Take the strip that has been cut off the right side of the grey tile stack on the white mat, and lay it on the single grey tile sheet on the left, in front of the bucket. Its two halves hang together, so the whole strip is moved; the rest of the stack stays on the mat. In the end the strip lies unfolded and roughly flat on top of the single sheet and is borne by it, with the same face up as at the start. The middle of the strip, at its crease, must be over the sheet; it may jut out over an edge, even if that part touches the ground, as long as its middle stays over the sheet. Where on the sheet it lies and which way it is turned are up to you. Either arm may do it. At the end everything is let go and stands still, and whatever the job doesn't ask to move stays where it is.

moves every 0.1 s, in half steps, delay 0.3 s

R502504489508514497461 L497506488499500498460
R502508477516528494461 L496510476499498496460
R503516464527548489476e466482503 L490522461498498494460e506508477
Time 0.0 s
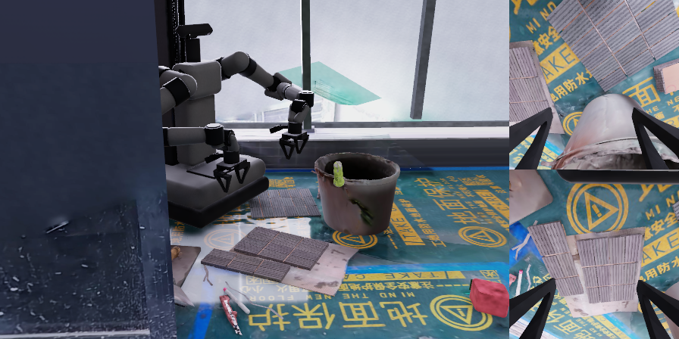C520 R480665648505600501555497583089e395608636 L539657713498600499554502584089e519597795

R499524460535558488500e460486508 L485530452498498494460e507508471
R495530450540564488500 L491526443494498492461
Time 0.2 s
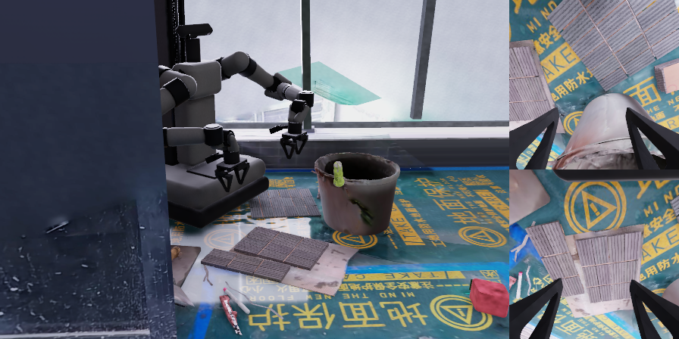C520 R481665646507600504560493579064e394608637 L538657712498600498554503584064e519598794

R498534453542568487500 L499524438492496488478
R498538458542570487500 L487536441494496492500e503524462
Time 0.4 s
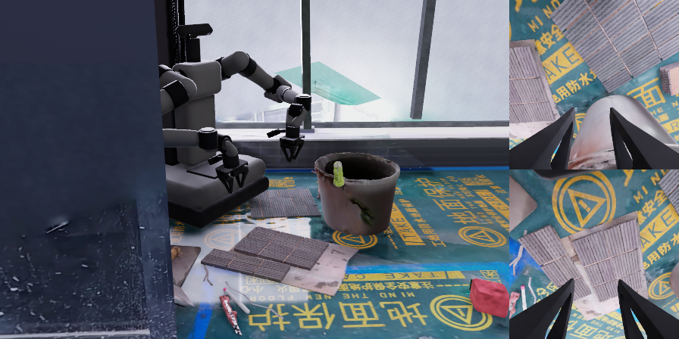C520 R482666642514598513574481565048e391608637 L535662709498600499554502584030e519600792

R504534459543572485500 L478546445497498495500e502520460
R507534457542572487500 L490540446497498492500
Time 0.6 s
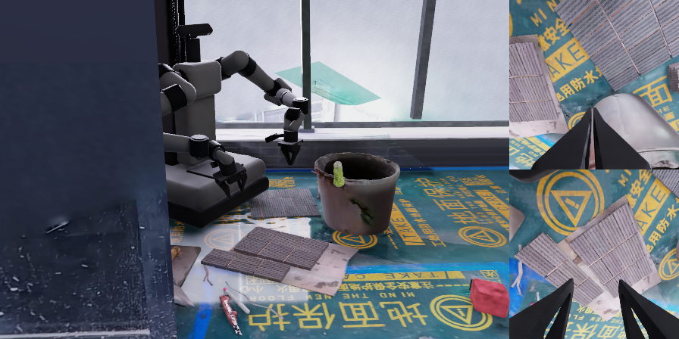C520 R483669636523595522585469542049e387609640 L535663703503600497553501585001e520603789

R508534454540572488500 L502532441495496489500
R509532453540574488500 L489542447494496492500
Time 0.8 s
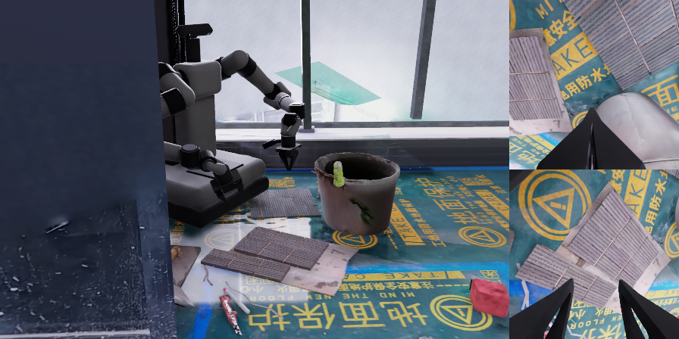C520 R483672631534590528591461514049e384613644 L532669698504600496552501585000e519606785

R508534451539574490500 L479552451496498493500e492528462
R508534454540572495500 L483554453496498493500e492522462
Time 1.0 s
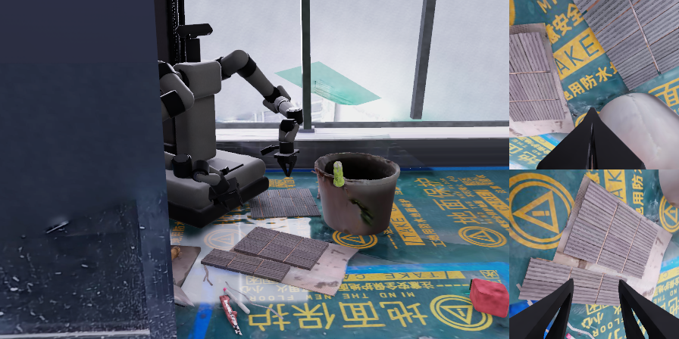C520 R483676626546584530589458483049e382619649 L532672692508600495551501586000e519609781

R509534456538572496500 L490548453496498491500
R510536457538572499500 L499544452493496490500
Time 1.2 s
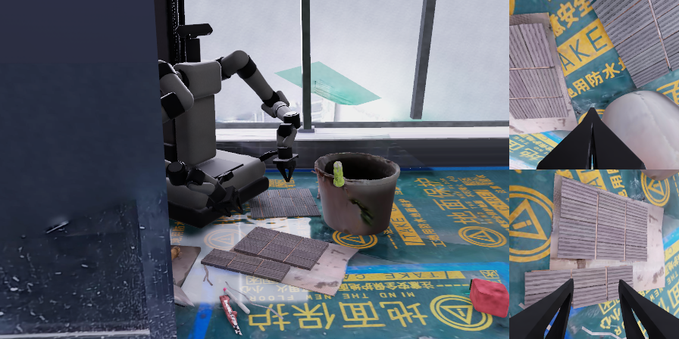C520 R484680621556578528579459454049e382624654 L531677688510599493550501587000e518613778

R509544463543570503500 L489550455496496493500
R510544462542568505500 L480562463497498495500
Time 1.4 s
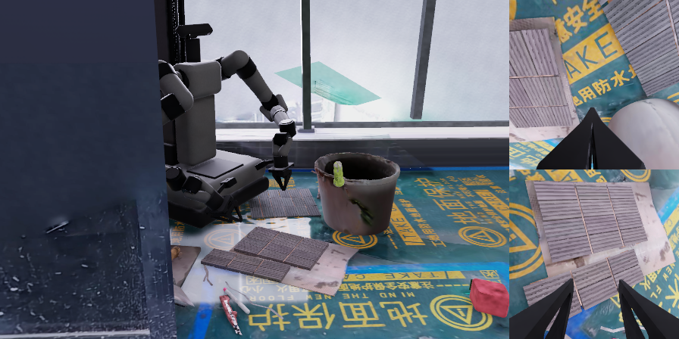C520 R485684615564574522563467430049e382629659 L528684684512599493550500587000e517616774

R516534456539566508500 L485558460496498493500
R518532459541562511500 L490556463496498493500
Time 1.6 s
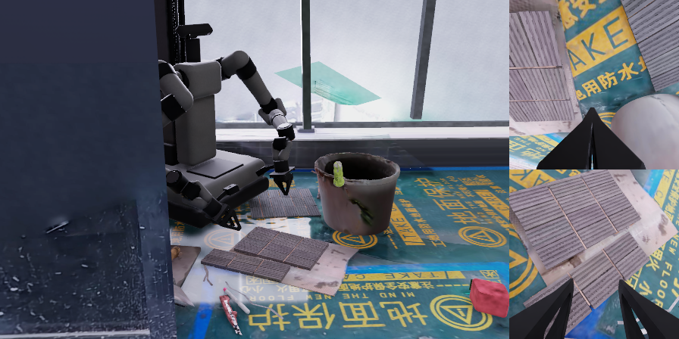C520 R484689612567572515542480412049e385633663 L529688679516598491548500588000e515619770

R518536462543560514500 L490556463496498493500
R517534464542554515500 L490556468496498493500
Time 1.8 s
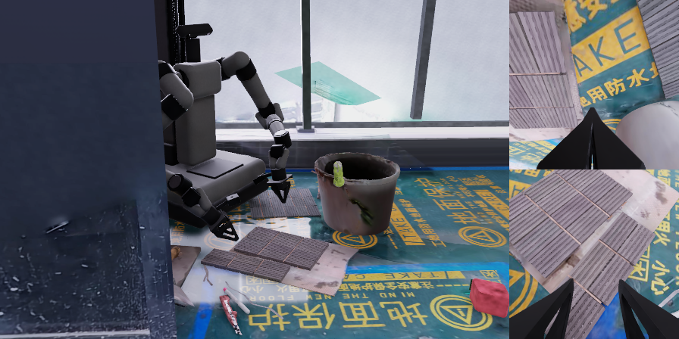C520 R484695608568573509518496402049e389637665 L527694676518598490548500588000e512623767

R518532469542548515500 L490554471496498493500
R517524474533536514500 L492542477496498493500
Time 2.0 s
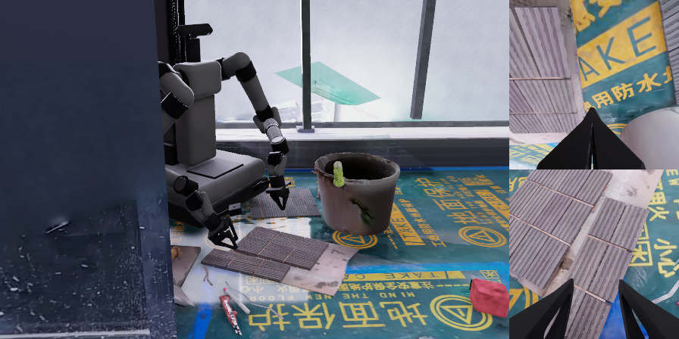C520 R484700604565576506495512401049e396639665 L527700673521597489547500588000e510626764

R517514479526526509500 L494532480497498495500
R516502487512512504500 L498514487
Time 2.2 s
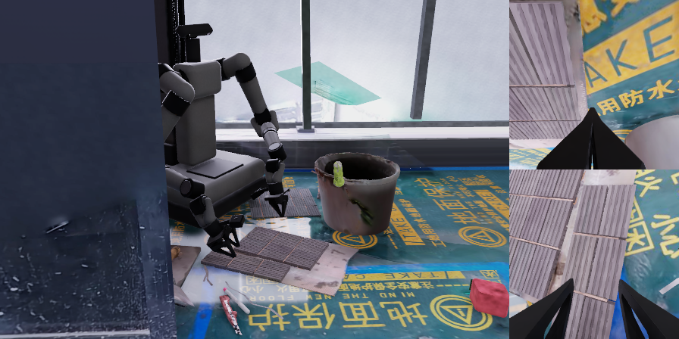C520 R484705601560579506475527407049e404640664 L526706670523597488546500589000e507628760

R509494492 L502502492
R505494497 L503496493
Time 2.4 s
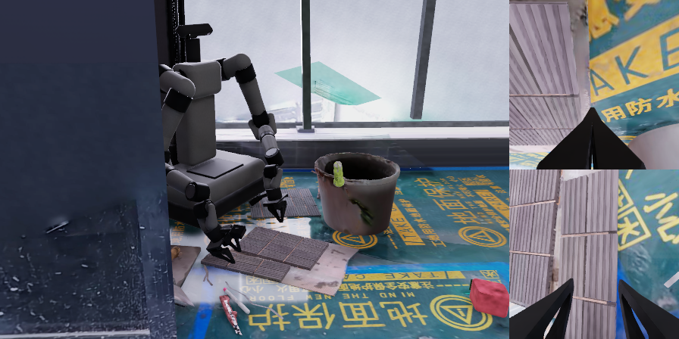C520 R485708599557582509462536415049e411640661 L525711668524596487545500589000e506630758

R503496498 L504498495
R503496498 L505498497
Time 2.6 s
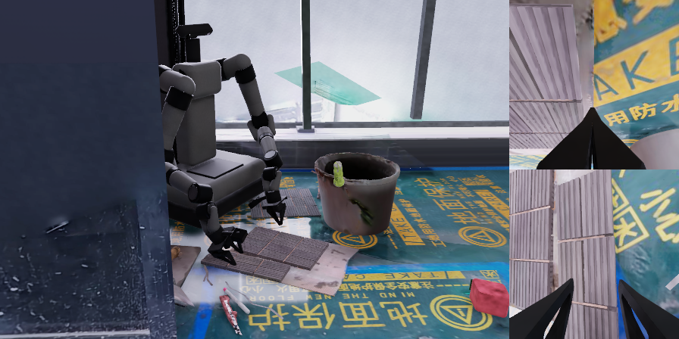C520 R486709598557582510459538417049e414639660 L524712668525596487545500589000e505631757

R503496498 L504498495
R503494498 L503498498
R503496498
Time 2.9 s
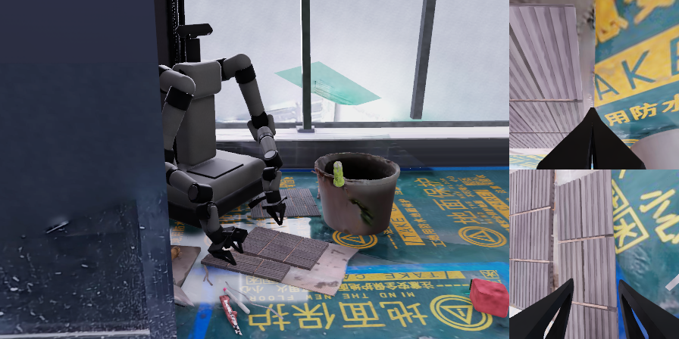C520 R486709598557582510459538417049e414639659 L524712667525596487545501589000e505631757

hold
hold
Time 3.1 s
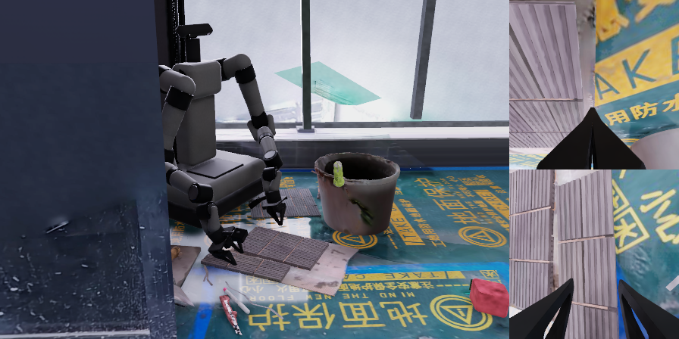C520 R486709599556582510459538417049e414639659 L524712667525596487545500589000e505631757

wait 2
R510518493 L498510497
R521538488500502500500 L496520493500502500500
R517538493 L494522494
R512526499 L495518496
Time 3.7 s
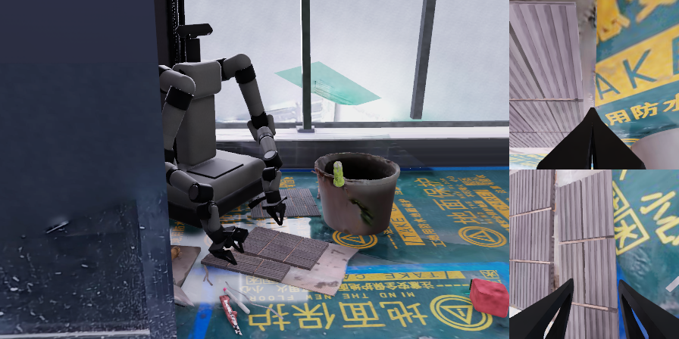C520 R487709598556582510459538417049e415639659 L524713667525596487545500589000e505631757

R510512508502500499500 L496514498
R511504517507500496500 L496512498
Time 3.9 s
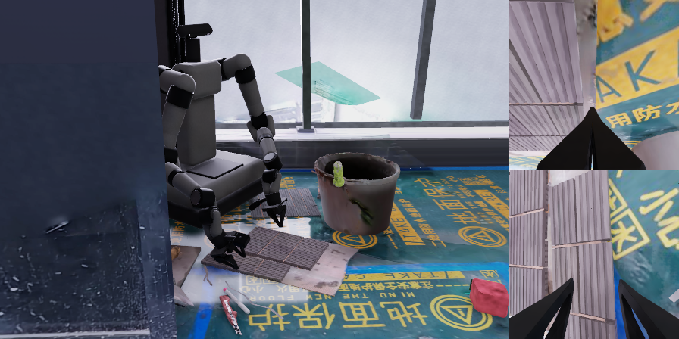C520 R489713598557582510458539418049e418638658 L525715667526596487546500589000e504631756

R518498527512500492500 L495510496
R521498534516500492500 L496508493
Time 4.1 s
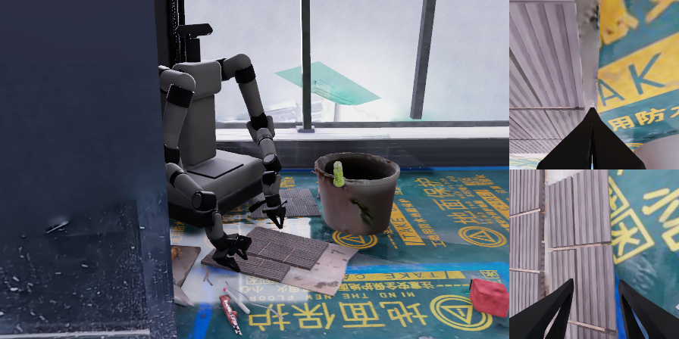C520 R490715598557582510458540418049e420638658 L524716666526596486546500589000e504631755

R526500538514500493500 L496506493
R523502530507500496500 L496504493
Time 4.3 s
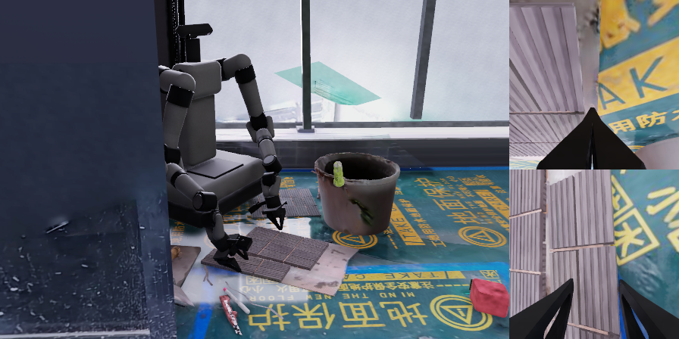C520 R491715599558581511458540419050e420638658 L524717666526596487546500589000e503631754

R517502522 L497502495
R513502516 L496500498
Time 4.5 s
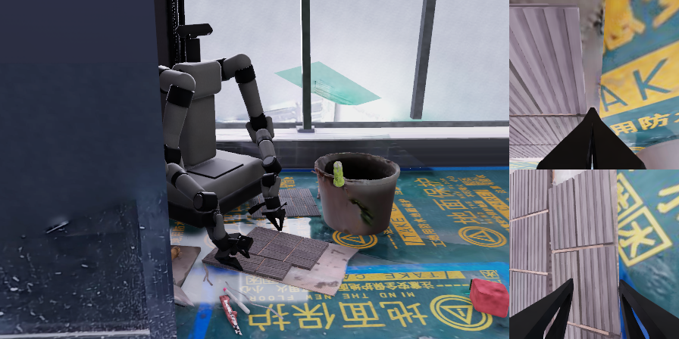C520 R492715601559580514459545421050e421639659 L524718666526596487546500589000e503632753

R503510508 L496500498
R498516504 L496500498
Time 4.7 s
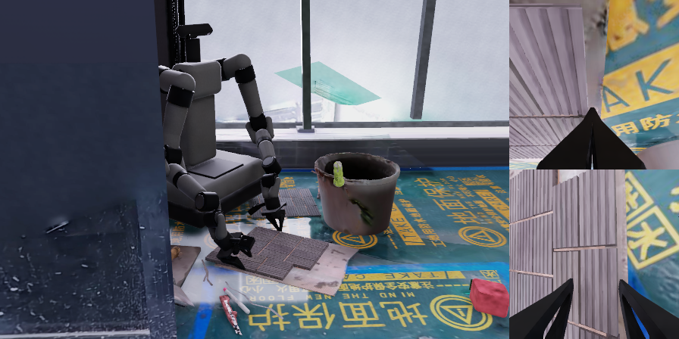C520 R494715603560579515459546421050e421639659 L524718665526596487546500589000e503632753

R497516502 L496500498
R502506506 L496500498
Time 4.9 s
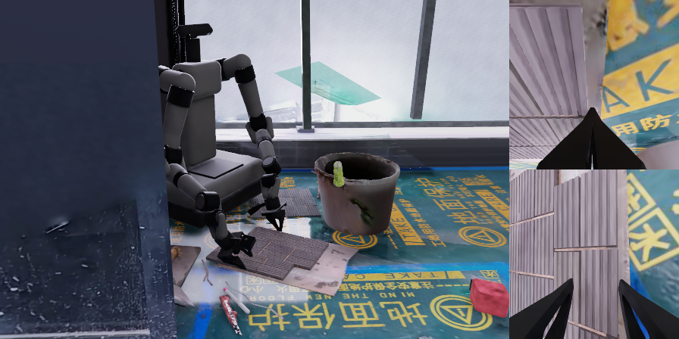C520 R494715603560579514459546421050e422639659 L524718665526596487546500589000e503632753

R505504511 L496500498
R507502510 L496500498
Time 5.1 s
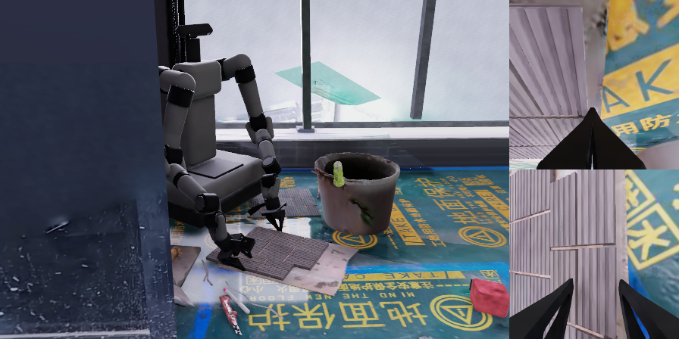C520 R494717603560579515458546422050e422639659 L524718665526596487546500589000e503632753

R507504514 L498500497
R511504517 L497500495
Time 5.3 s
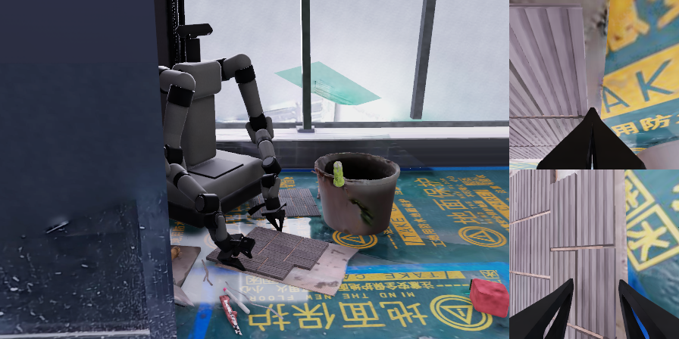C520 R494717603560578515459547422050e422639659 L524718665526596487546500589000e503632753

R513504520 L496498493
R514504522 L496498493
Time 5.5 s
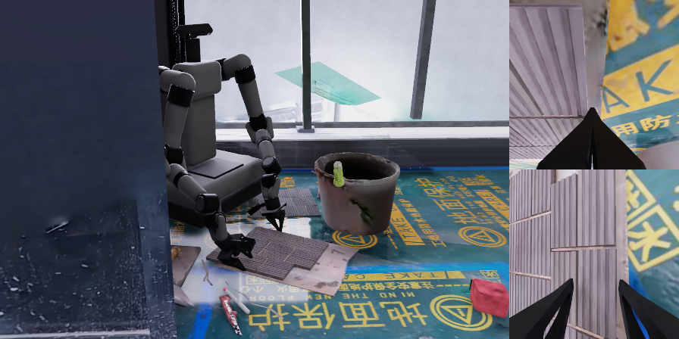C520 R494717603560578515459547422050e422639659 L524718665526596487546500589000e503632753

R516504523 L494498492
R516504523 L494498492
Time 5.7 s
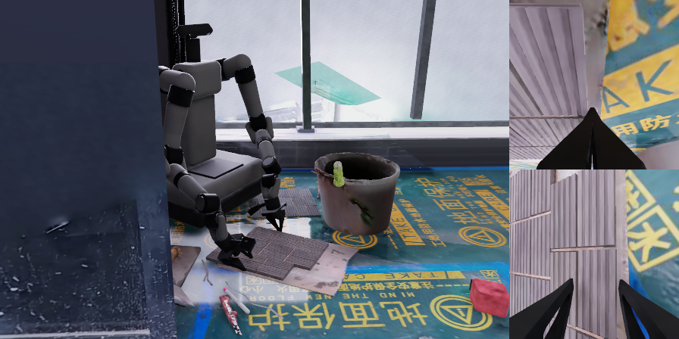C520 R494717603560579514458546422050e422639659 L524718665526596487545500589000e503632752

R514504524505496497500 L494498492
R513504523505496497500 L494498492
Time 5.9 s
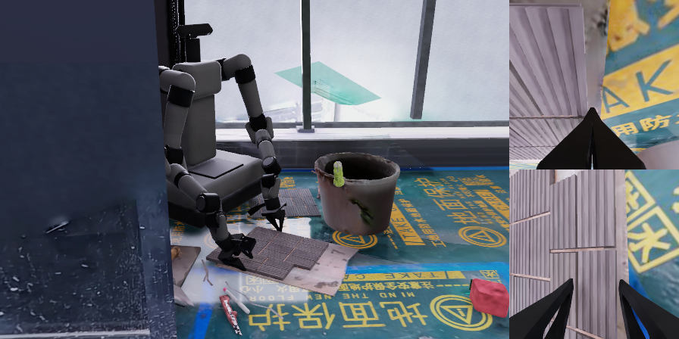C520 R494717603560579513458545421050e422639660 L524718665526596487545499589000e503632752

R513504523505496497500 L494498492
R513504523505496497500 L494498492
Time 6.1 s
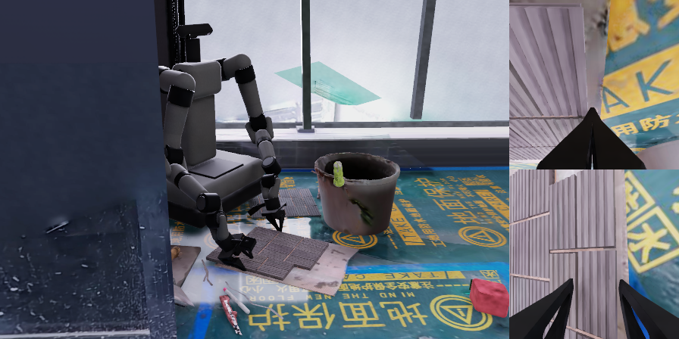C520 R494717603559580513458544421050e423639660 L524719665526596488545499589000e503632752

R514504524505496497500 L494498492
R513504523505496497500 L494498492
R513504523505496497500 L494498492
R513504523505496497500 L494498492
R513504523505496497500 L494498492
R513504523505496497500 L494498492
R513504523505496497500 L494498492
R513502523505496497500 L494498492
R519504525505496497500 L494498492
R527504530505496497500 L494498492
R540498538503498498500 L494498492
R551494548499498498500 L494498492
R546486551491496501500 L493498493
R537478552485494503500 L494496492
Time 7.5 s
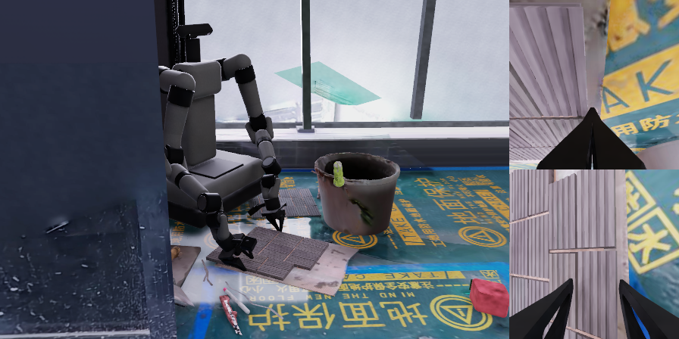C520 R495717603558581512457543421051e423639660 L524719665526596488545499589000e503632752

R535474556482492505495 L493498493
R533478560480494506495 L492498491
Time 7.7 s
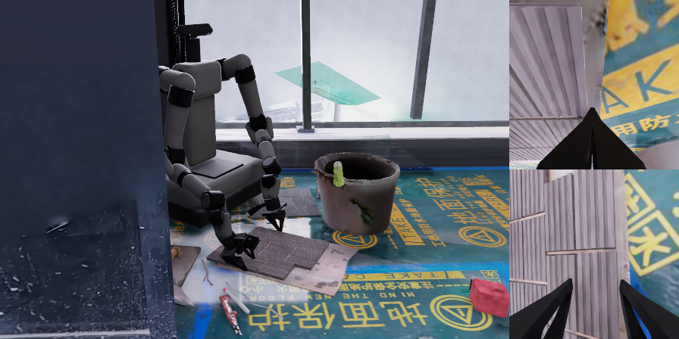C520 R496717603555583507454536419052e423640662 L524719666527596488545498589000e503632752

R531482564483494507506 L492498491
R530488569483494507500 L492498491
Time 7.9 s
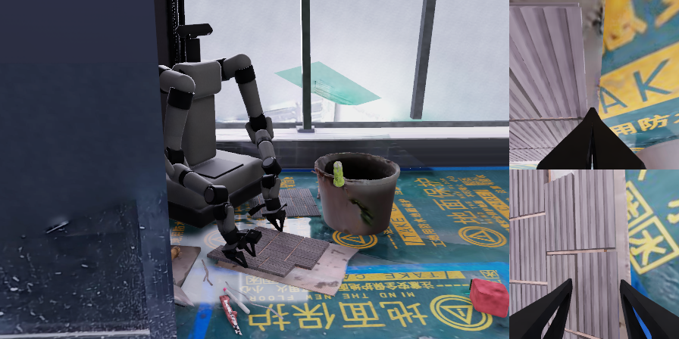C520 R496714603550586498453525415052e422642665 L525719666527596488545498589000e503632752

R526492571482494509500 L491498489
R524498575481494511500 L491498489
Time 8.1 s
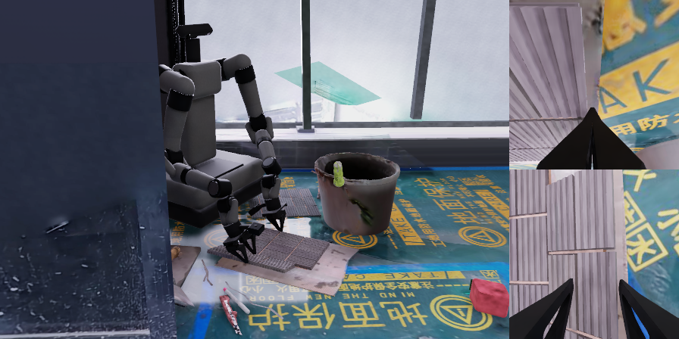C520 R496711604545588487452511413050e421644669 L525719666527596489545498589000e503632752

R520504576482494512500 L491496489
R513510573481494515500 L489496488
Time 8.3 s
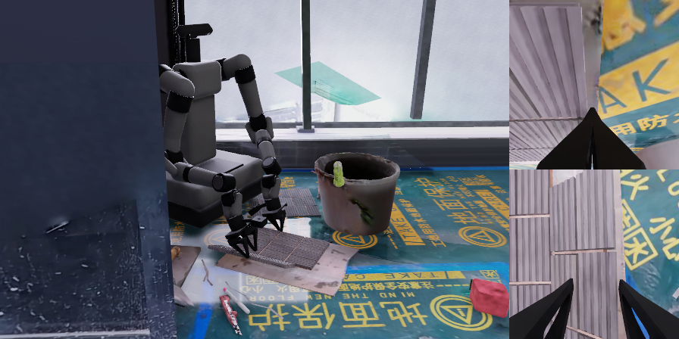C520 R497707605540588476452498412050e420646672 L525719666527596489545498589000e503632752

R506518570482496517500 L491498489
R500522568481496518500 L491498489
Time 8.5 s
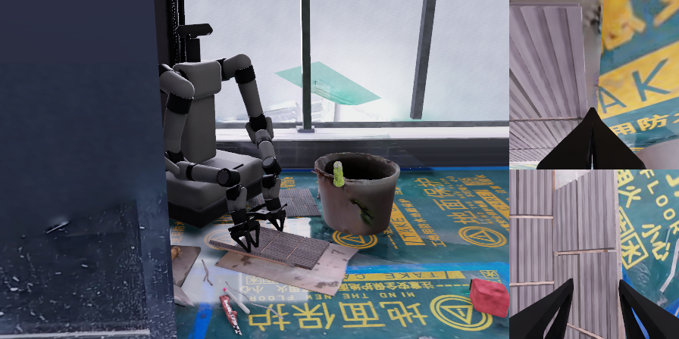C520 R499704608536586464453484414050e420647676 L525719666527596489545498589000e503632752

R495526564493498512500 L491496489
R488526558507498507500 L489496488
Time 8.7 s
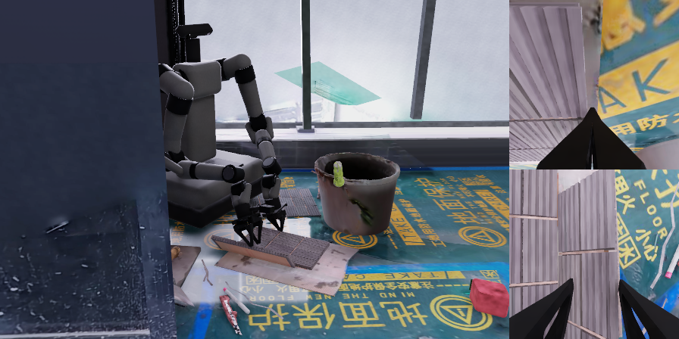C520 R500701611531583454454470416050e420648679 L525719666527596489545498589000e503632752

R488522547512498507500 L489498491
R492514539510500508500 L491498489
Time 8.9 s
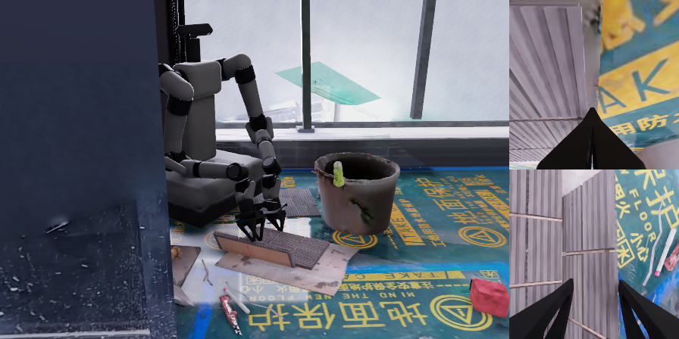C520 R502700614529579446456460419050e421648681 L525719666527596489545498589000e503632752

R486520526509500506500 L491498489
R485522517506500506500 L491496489
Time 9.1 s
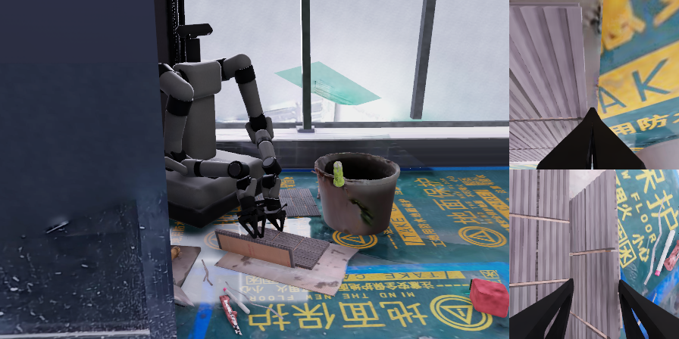C520 R503698617529579446457460419049e421648683 L525719666527596489545498589000e503632752

R483524511506500506500 L489496488
R483522511506500506500 L489498491
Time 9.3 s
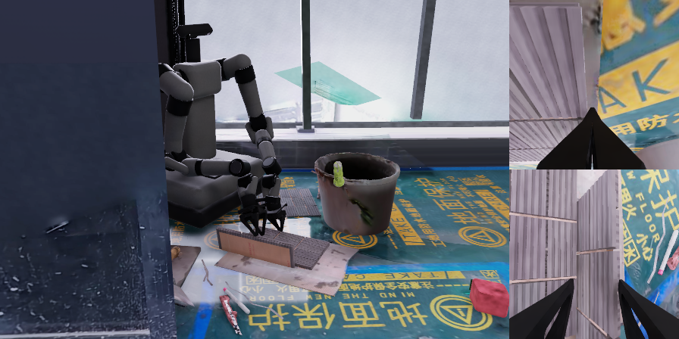C520 R504698620529580447457461418049e421648683 L525719666527596489545498589000e503632752

R483524511506500506500 L491498489
R483524511506500506500 L491498489
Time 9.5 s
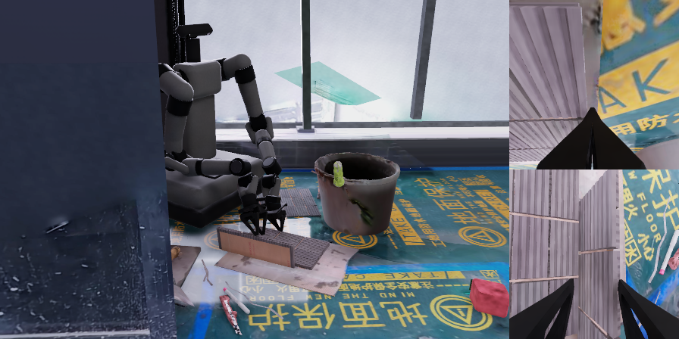C520 R504698620529580447457462418049e421648683 L525719666527596489545498589000e503632752

R483522511505502504500 L491496489
R483522511505502504500 L489496488
R482522509506500506500 L491498489
R482522509504500507500 L491498489
R483522511506500506500e498502511 L489496488
R483522511505500504500 L489496488
R483522511505502504500 L491496489
R482522509505502504500 L491496489
R484522508503502505500 L491498489
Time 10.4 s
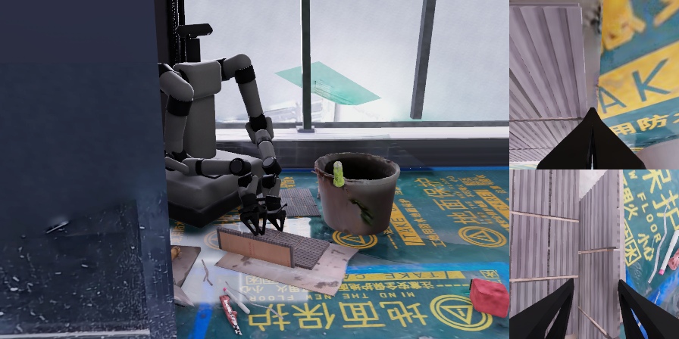C520 R504698620529580448458461418049e421649684 L525719666527596489545498589000e503632752

R484522508503502505500 L489498491
R481524508503502505500 L491496489
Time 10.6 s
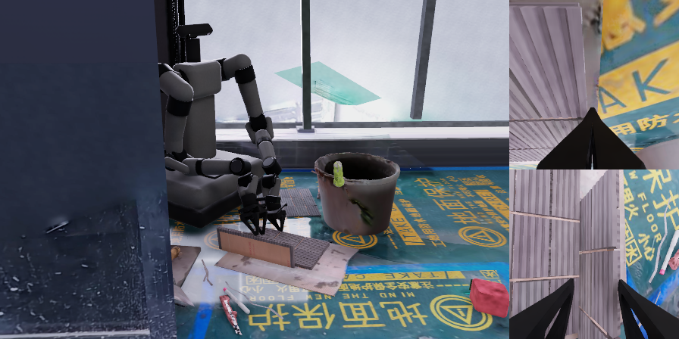C520 R504698620529580448458462418049e422649684 L525719666527596489545498589000e503632752

R483524507503500505500 L489498491
R483524507504500507500 L489498491
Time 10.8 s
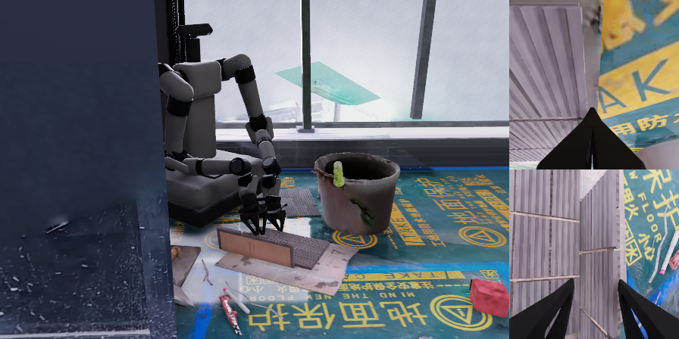C520 R504698620529580448457462418049e422649684 L525719666527596489545498589000e503632752

R495514518503502505500 L491498489
R510504529505502504500 L491498489
R514484510509500503514 L491496489
R510466479512500499500 L489496488
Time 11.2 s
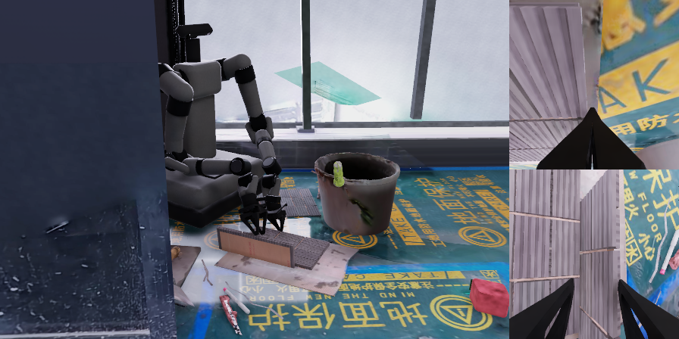C520 R504698621529580448457462418049e422649685 L525719666527596489545498589000e503632752

R499464455516502492496 L491498489
R489466445516502487492 L490498492
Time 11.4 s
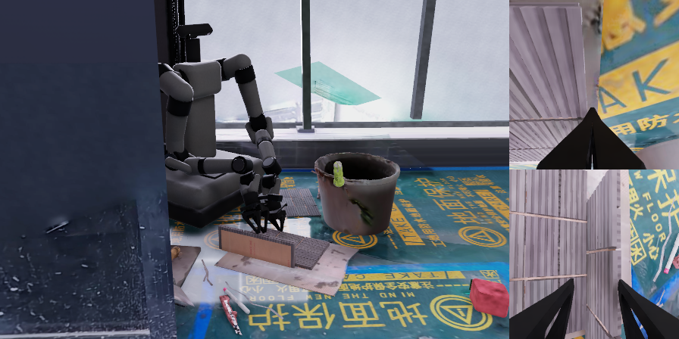C520 R506698624528582450458464417052e423649685 L525719666527596489545498589000e503632752

R487484458515502490500 L493468500498502504500
R491498475513502491500 L497442509500504507500
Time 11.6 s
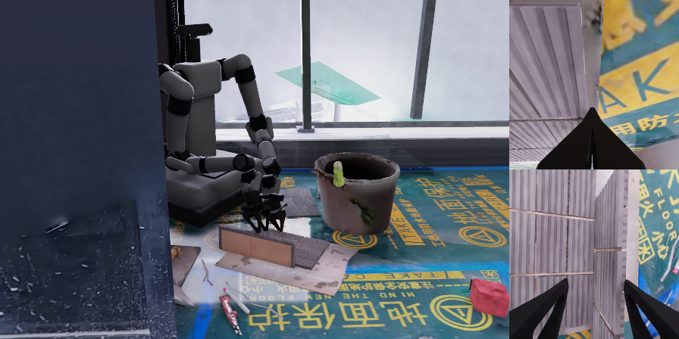C520 R506696624529586457458471414059e424648682 L525719666527596489545498589000e503632752

R495502482513500491500 L506426520503504505500
R496498479506500494500 L523454528506502498500
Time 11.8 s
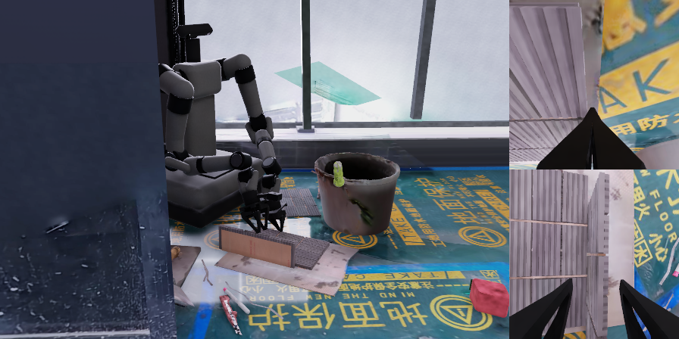C520 R505694620532587462456478413052e423647679 L524718666526596488545499589000e503632753

R498502479504502495500 L528462539506500498500
R502512484509500492500 L526450545506500501500
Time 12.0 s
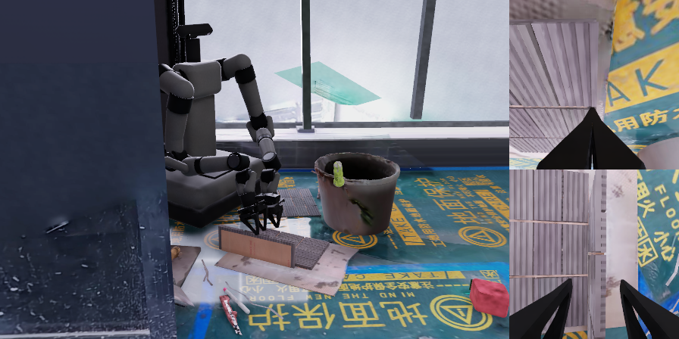C520 R505695619534588468456485412052e423647678 L521711665521597486546503589000e504631756

R501518483511502491500 L528438549506502501500
R500508486506502494500 L531458535
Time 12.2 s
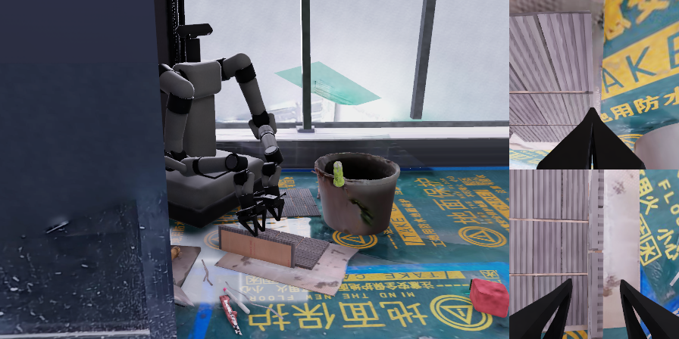C520 R504696619536589471455489411052e422647677 L522706667521597486547502588000e506629759

R501510487502500496495 L533460538506500498500
R505516489504500495495 L528452549507502503500
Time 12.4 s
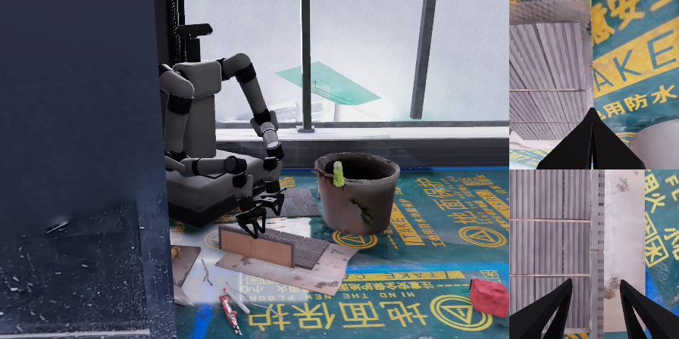C520 R504698618538589475455494411052e422647677 L522702671518598487547503588000e508628763

R500522486504502495500 L533444557506502501500
R501508487 L537458540
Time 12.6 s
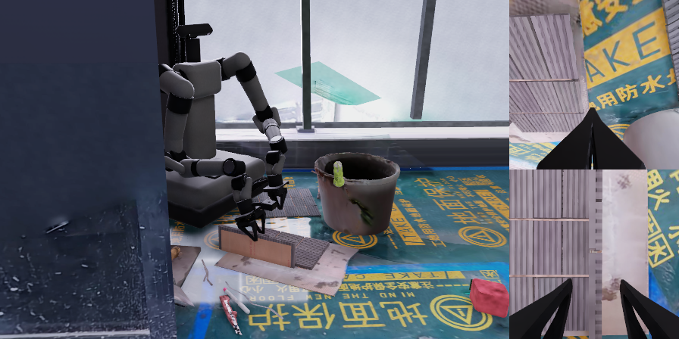C520 R504700618539589477455497411052e422647677 L524697673518598488548502588000e511625766

R502498489498502497460 L532462544506502498500
R504492488498502497460 L527454552507502503500
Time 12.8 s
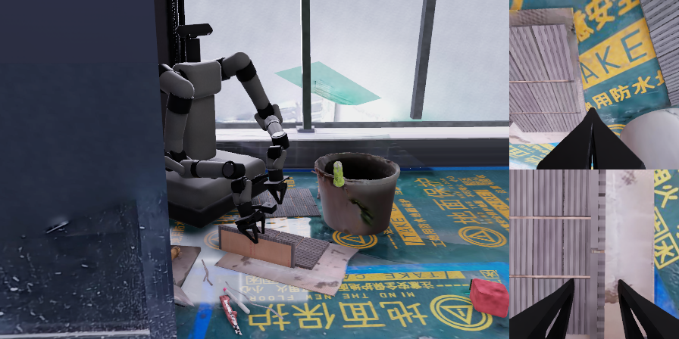C520 R504703618540589479455499411048e422647677 L525692677514598489548503587000e512623769

R501494487499502498468 L537446562507502500500
R498494487499500498487 L538460542505500497500
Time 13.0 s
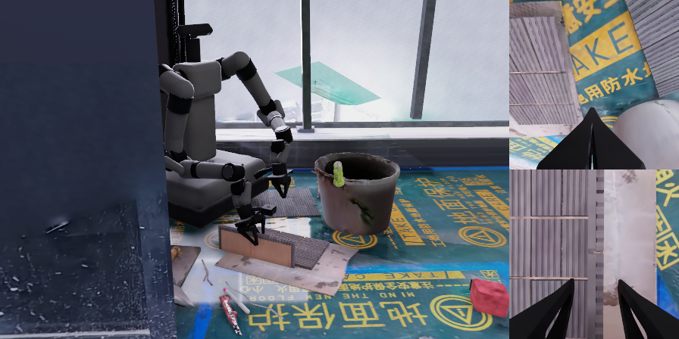C520 R504704618540589480455500411040e422647677 L527688680514598489548503587000e514619773

R501496490499500498487 L530464545506500498500
R502496492499500498487e503502505 L527456554506502501500
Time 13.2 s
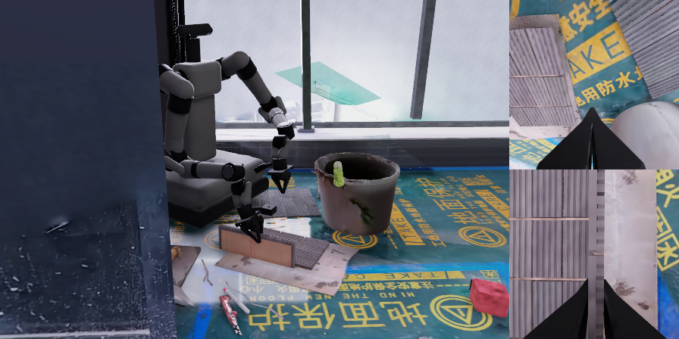C520 R504703618541589480455500411013e423647677 L528684685511599490549503587000e516616776

R501496494 L536450565507502500500
R501496494 L536462543
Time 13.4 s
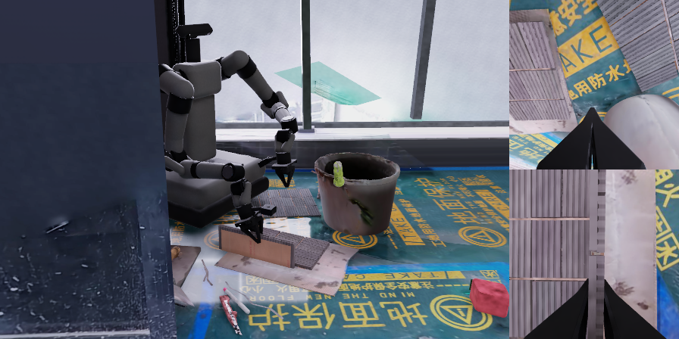C520 R504703618541589480455501411013e423647677 L531680688511599491549503587000e518612780

R501496494 L529464543503502498500e512444528
R501496494 L526456553504504502500e511434534
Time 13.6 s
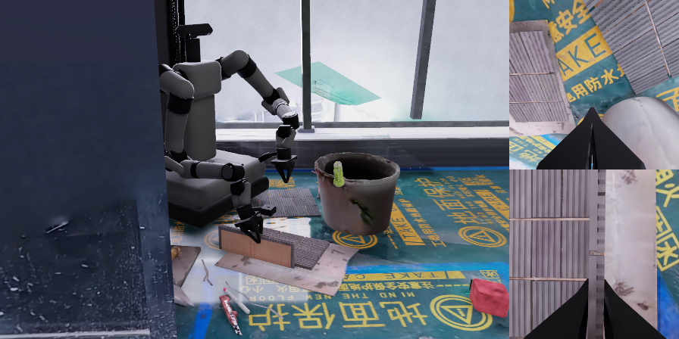C520 R504703618541589481455502411013e423647678 L531676693508599492550503587000e519608783

R501498494 L537450566506502501500
R499498496 L535460542
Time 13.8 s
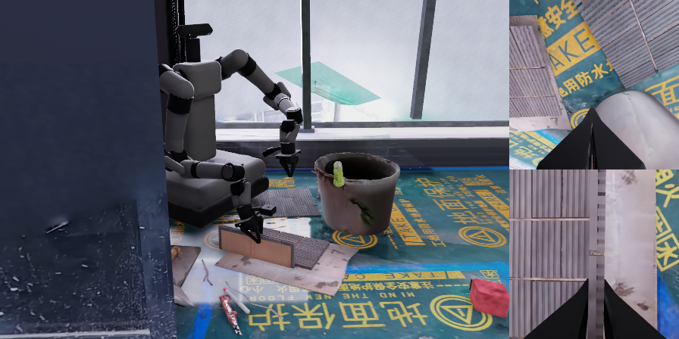C520 R504703618541589481455502411013e423647678 L534673697509599493550502587000e520603786

R499486496 L527464544504502499500
R498476497 L525458551
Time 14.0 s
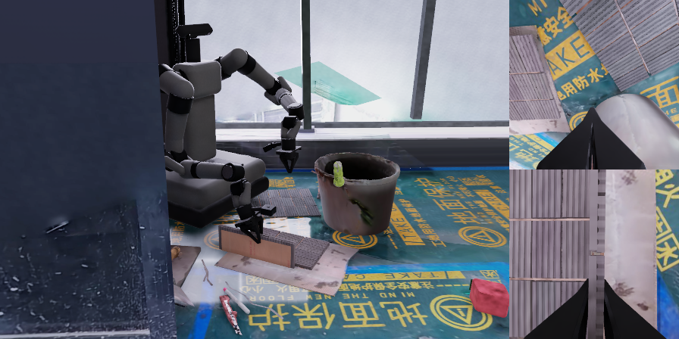C520 R504703617541589481455501411013e423647678 L535669702506600494551503586000e521598789

R499468498 L536452565506502501500
R504468495 L533460545
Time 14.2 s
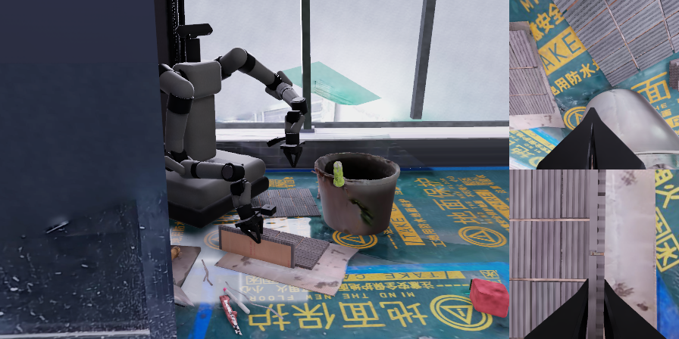C520 R504703617541589480455501411013e423647678 L538666706505600494551502586000e521593792

R508450494 L533454557504500499500
R508428497 L538442583505502504500
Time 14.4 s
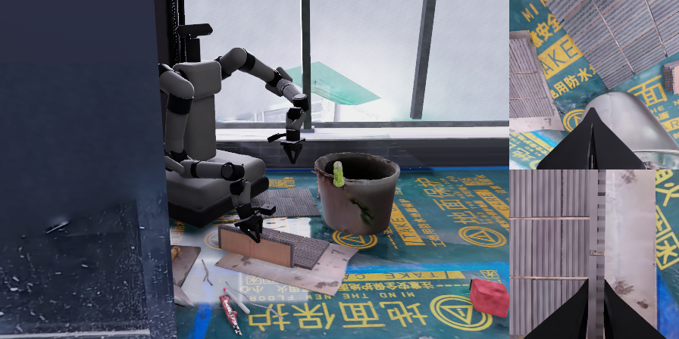C520 R503703618541589481455502411013e423647678 L539663711503600495552503585000e521589794

R513438494 L545446581507500500500
R520462494495498496490 L541460554505498497500
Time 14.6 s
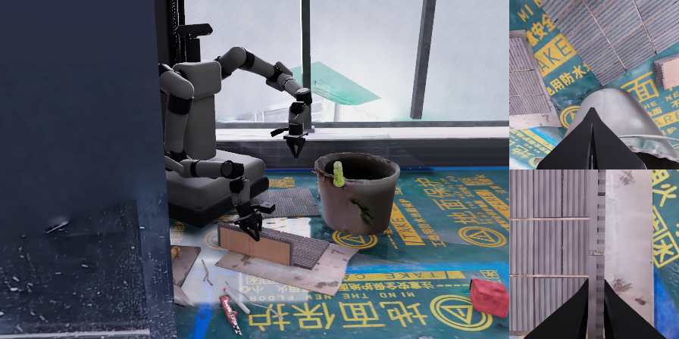C520 R503701618540589481454502411013e422647678 L541658715502600495553503585000e520584797

R513486501 L521474534
R507490503 L517480532503500501500
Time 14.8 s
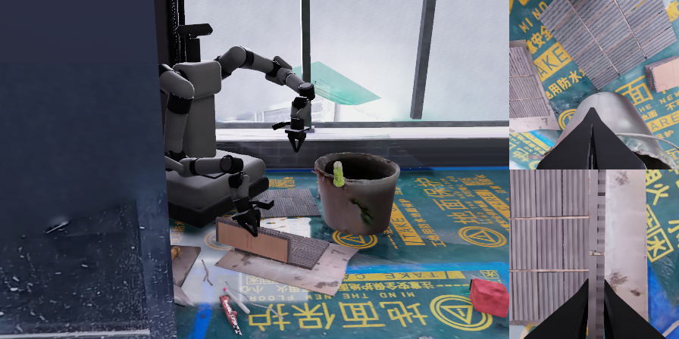C520 R502696617540590480453501412013e422647676 L544654722499600497554503584000e519578799

R506490501 L519482528
R506490501 L518482524502498499500
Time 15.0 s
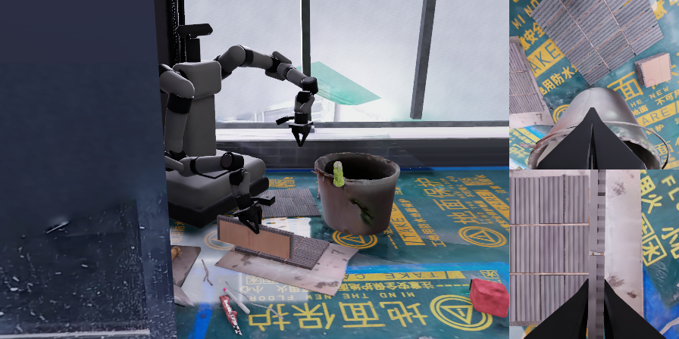C520 R503694617540589480454501411013e422647676 L546650726500600497554503584000e518575801

R506490501 L515482519
R506488498 L515484519503500498500
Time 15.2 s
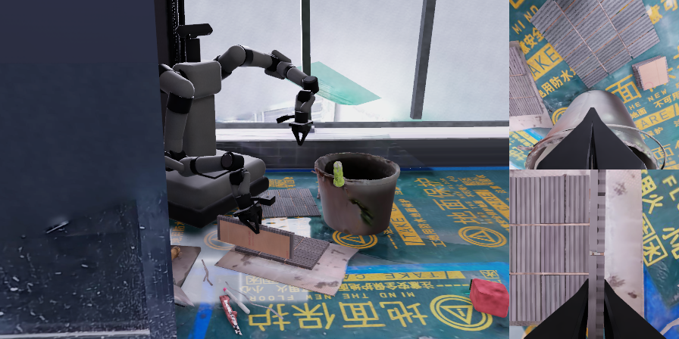C520 R503694617540589480454501411013e422647676 L547650728498600498554503584000e518573801

R505490497 L514484517
R503494498 L516484516
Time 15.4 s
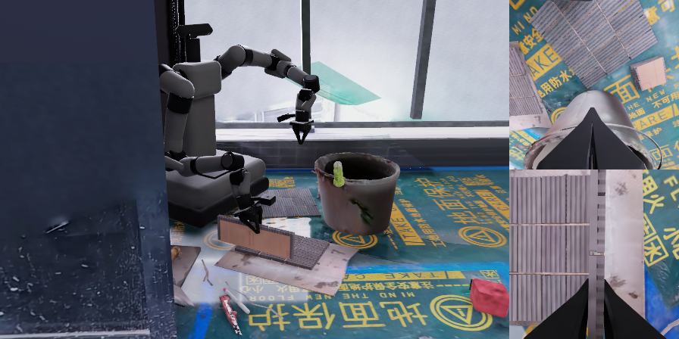C520 R503694617541589480454501411013e422647676 L547649730497600497554504584000e517572802

L517484518
L516486516
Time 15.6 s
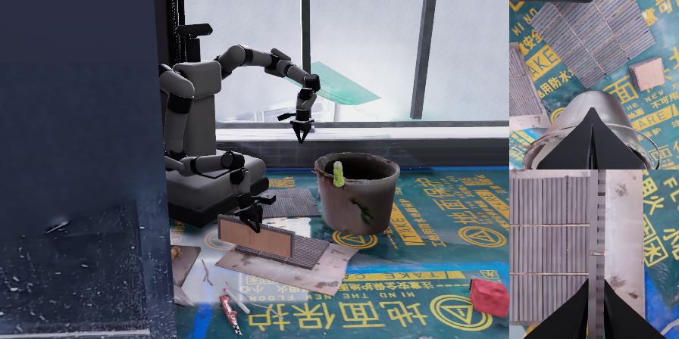C520 R504693617541589480454501411013e422647676 L547648730497600498554504584000e517572802

L512488511
L510490508
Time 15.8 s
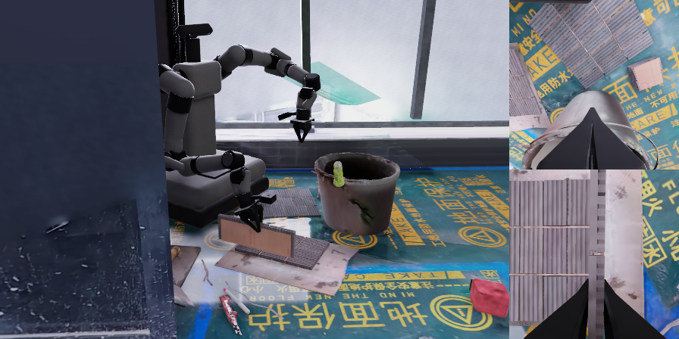C520 R504692617541589480454501411013e422646675 L548648731497600498554503584000e517571802

L510490508
L511490509
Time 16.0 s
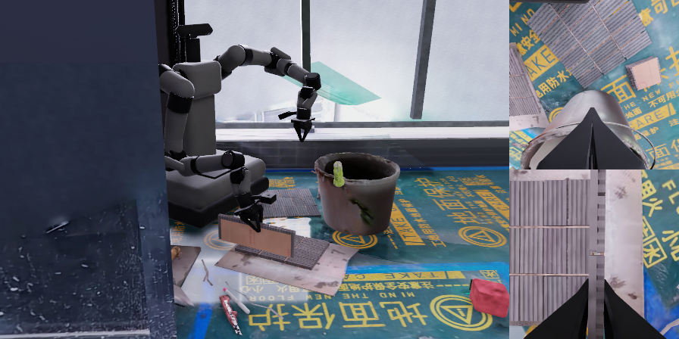C520 R504692617541589480454501411013e422646675 L548647732497600498554503584000e517571802

L511490509
L509494506
L502498503
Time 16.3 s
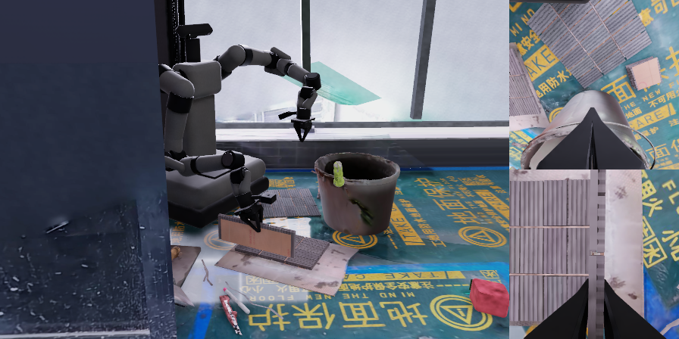C520 R504692617541589480454501411013e422646675 L548647732497600498554503584000e517571802

hold
hold
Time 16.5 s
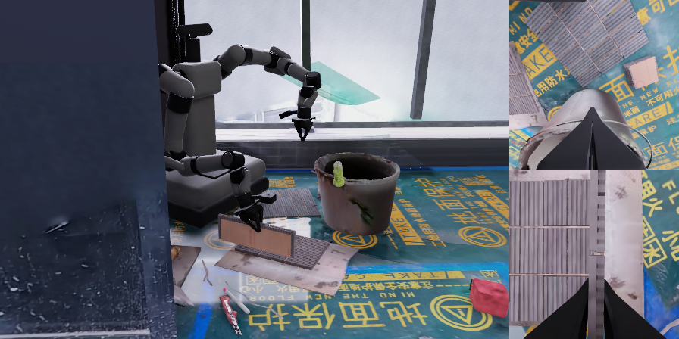C520 R504692617541589480454501411013e422646675 L549646733498600499554502584000e517570803

hold
hold
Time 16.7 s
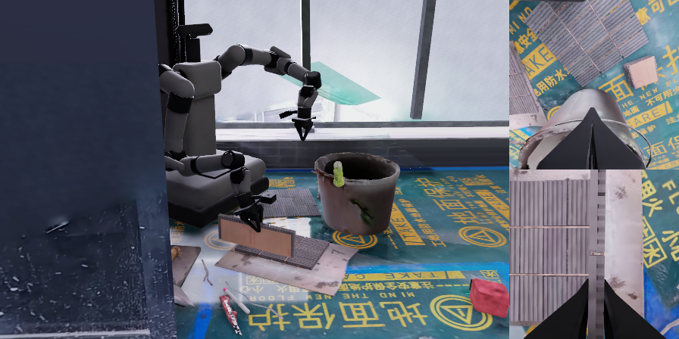C520 R504692617541589480454501411013e422646675 L550646733498600499554502584000e517570803

R507492529506490501490
R515486558511482502490
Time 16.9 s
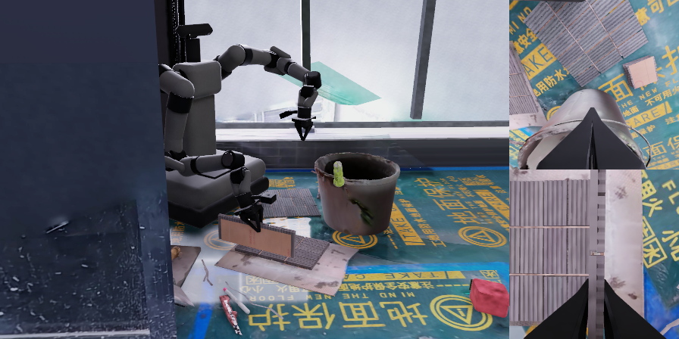C520 R504692617541589480454501411013e422646675 L550646733498600499554502584000e517570803

R519482572514478500490
R511490545510486501490
R510494544510486501490
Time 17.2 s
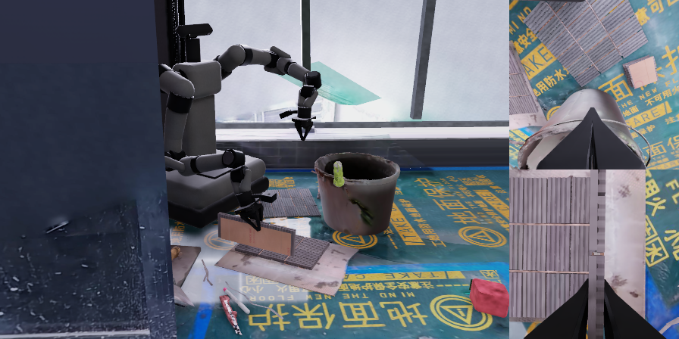C520 R504691620540590482458501409013e421646674 L550646733498600499554502584000e517570803

R510496558513482501490
R519494579517476501490
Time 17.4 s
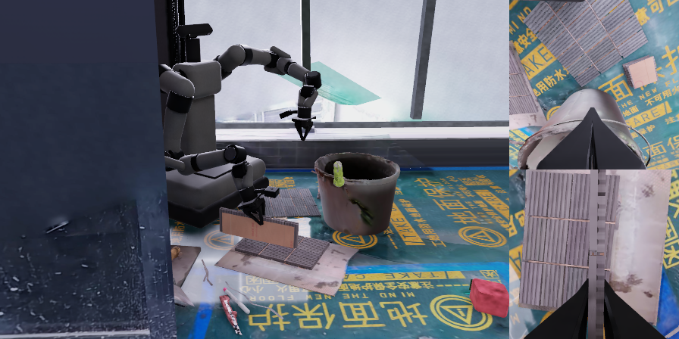C520 R507690627542590489464505407013e420646673 L550646733498600499554502584000e517570803

R513496552513484501490
R510496544510486501490
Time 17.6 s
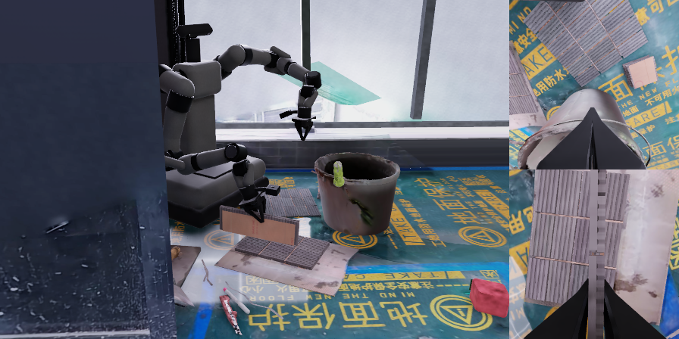C520 R507689631541591493468507405013e420645672 L550646733498600499554502584000e517570803

R511498555511482502490
R516500581516478502490
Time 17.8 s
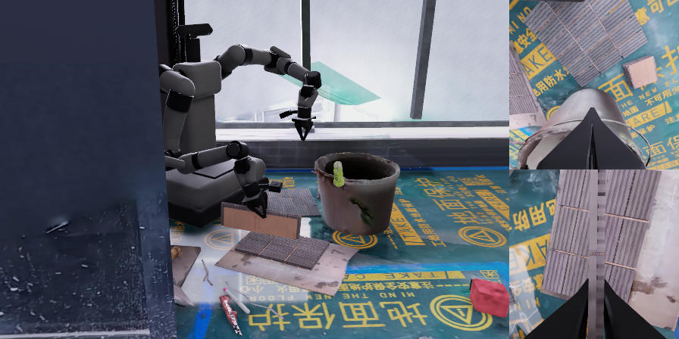C520 R509689639541591502476512404013e419644670 L550646733498600499554502584000e517570803

R513500559514486500490
R510502547511486502490
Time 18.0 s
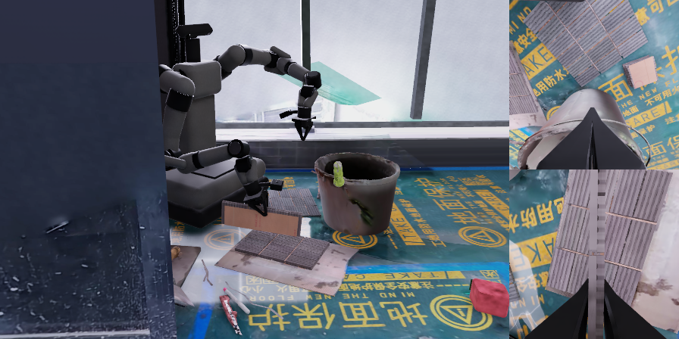C520 R510688642540591505480513403013e420644669 L550646733498600499554502584000e517570803

R513502559514482503490
R516502581518478502490
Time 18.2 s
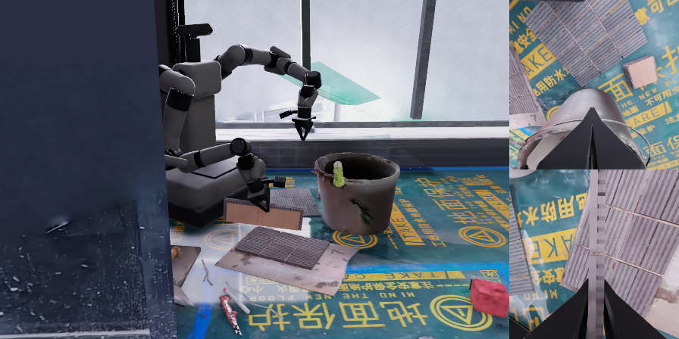C520 R512688650539591512488518402013e420643668 L550646733498600499554502584000e517570803

R506506556514486503490
R506508549512486504490
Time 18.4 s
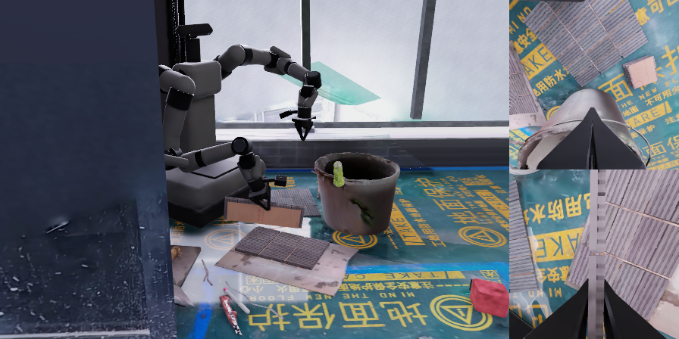C520 R513687654538591516492520402013e421642667 L550646733498600499554502584000e517570803

R512506562515482504490
R515504584519478504490
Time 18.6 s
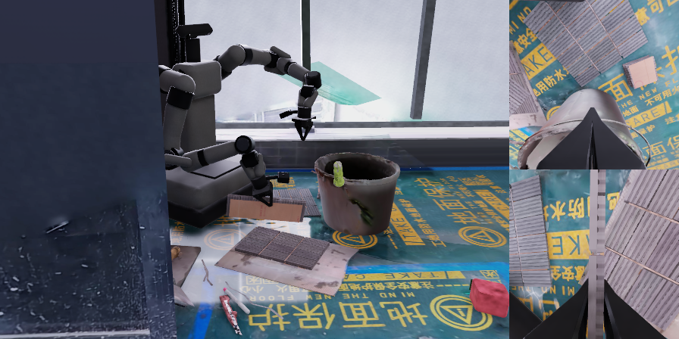C520 R514687662537590523499525403013e422642666 L550646733498600499554502584000e517570803

R510504558516486502490
R513504552513486501490
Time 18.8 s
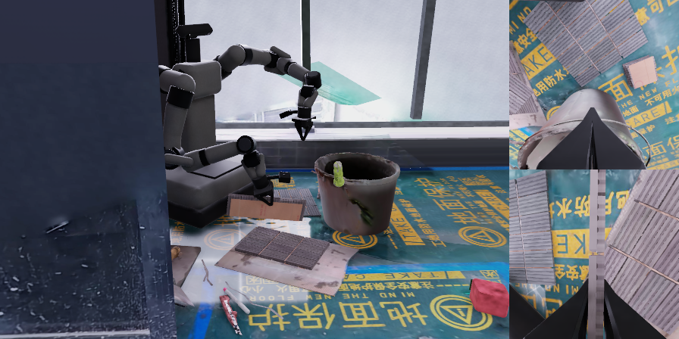C520 R515688665534590526504527404013e423641665 L550646733498600499554502584000e517570803

R517506565516482502490
R522502586520476501490
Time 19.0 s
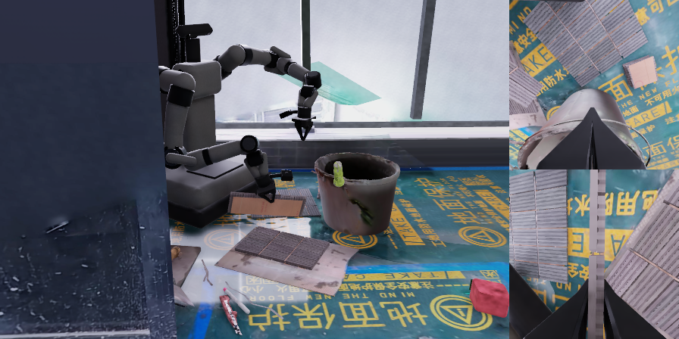C520 R516688673531589533510532406013e425640664 L550646733498600499554502584000e517570803

R516498564516484499490e522488490
R517500554514486500490
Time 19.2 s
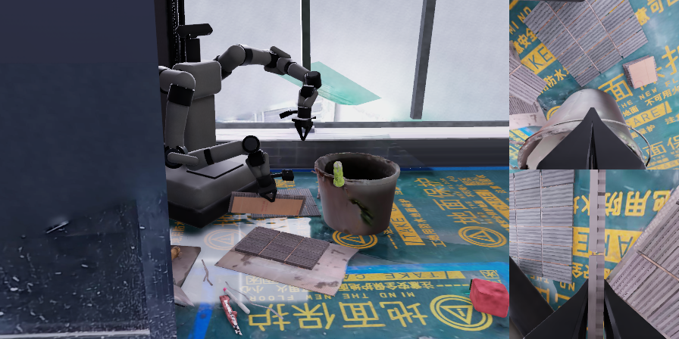C520 R517689676528589536514534407013e427639664 L550646733498600499554502584000e517570803

R516508557511484502490
R517508575516480502490
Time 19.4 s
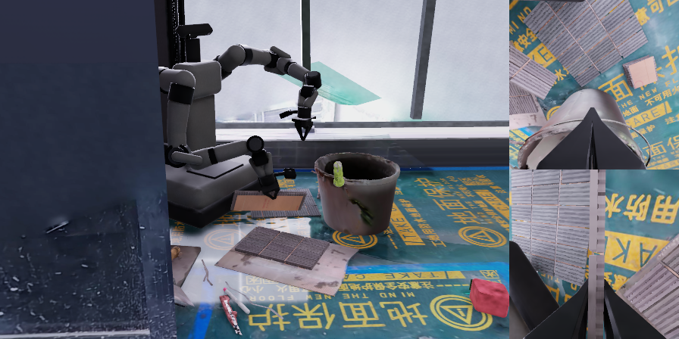C520 R518689685524586544521540411013e430638663 L550646733498600499554502584000e517570803

R516498564516484499490
R517498558516486502490
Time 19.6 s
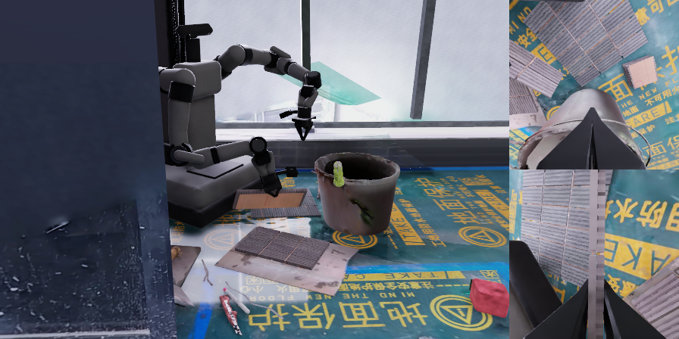C520 R520690689522586547525542413013e432637662 L550646733498600499554502584000e517570803

R517506565517482503490
R519506586520478501490
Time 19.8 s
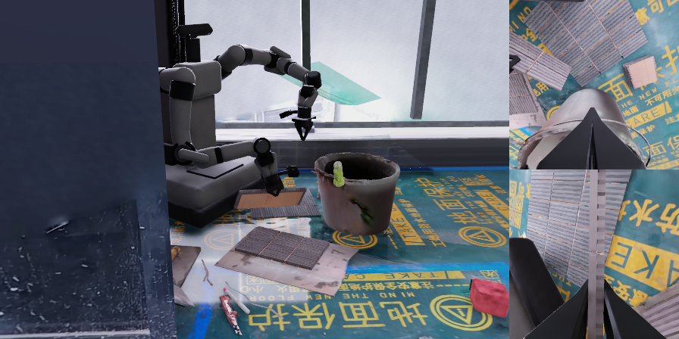C520 R521691696518584551530545416013e435636662 L550646733498600499554502584000e517570803

R515498565517484501490
R516500559516486502490e539482505
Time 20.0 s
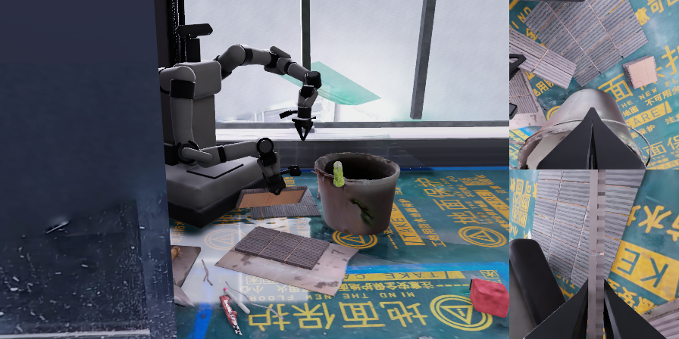C520 R522692699515583554534547419013e439635663 L550646733498600499554502584000e517570803

R517506568517482503490
R518508584518478502490
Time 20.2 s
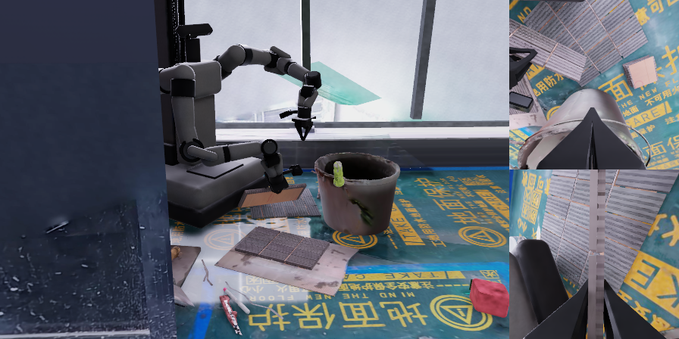C520 R523693707510580559539551424013e443633663 L550646733498600499554502584000e517570803

R515498565517486501490
R517502558514486500490
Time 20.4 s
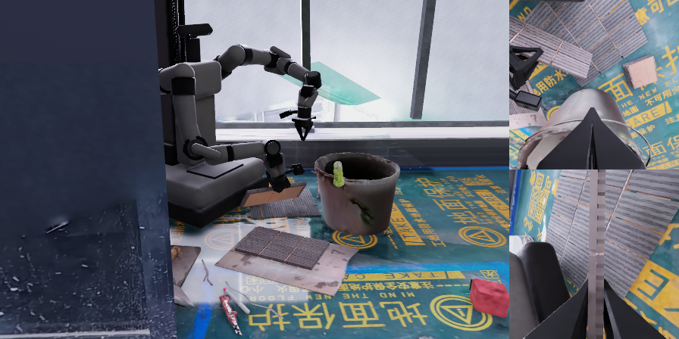C520 R525694711506578562543554427013e446631664 L550646733498600499554502584000e517570803

R517514565516482502490
R514518582519476504490
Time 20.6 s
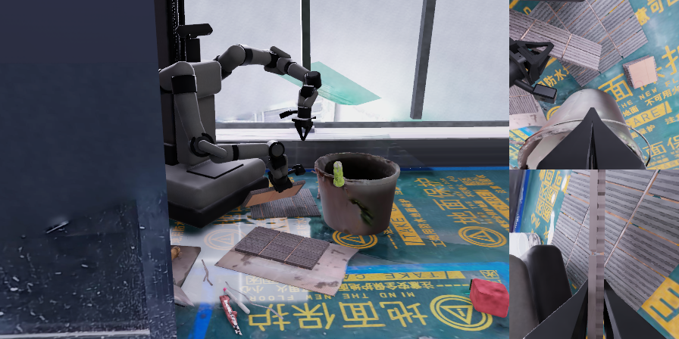C520 R526695718501575566547558433013e451629665 L550646733498600499554502584000e517570803

R510502565517484503490
R509504535510494501490
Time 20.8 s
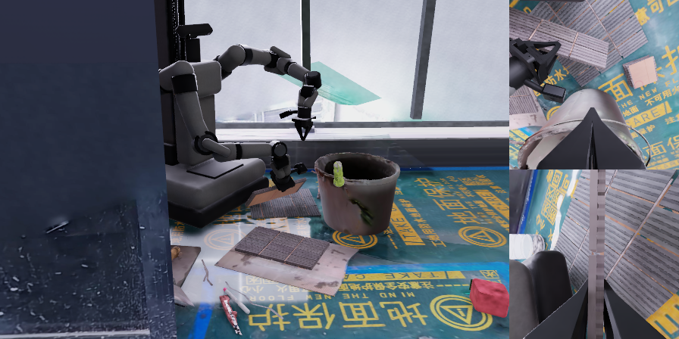C520 R527697722498573568550559437013e455628668 L550646733498600499554502584000e517570803

R506520516507498500490
R497528509507500503490
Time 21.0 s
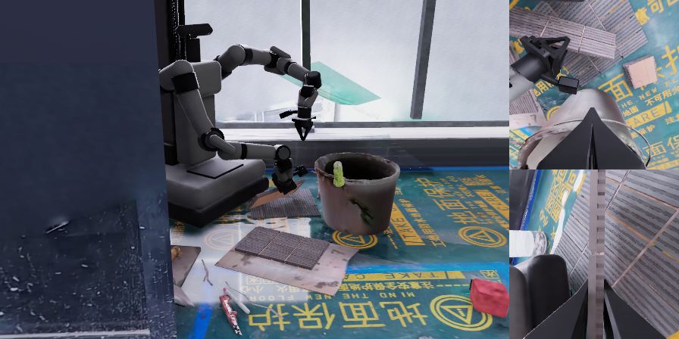C520 R528700728492570570554563443013e460626671 L550646733498600499554502584000e517570803

R494522513507502503490
R498508523509500503490
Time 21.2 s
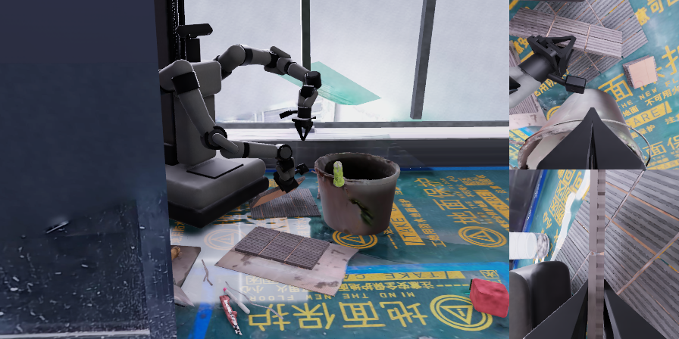C520 R529700730492570571556562445013e462625673 L550646733498600499554502584000e517570803

R502506521508500502490
R500510507508500502514
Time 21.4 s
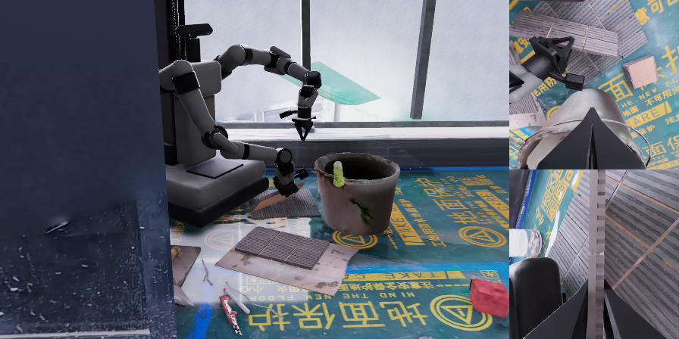C520 R529704729491571570555562444013e462625674 L550646733498600499554502584000e517570803

R498516497507502503513
R501520494505502504523
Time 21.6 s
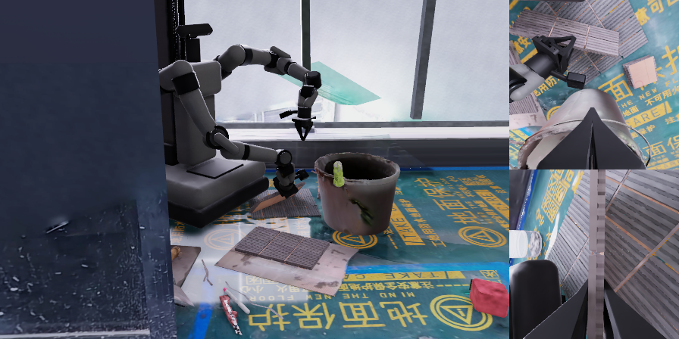C520 R529705730491570571555563445013e463625675 L550646733498600499554502584000e517570803

R501522494505500504513
R504522495505500504514
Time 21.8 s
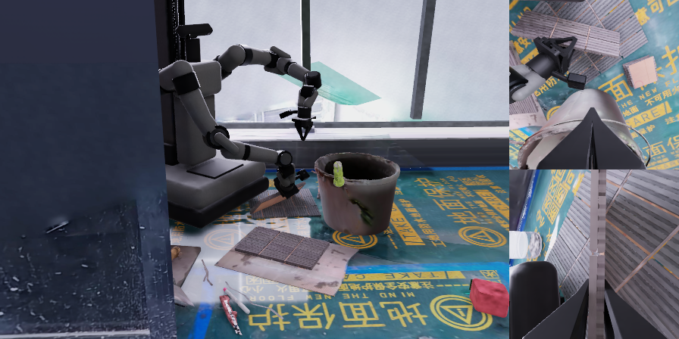C520 R530706730492569572556563446019e463625676 L550646733498600499554502584000e517570803

R506520498505500504509
R507520500
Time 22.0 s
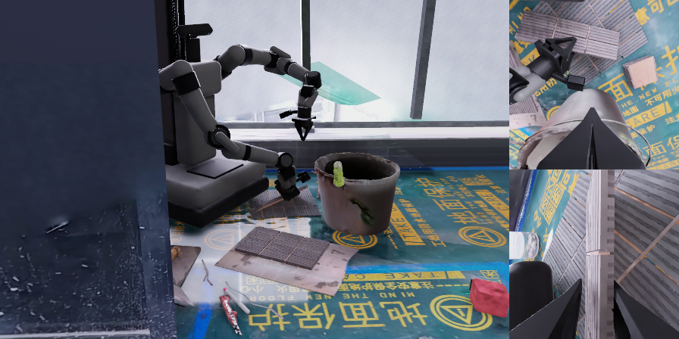C520 R531707728492569572556563446034e465624676 L550646733498600499554502584000e517570803

R508516502507498503500
R515506497507498503500
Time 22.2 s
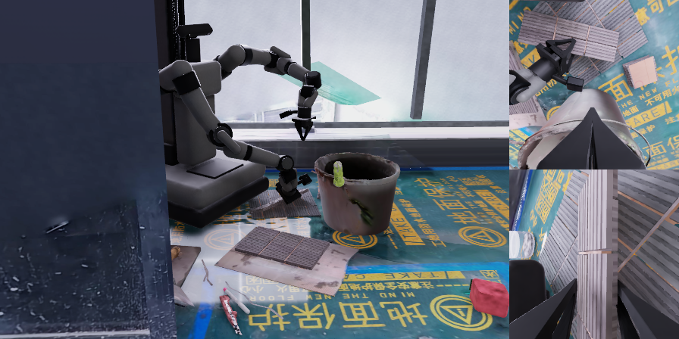C520 R532710726492569572555563445043e467622678 L550646733498600499554502584000e517570803

R518500495507498503500
R495478503508498504500
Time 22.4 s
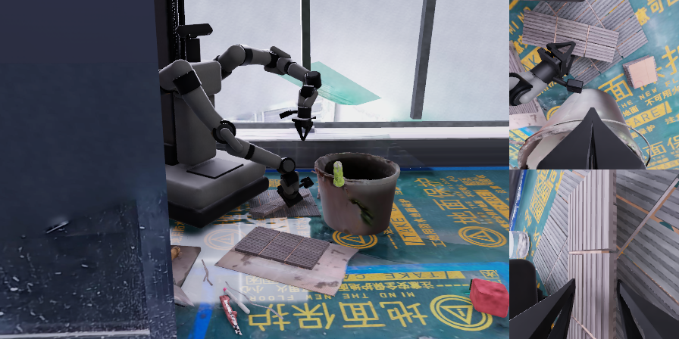C520 R534712723493570571555562445046e471620680 L550646733498600499554502584000e517570803

R468460514509498506500
R447436482501502509500e427530409
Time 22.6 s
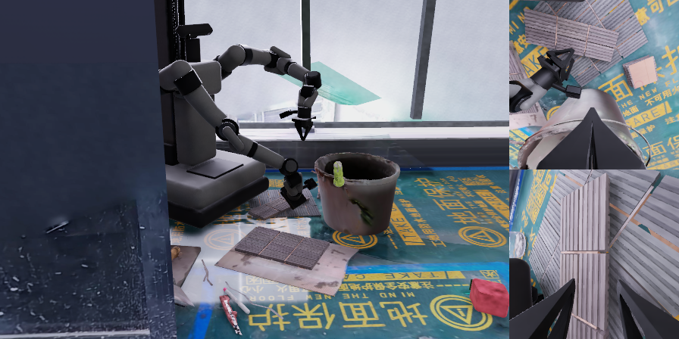C520 R539711719493570571556561444046e474618683 L550646733498600499554502584000e517570803

R435426450496504508500e401546395
R431466469499502510500e428534432
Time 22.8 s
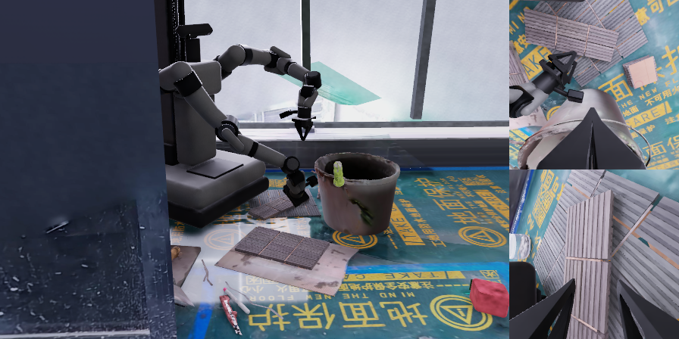C520 R540707723493567574558563449046e472619682 L550646733498600499554502584000e517570803

R452502486501502509500e467516472
R474520493501502509500
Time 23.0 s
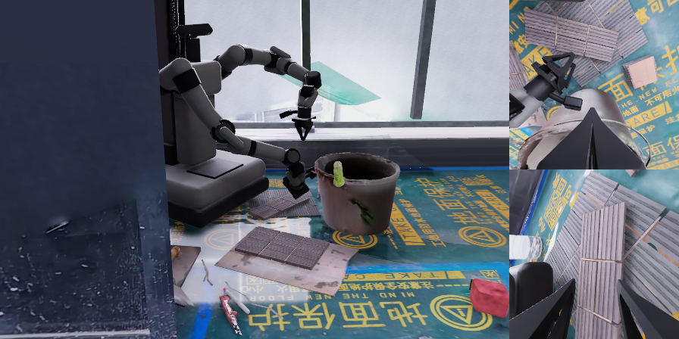C520 R538698721493567574558562448046e467620674 L550646733498600499554502584000e517570803

R485514503502502506500
R484512506502502506500
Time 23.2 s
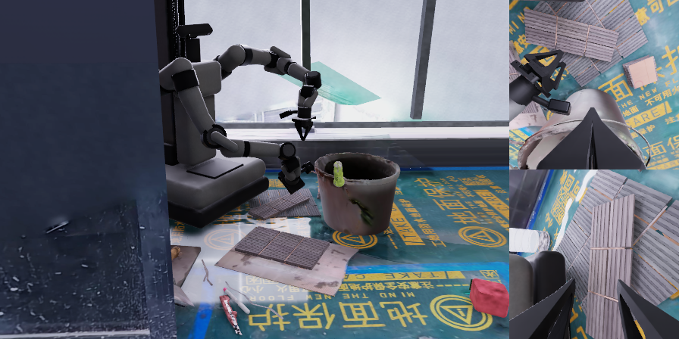C520 R534694718493568573558563448046e461623668 L550646733498600499554502584000e517570803

R484514506502502506500
R487514506502502506500
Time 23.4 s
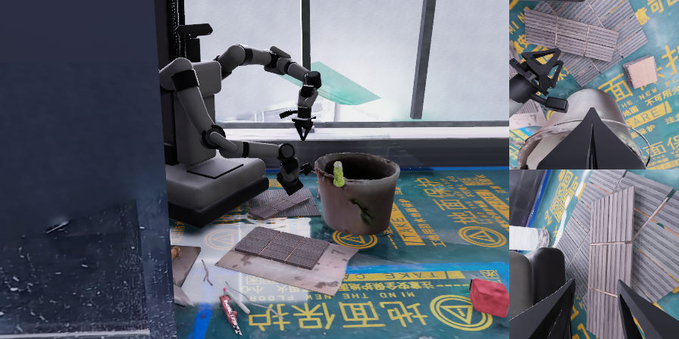C520 R533694717493568573557563447046e461623668 L550646733498600499554502584000e517570803

R489512502
R489510502
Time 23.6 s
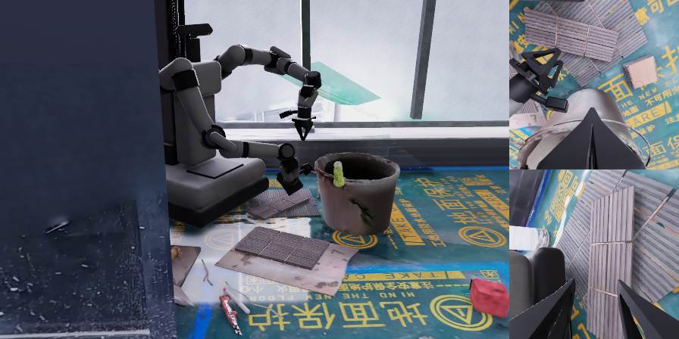C520 R533694718492568573557563447046e461623668 L550646733498600499554502584000e517570803

R494504502
hold
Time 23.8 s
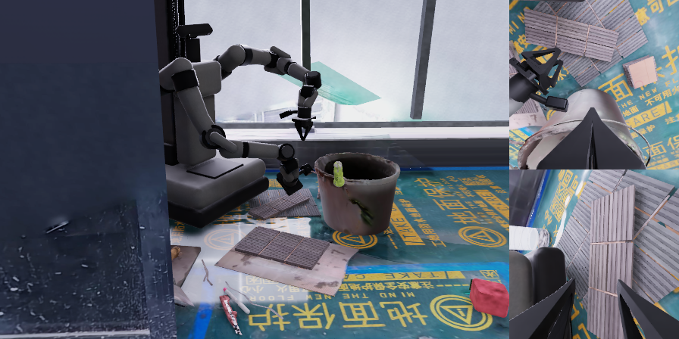C520 R532695718492568573556564447046e461623668 L550646733498600499554502584000e517570803

hold
hold
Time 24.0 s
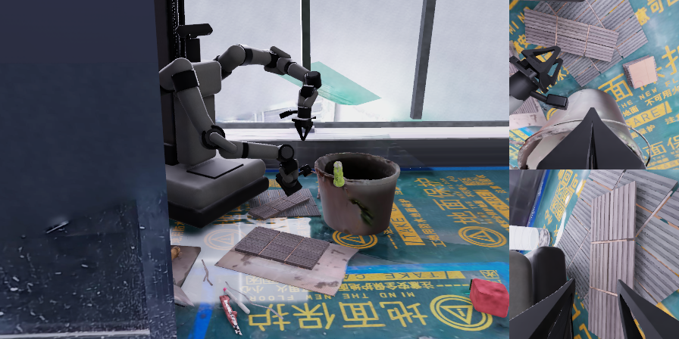C520 R532696718492568573555564447046e460623668 L550646733498600499554502584000e517570803

hold
hold
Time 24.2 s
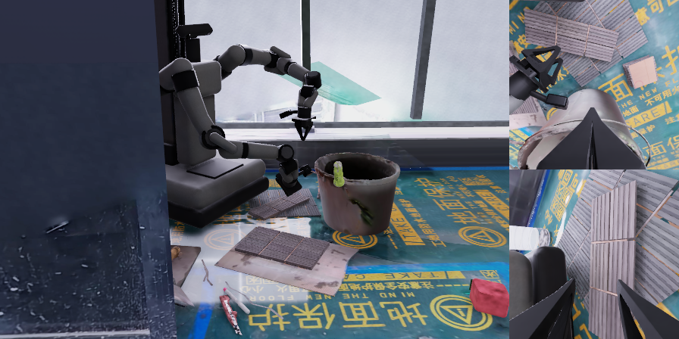C520 R531696718492568573555564447046e460624668 L550646733498600499554502584000e517570803

hold
hold
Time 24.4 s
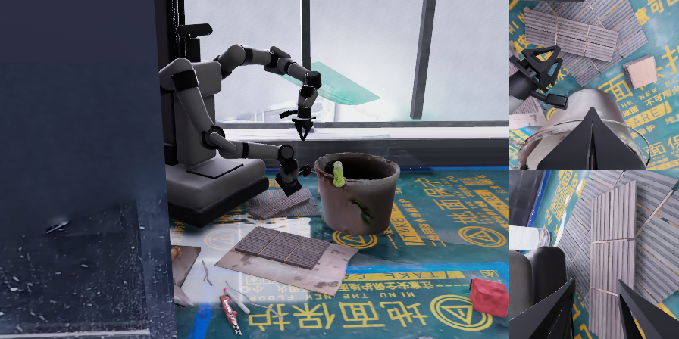C520 R531696718492568573555564447046e460624668 L550646733498600499554502584000e517570803

hold
hold
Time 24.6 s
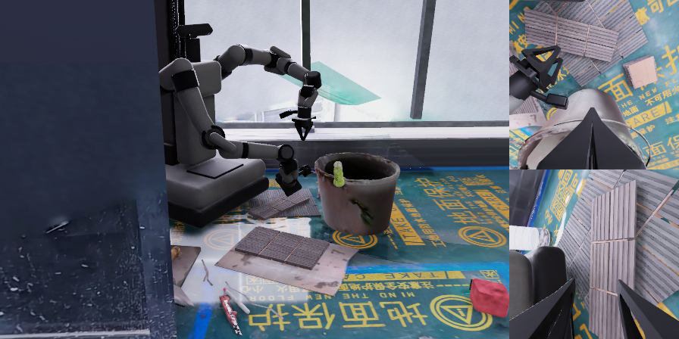C520 R531696718491568573555564447046e460624668 L550646733498600499554502584000e517570803

hold
hold
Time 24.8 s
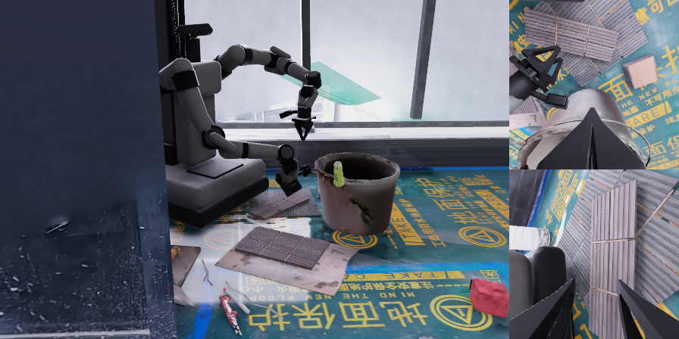C520 R531696718491568573555564447046e460624668 L550646733498600499554502584000e517570803

hold
hold
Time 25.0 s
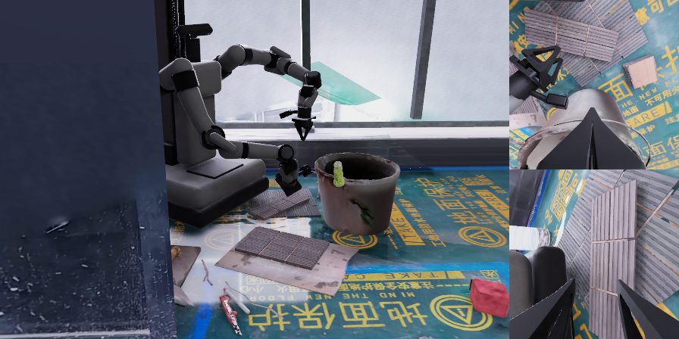C520 R531696718491568573555564447046e460624668 L550646733498600499554502584000e517570803

done
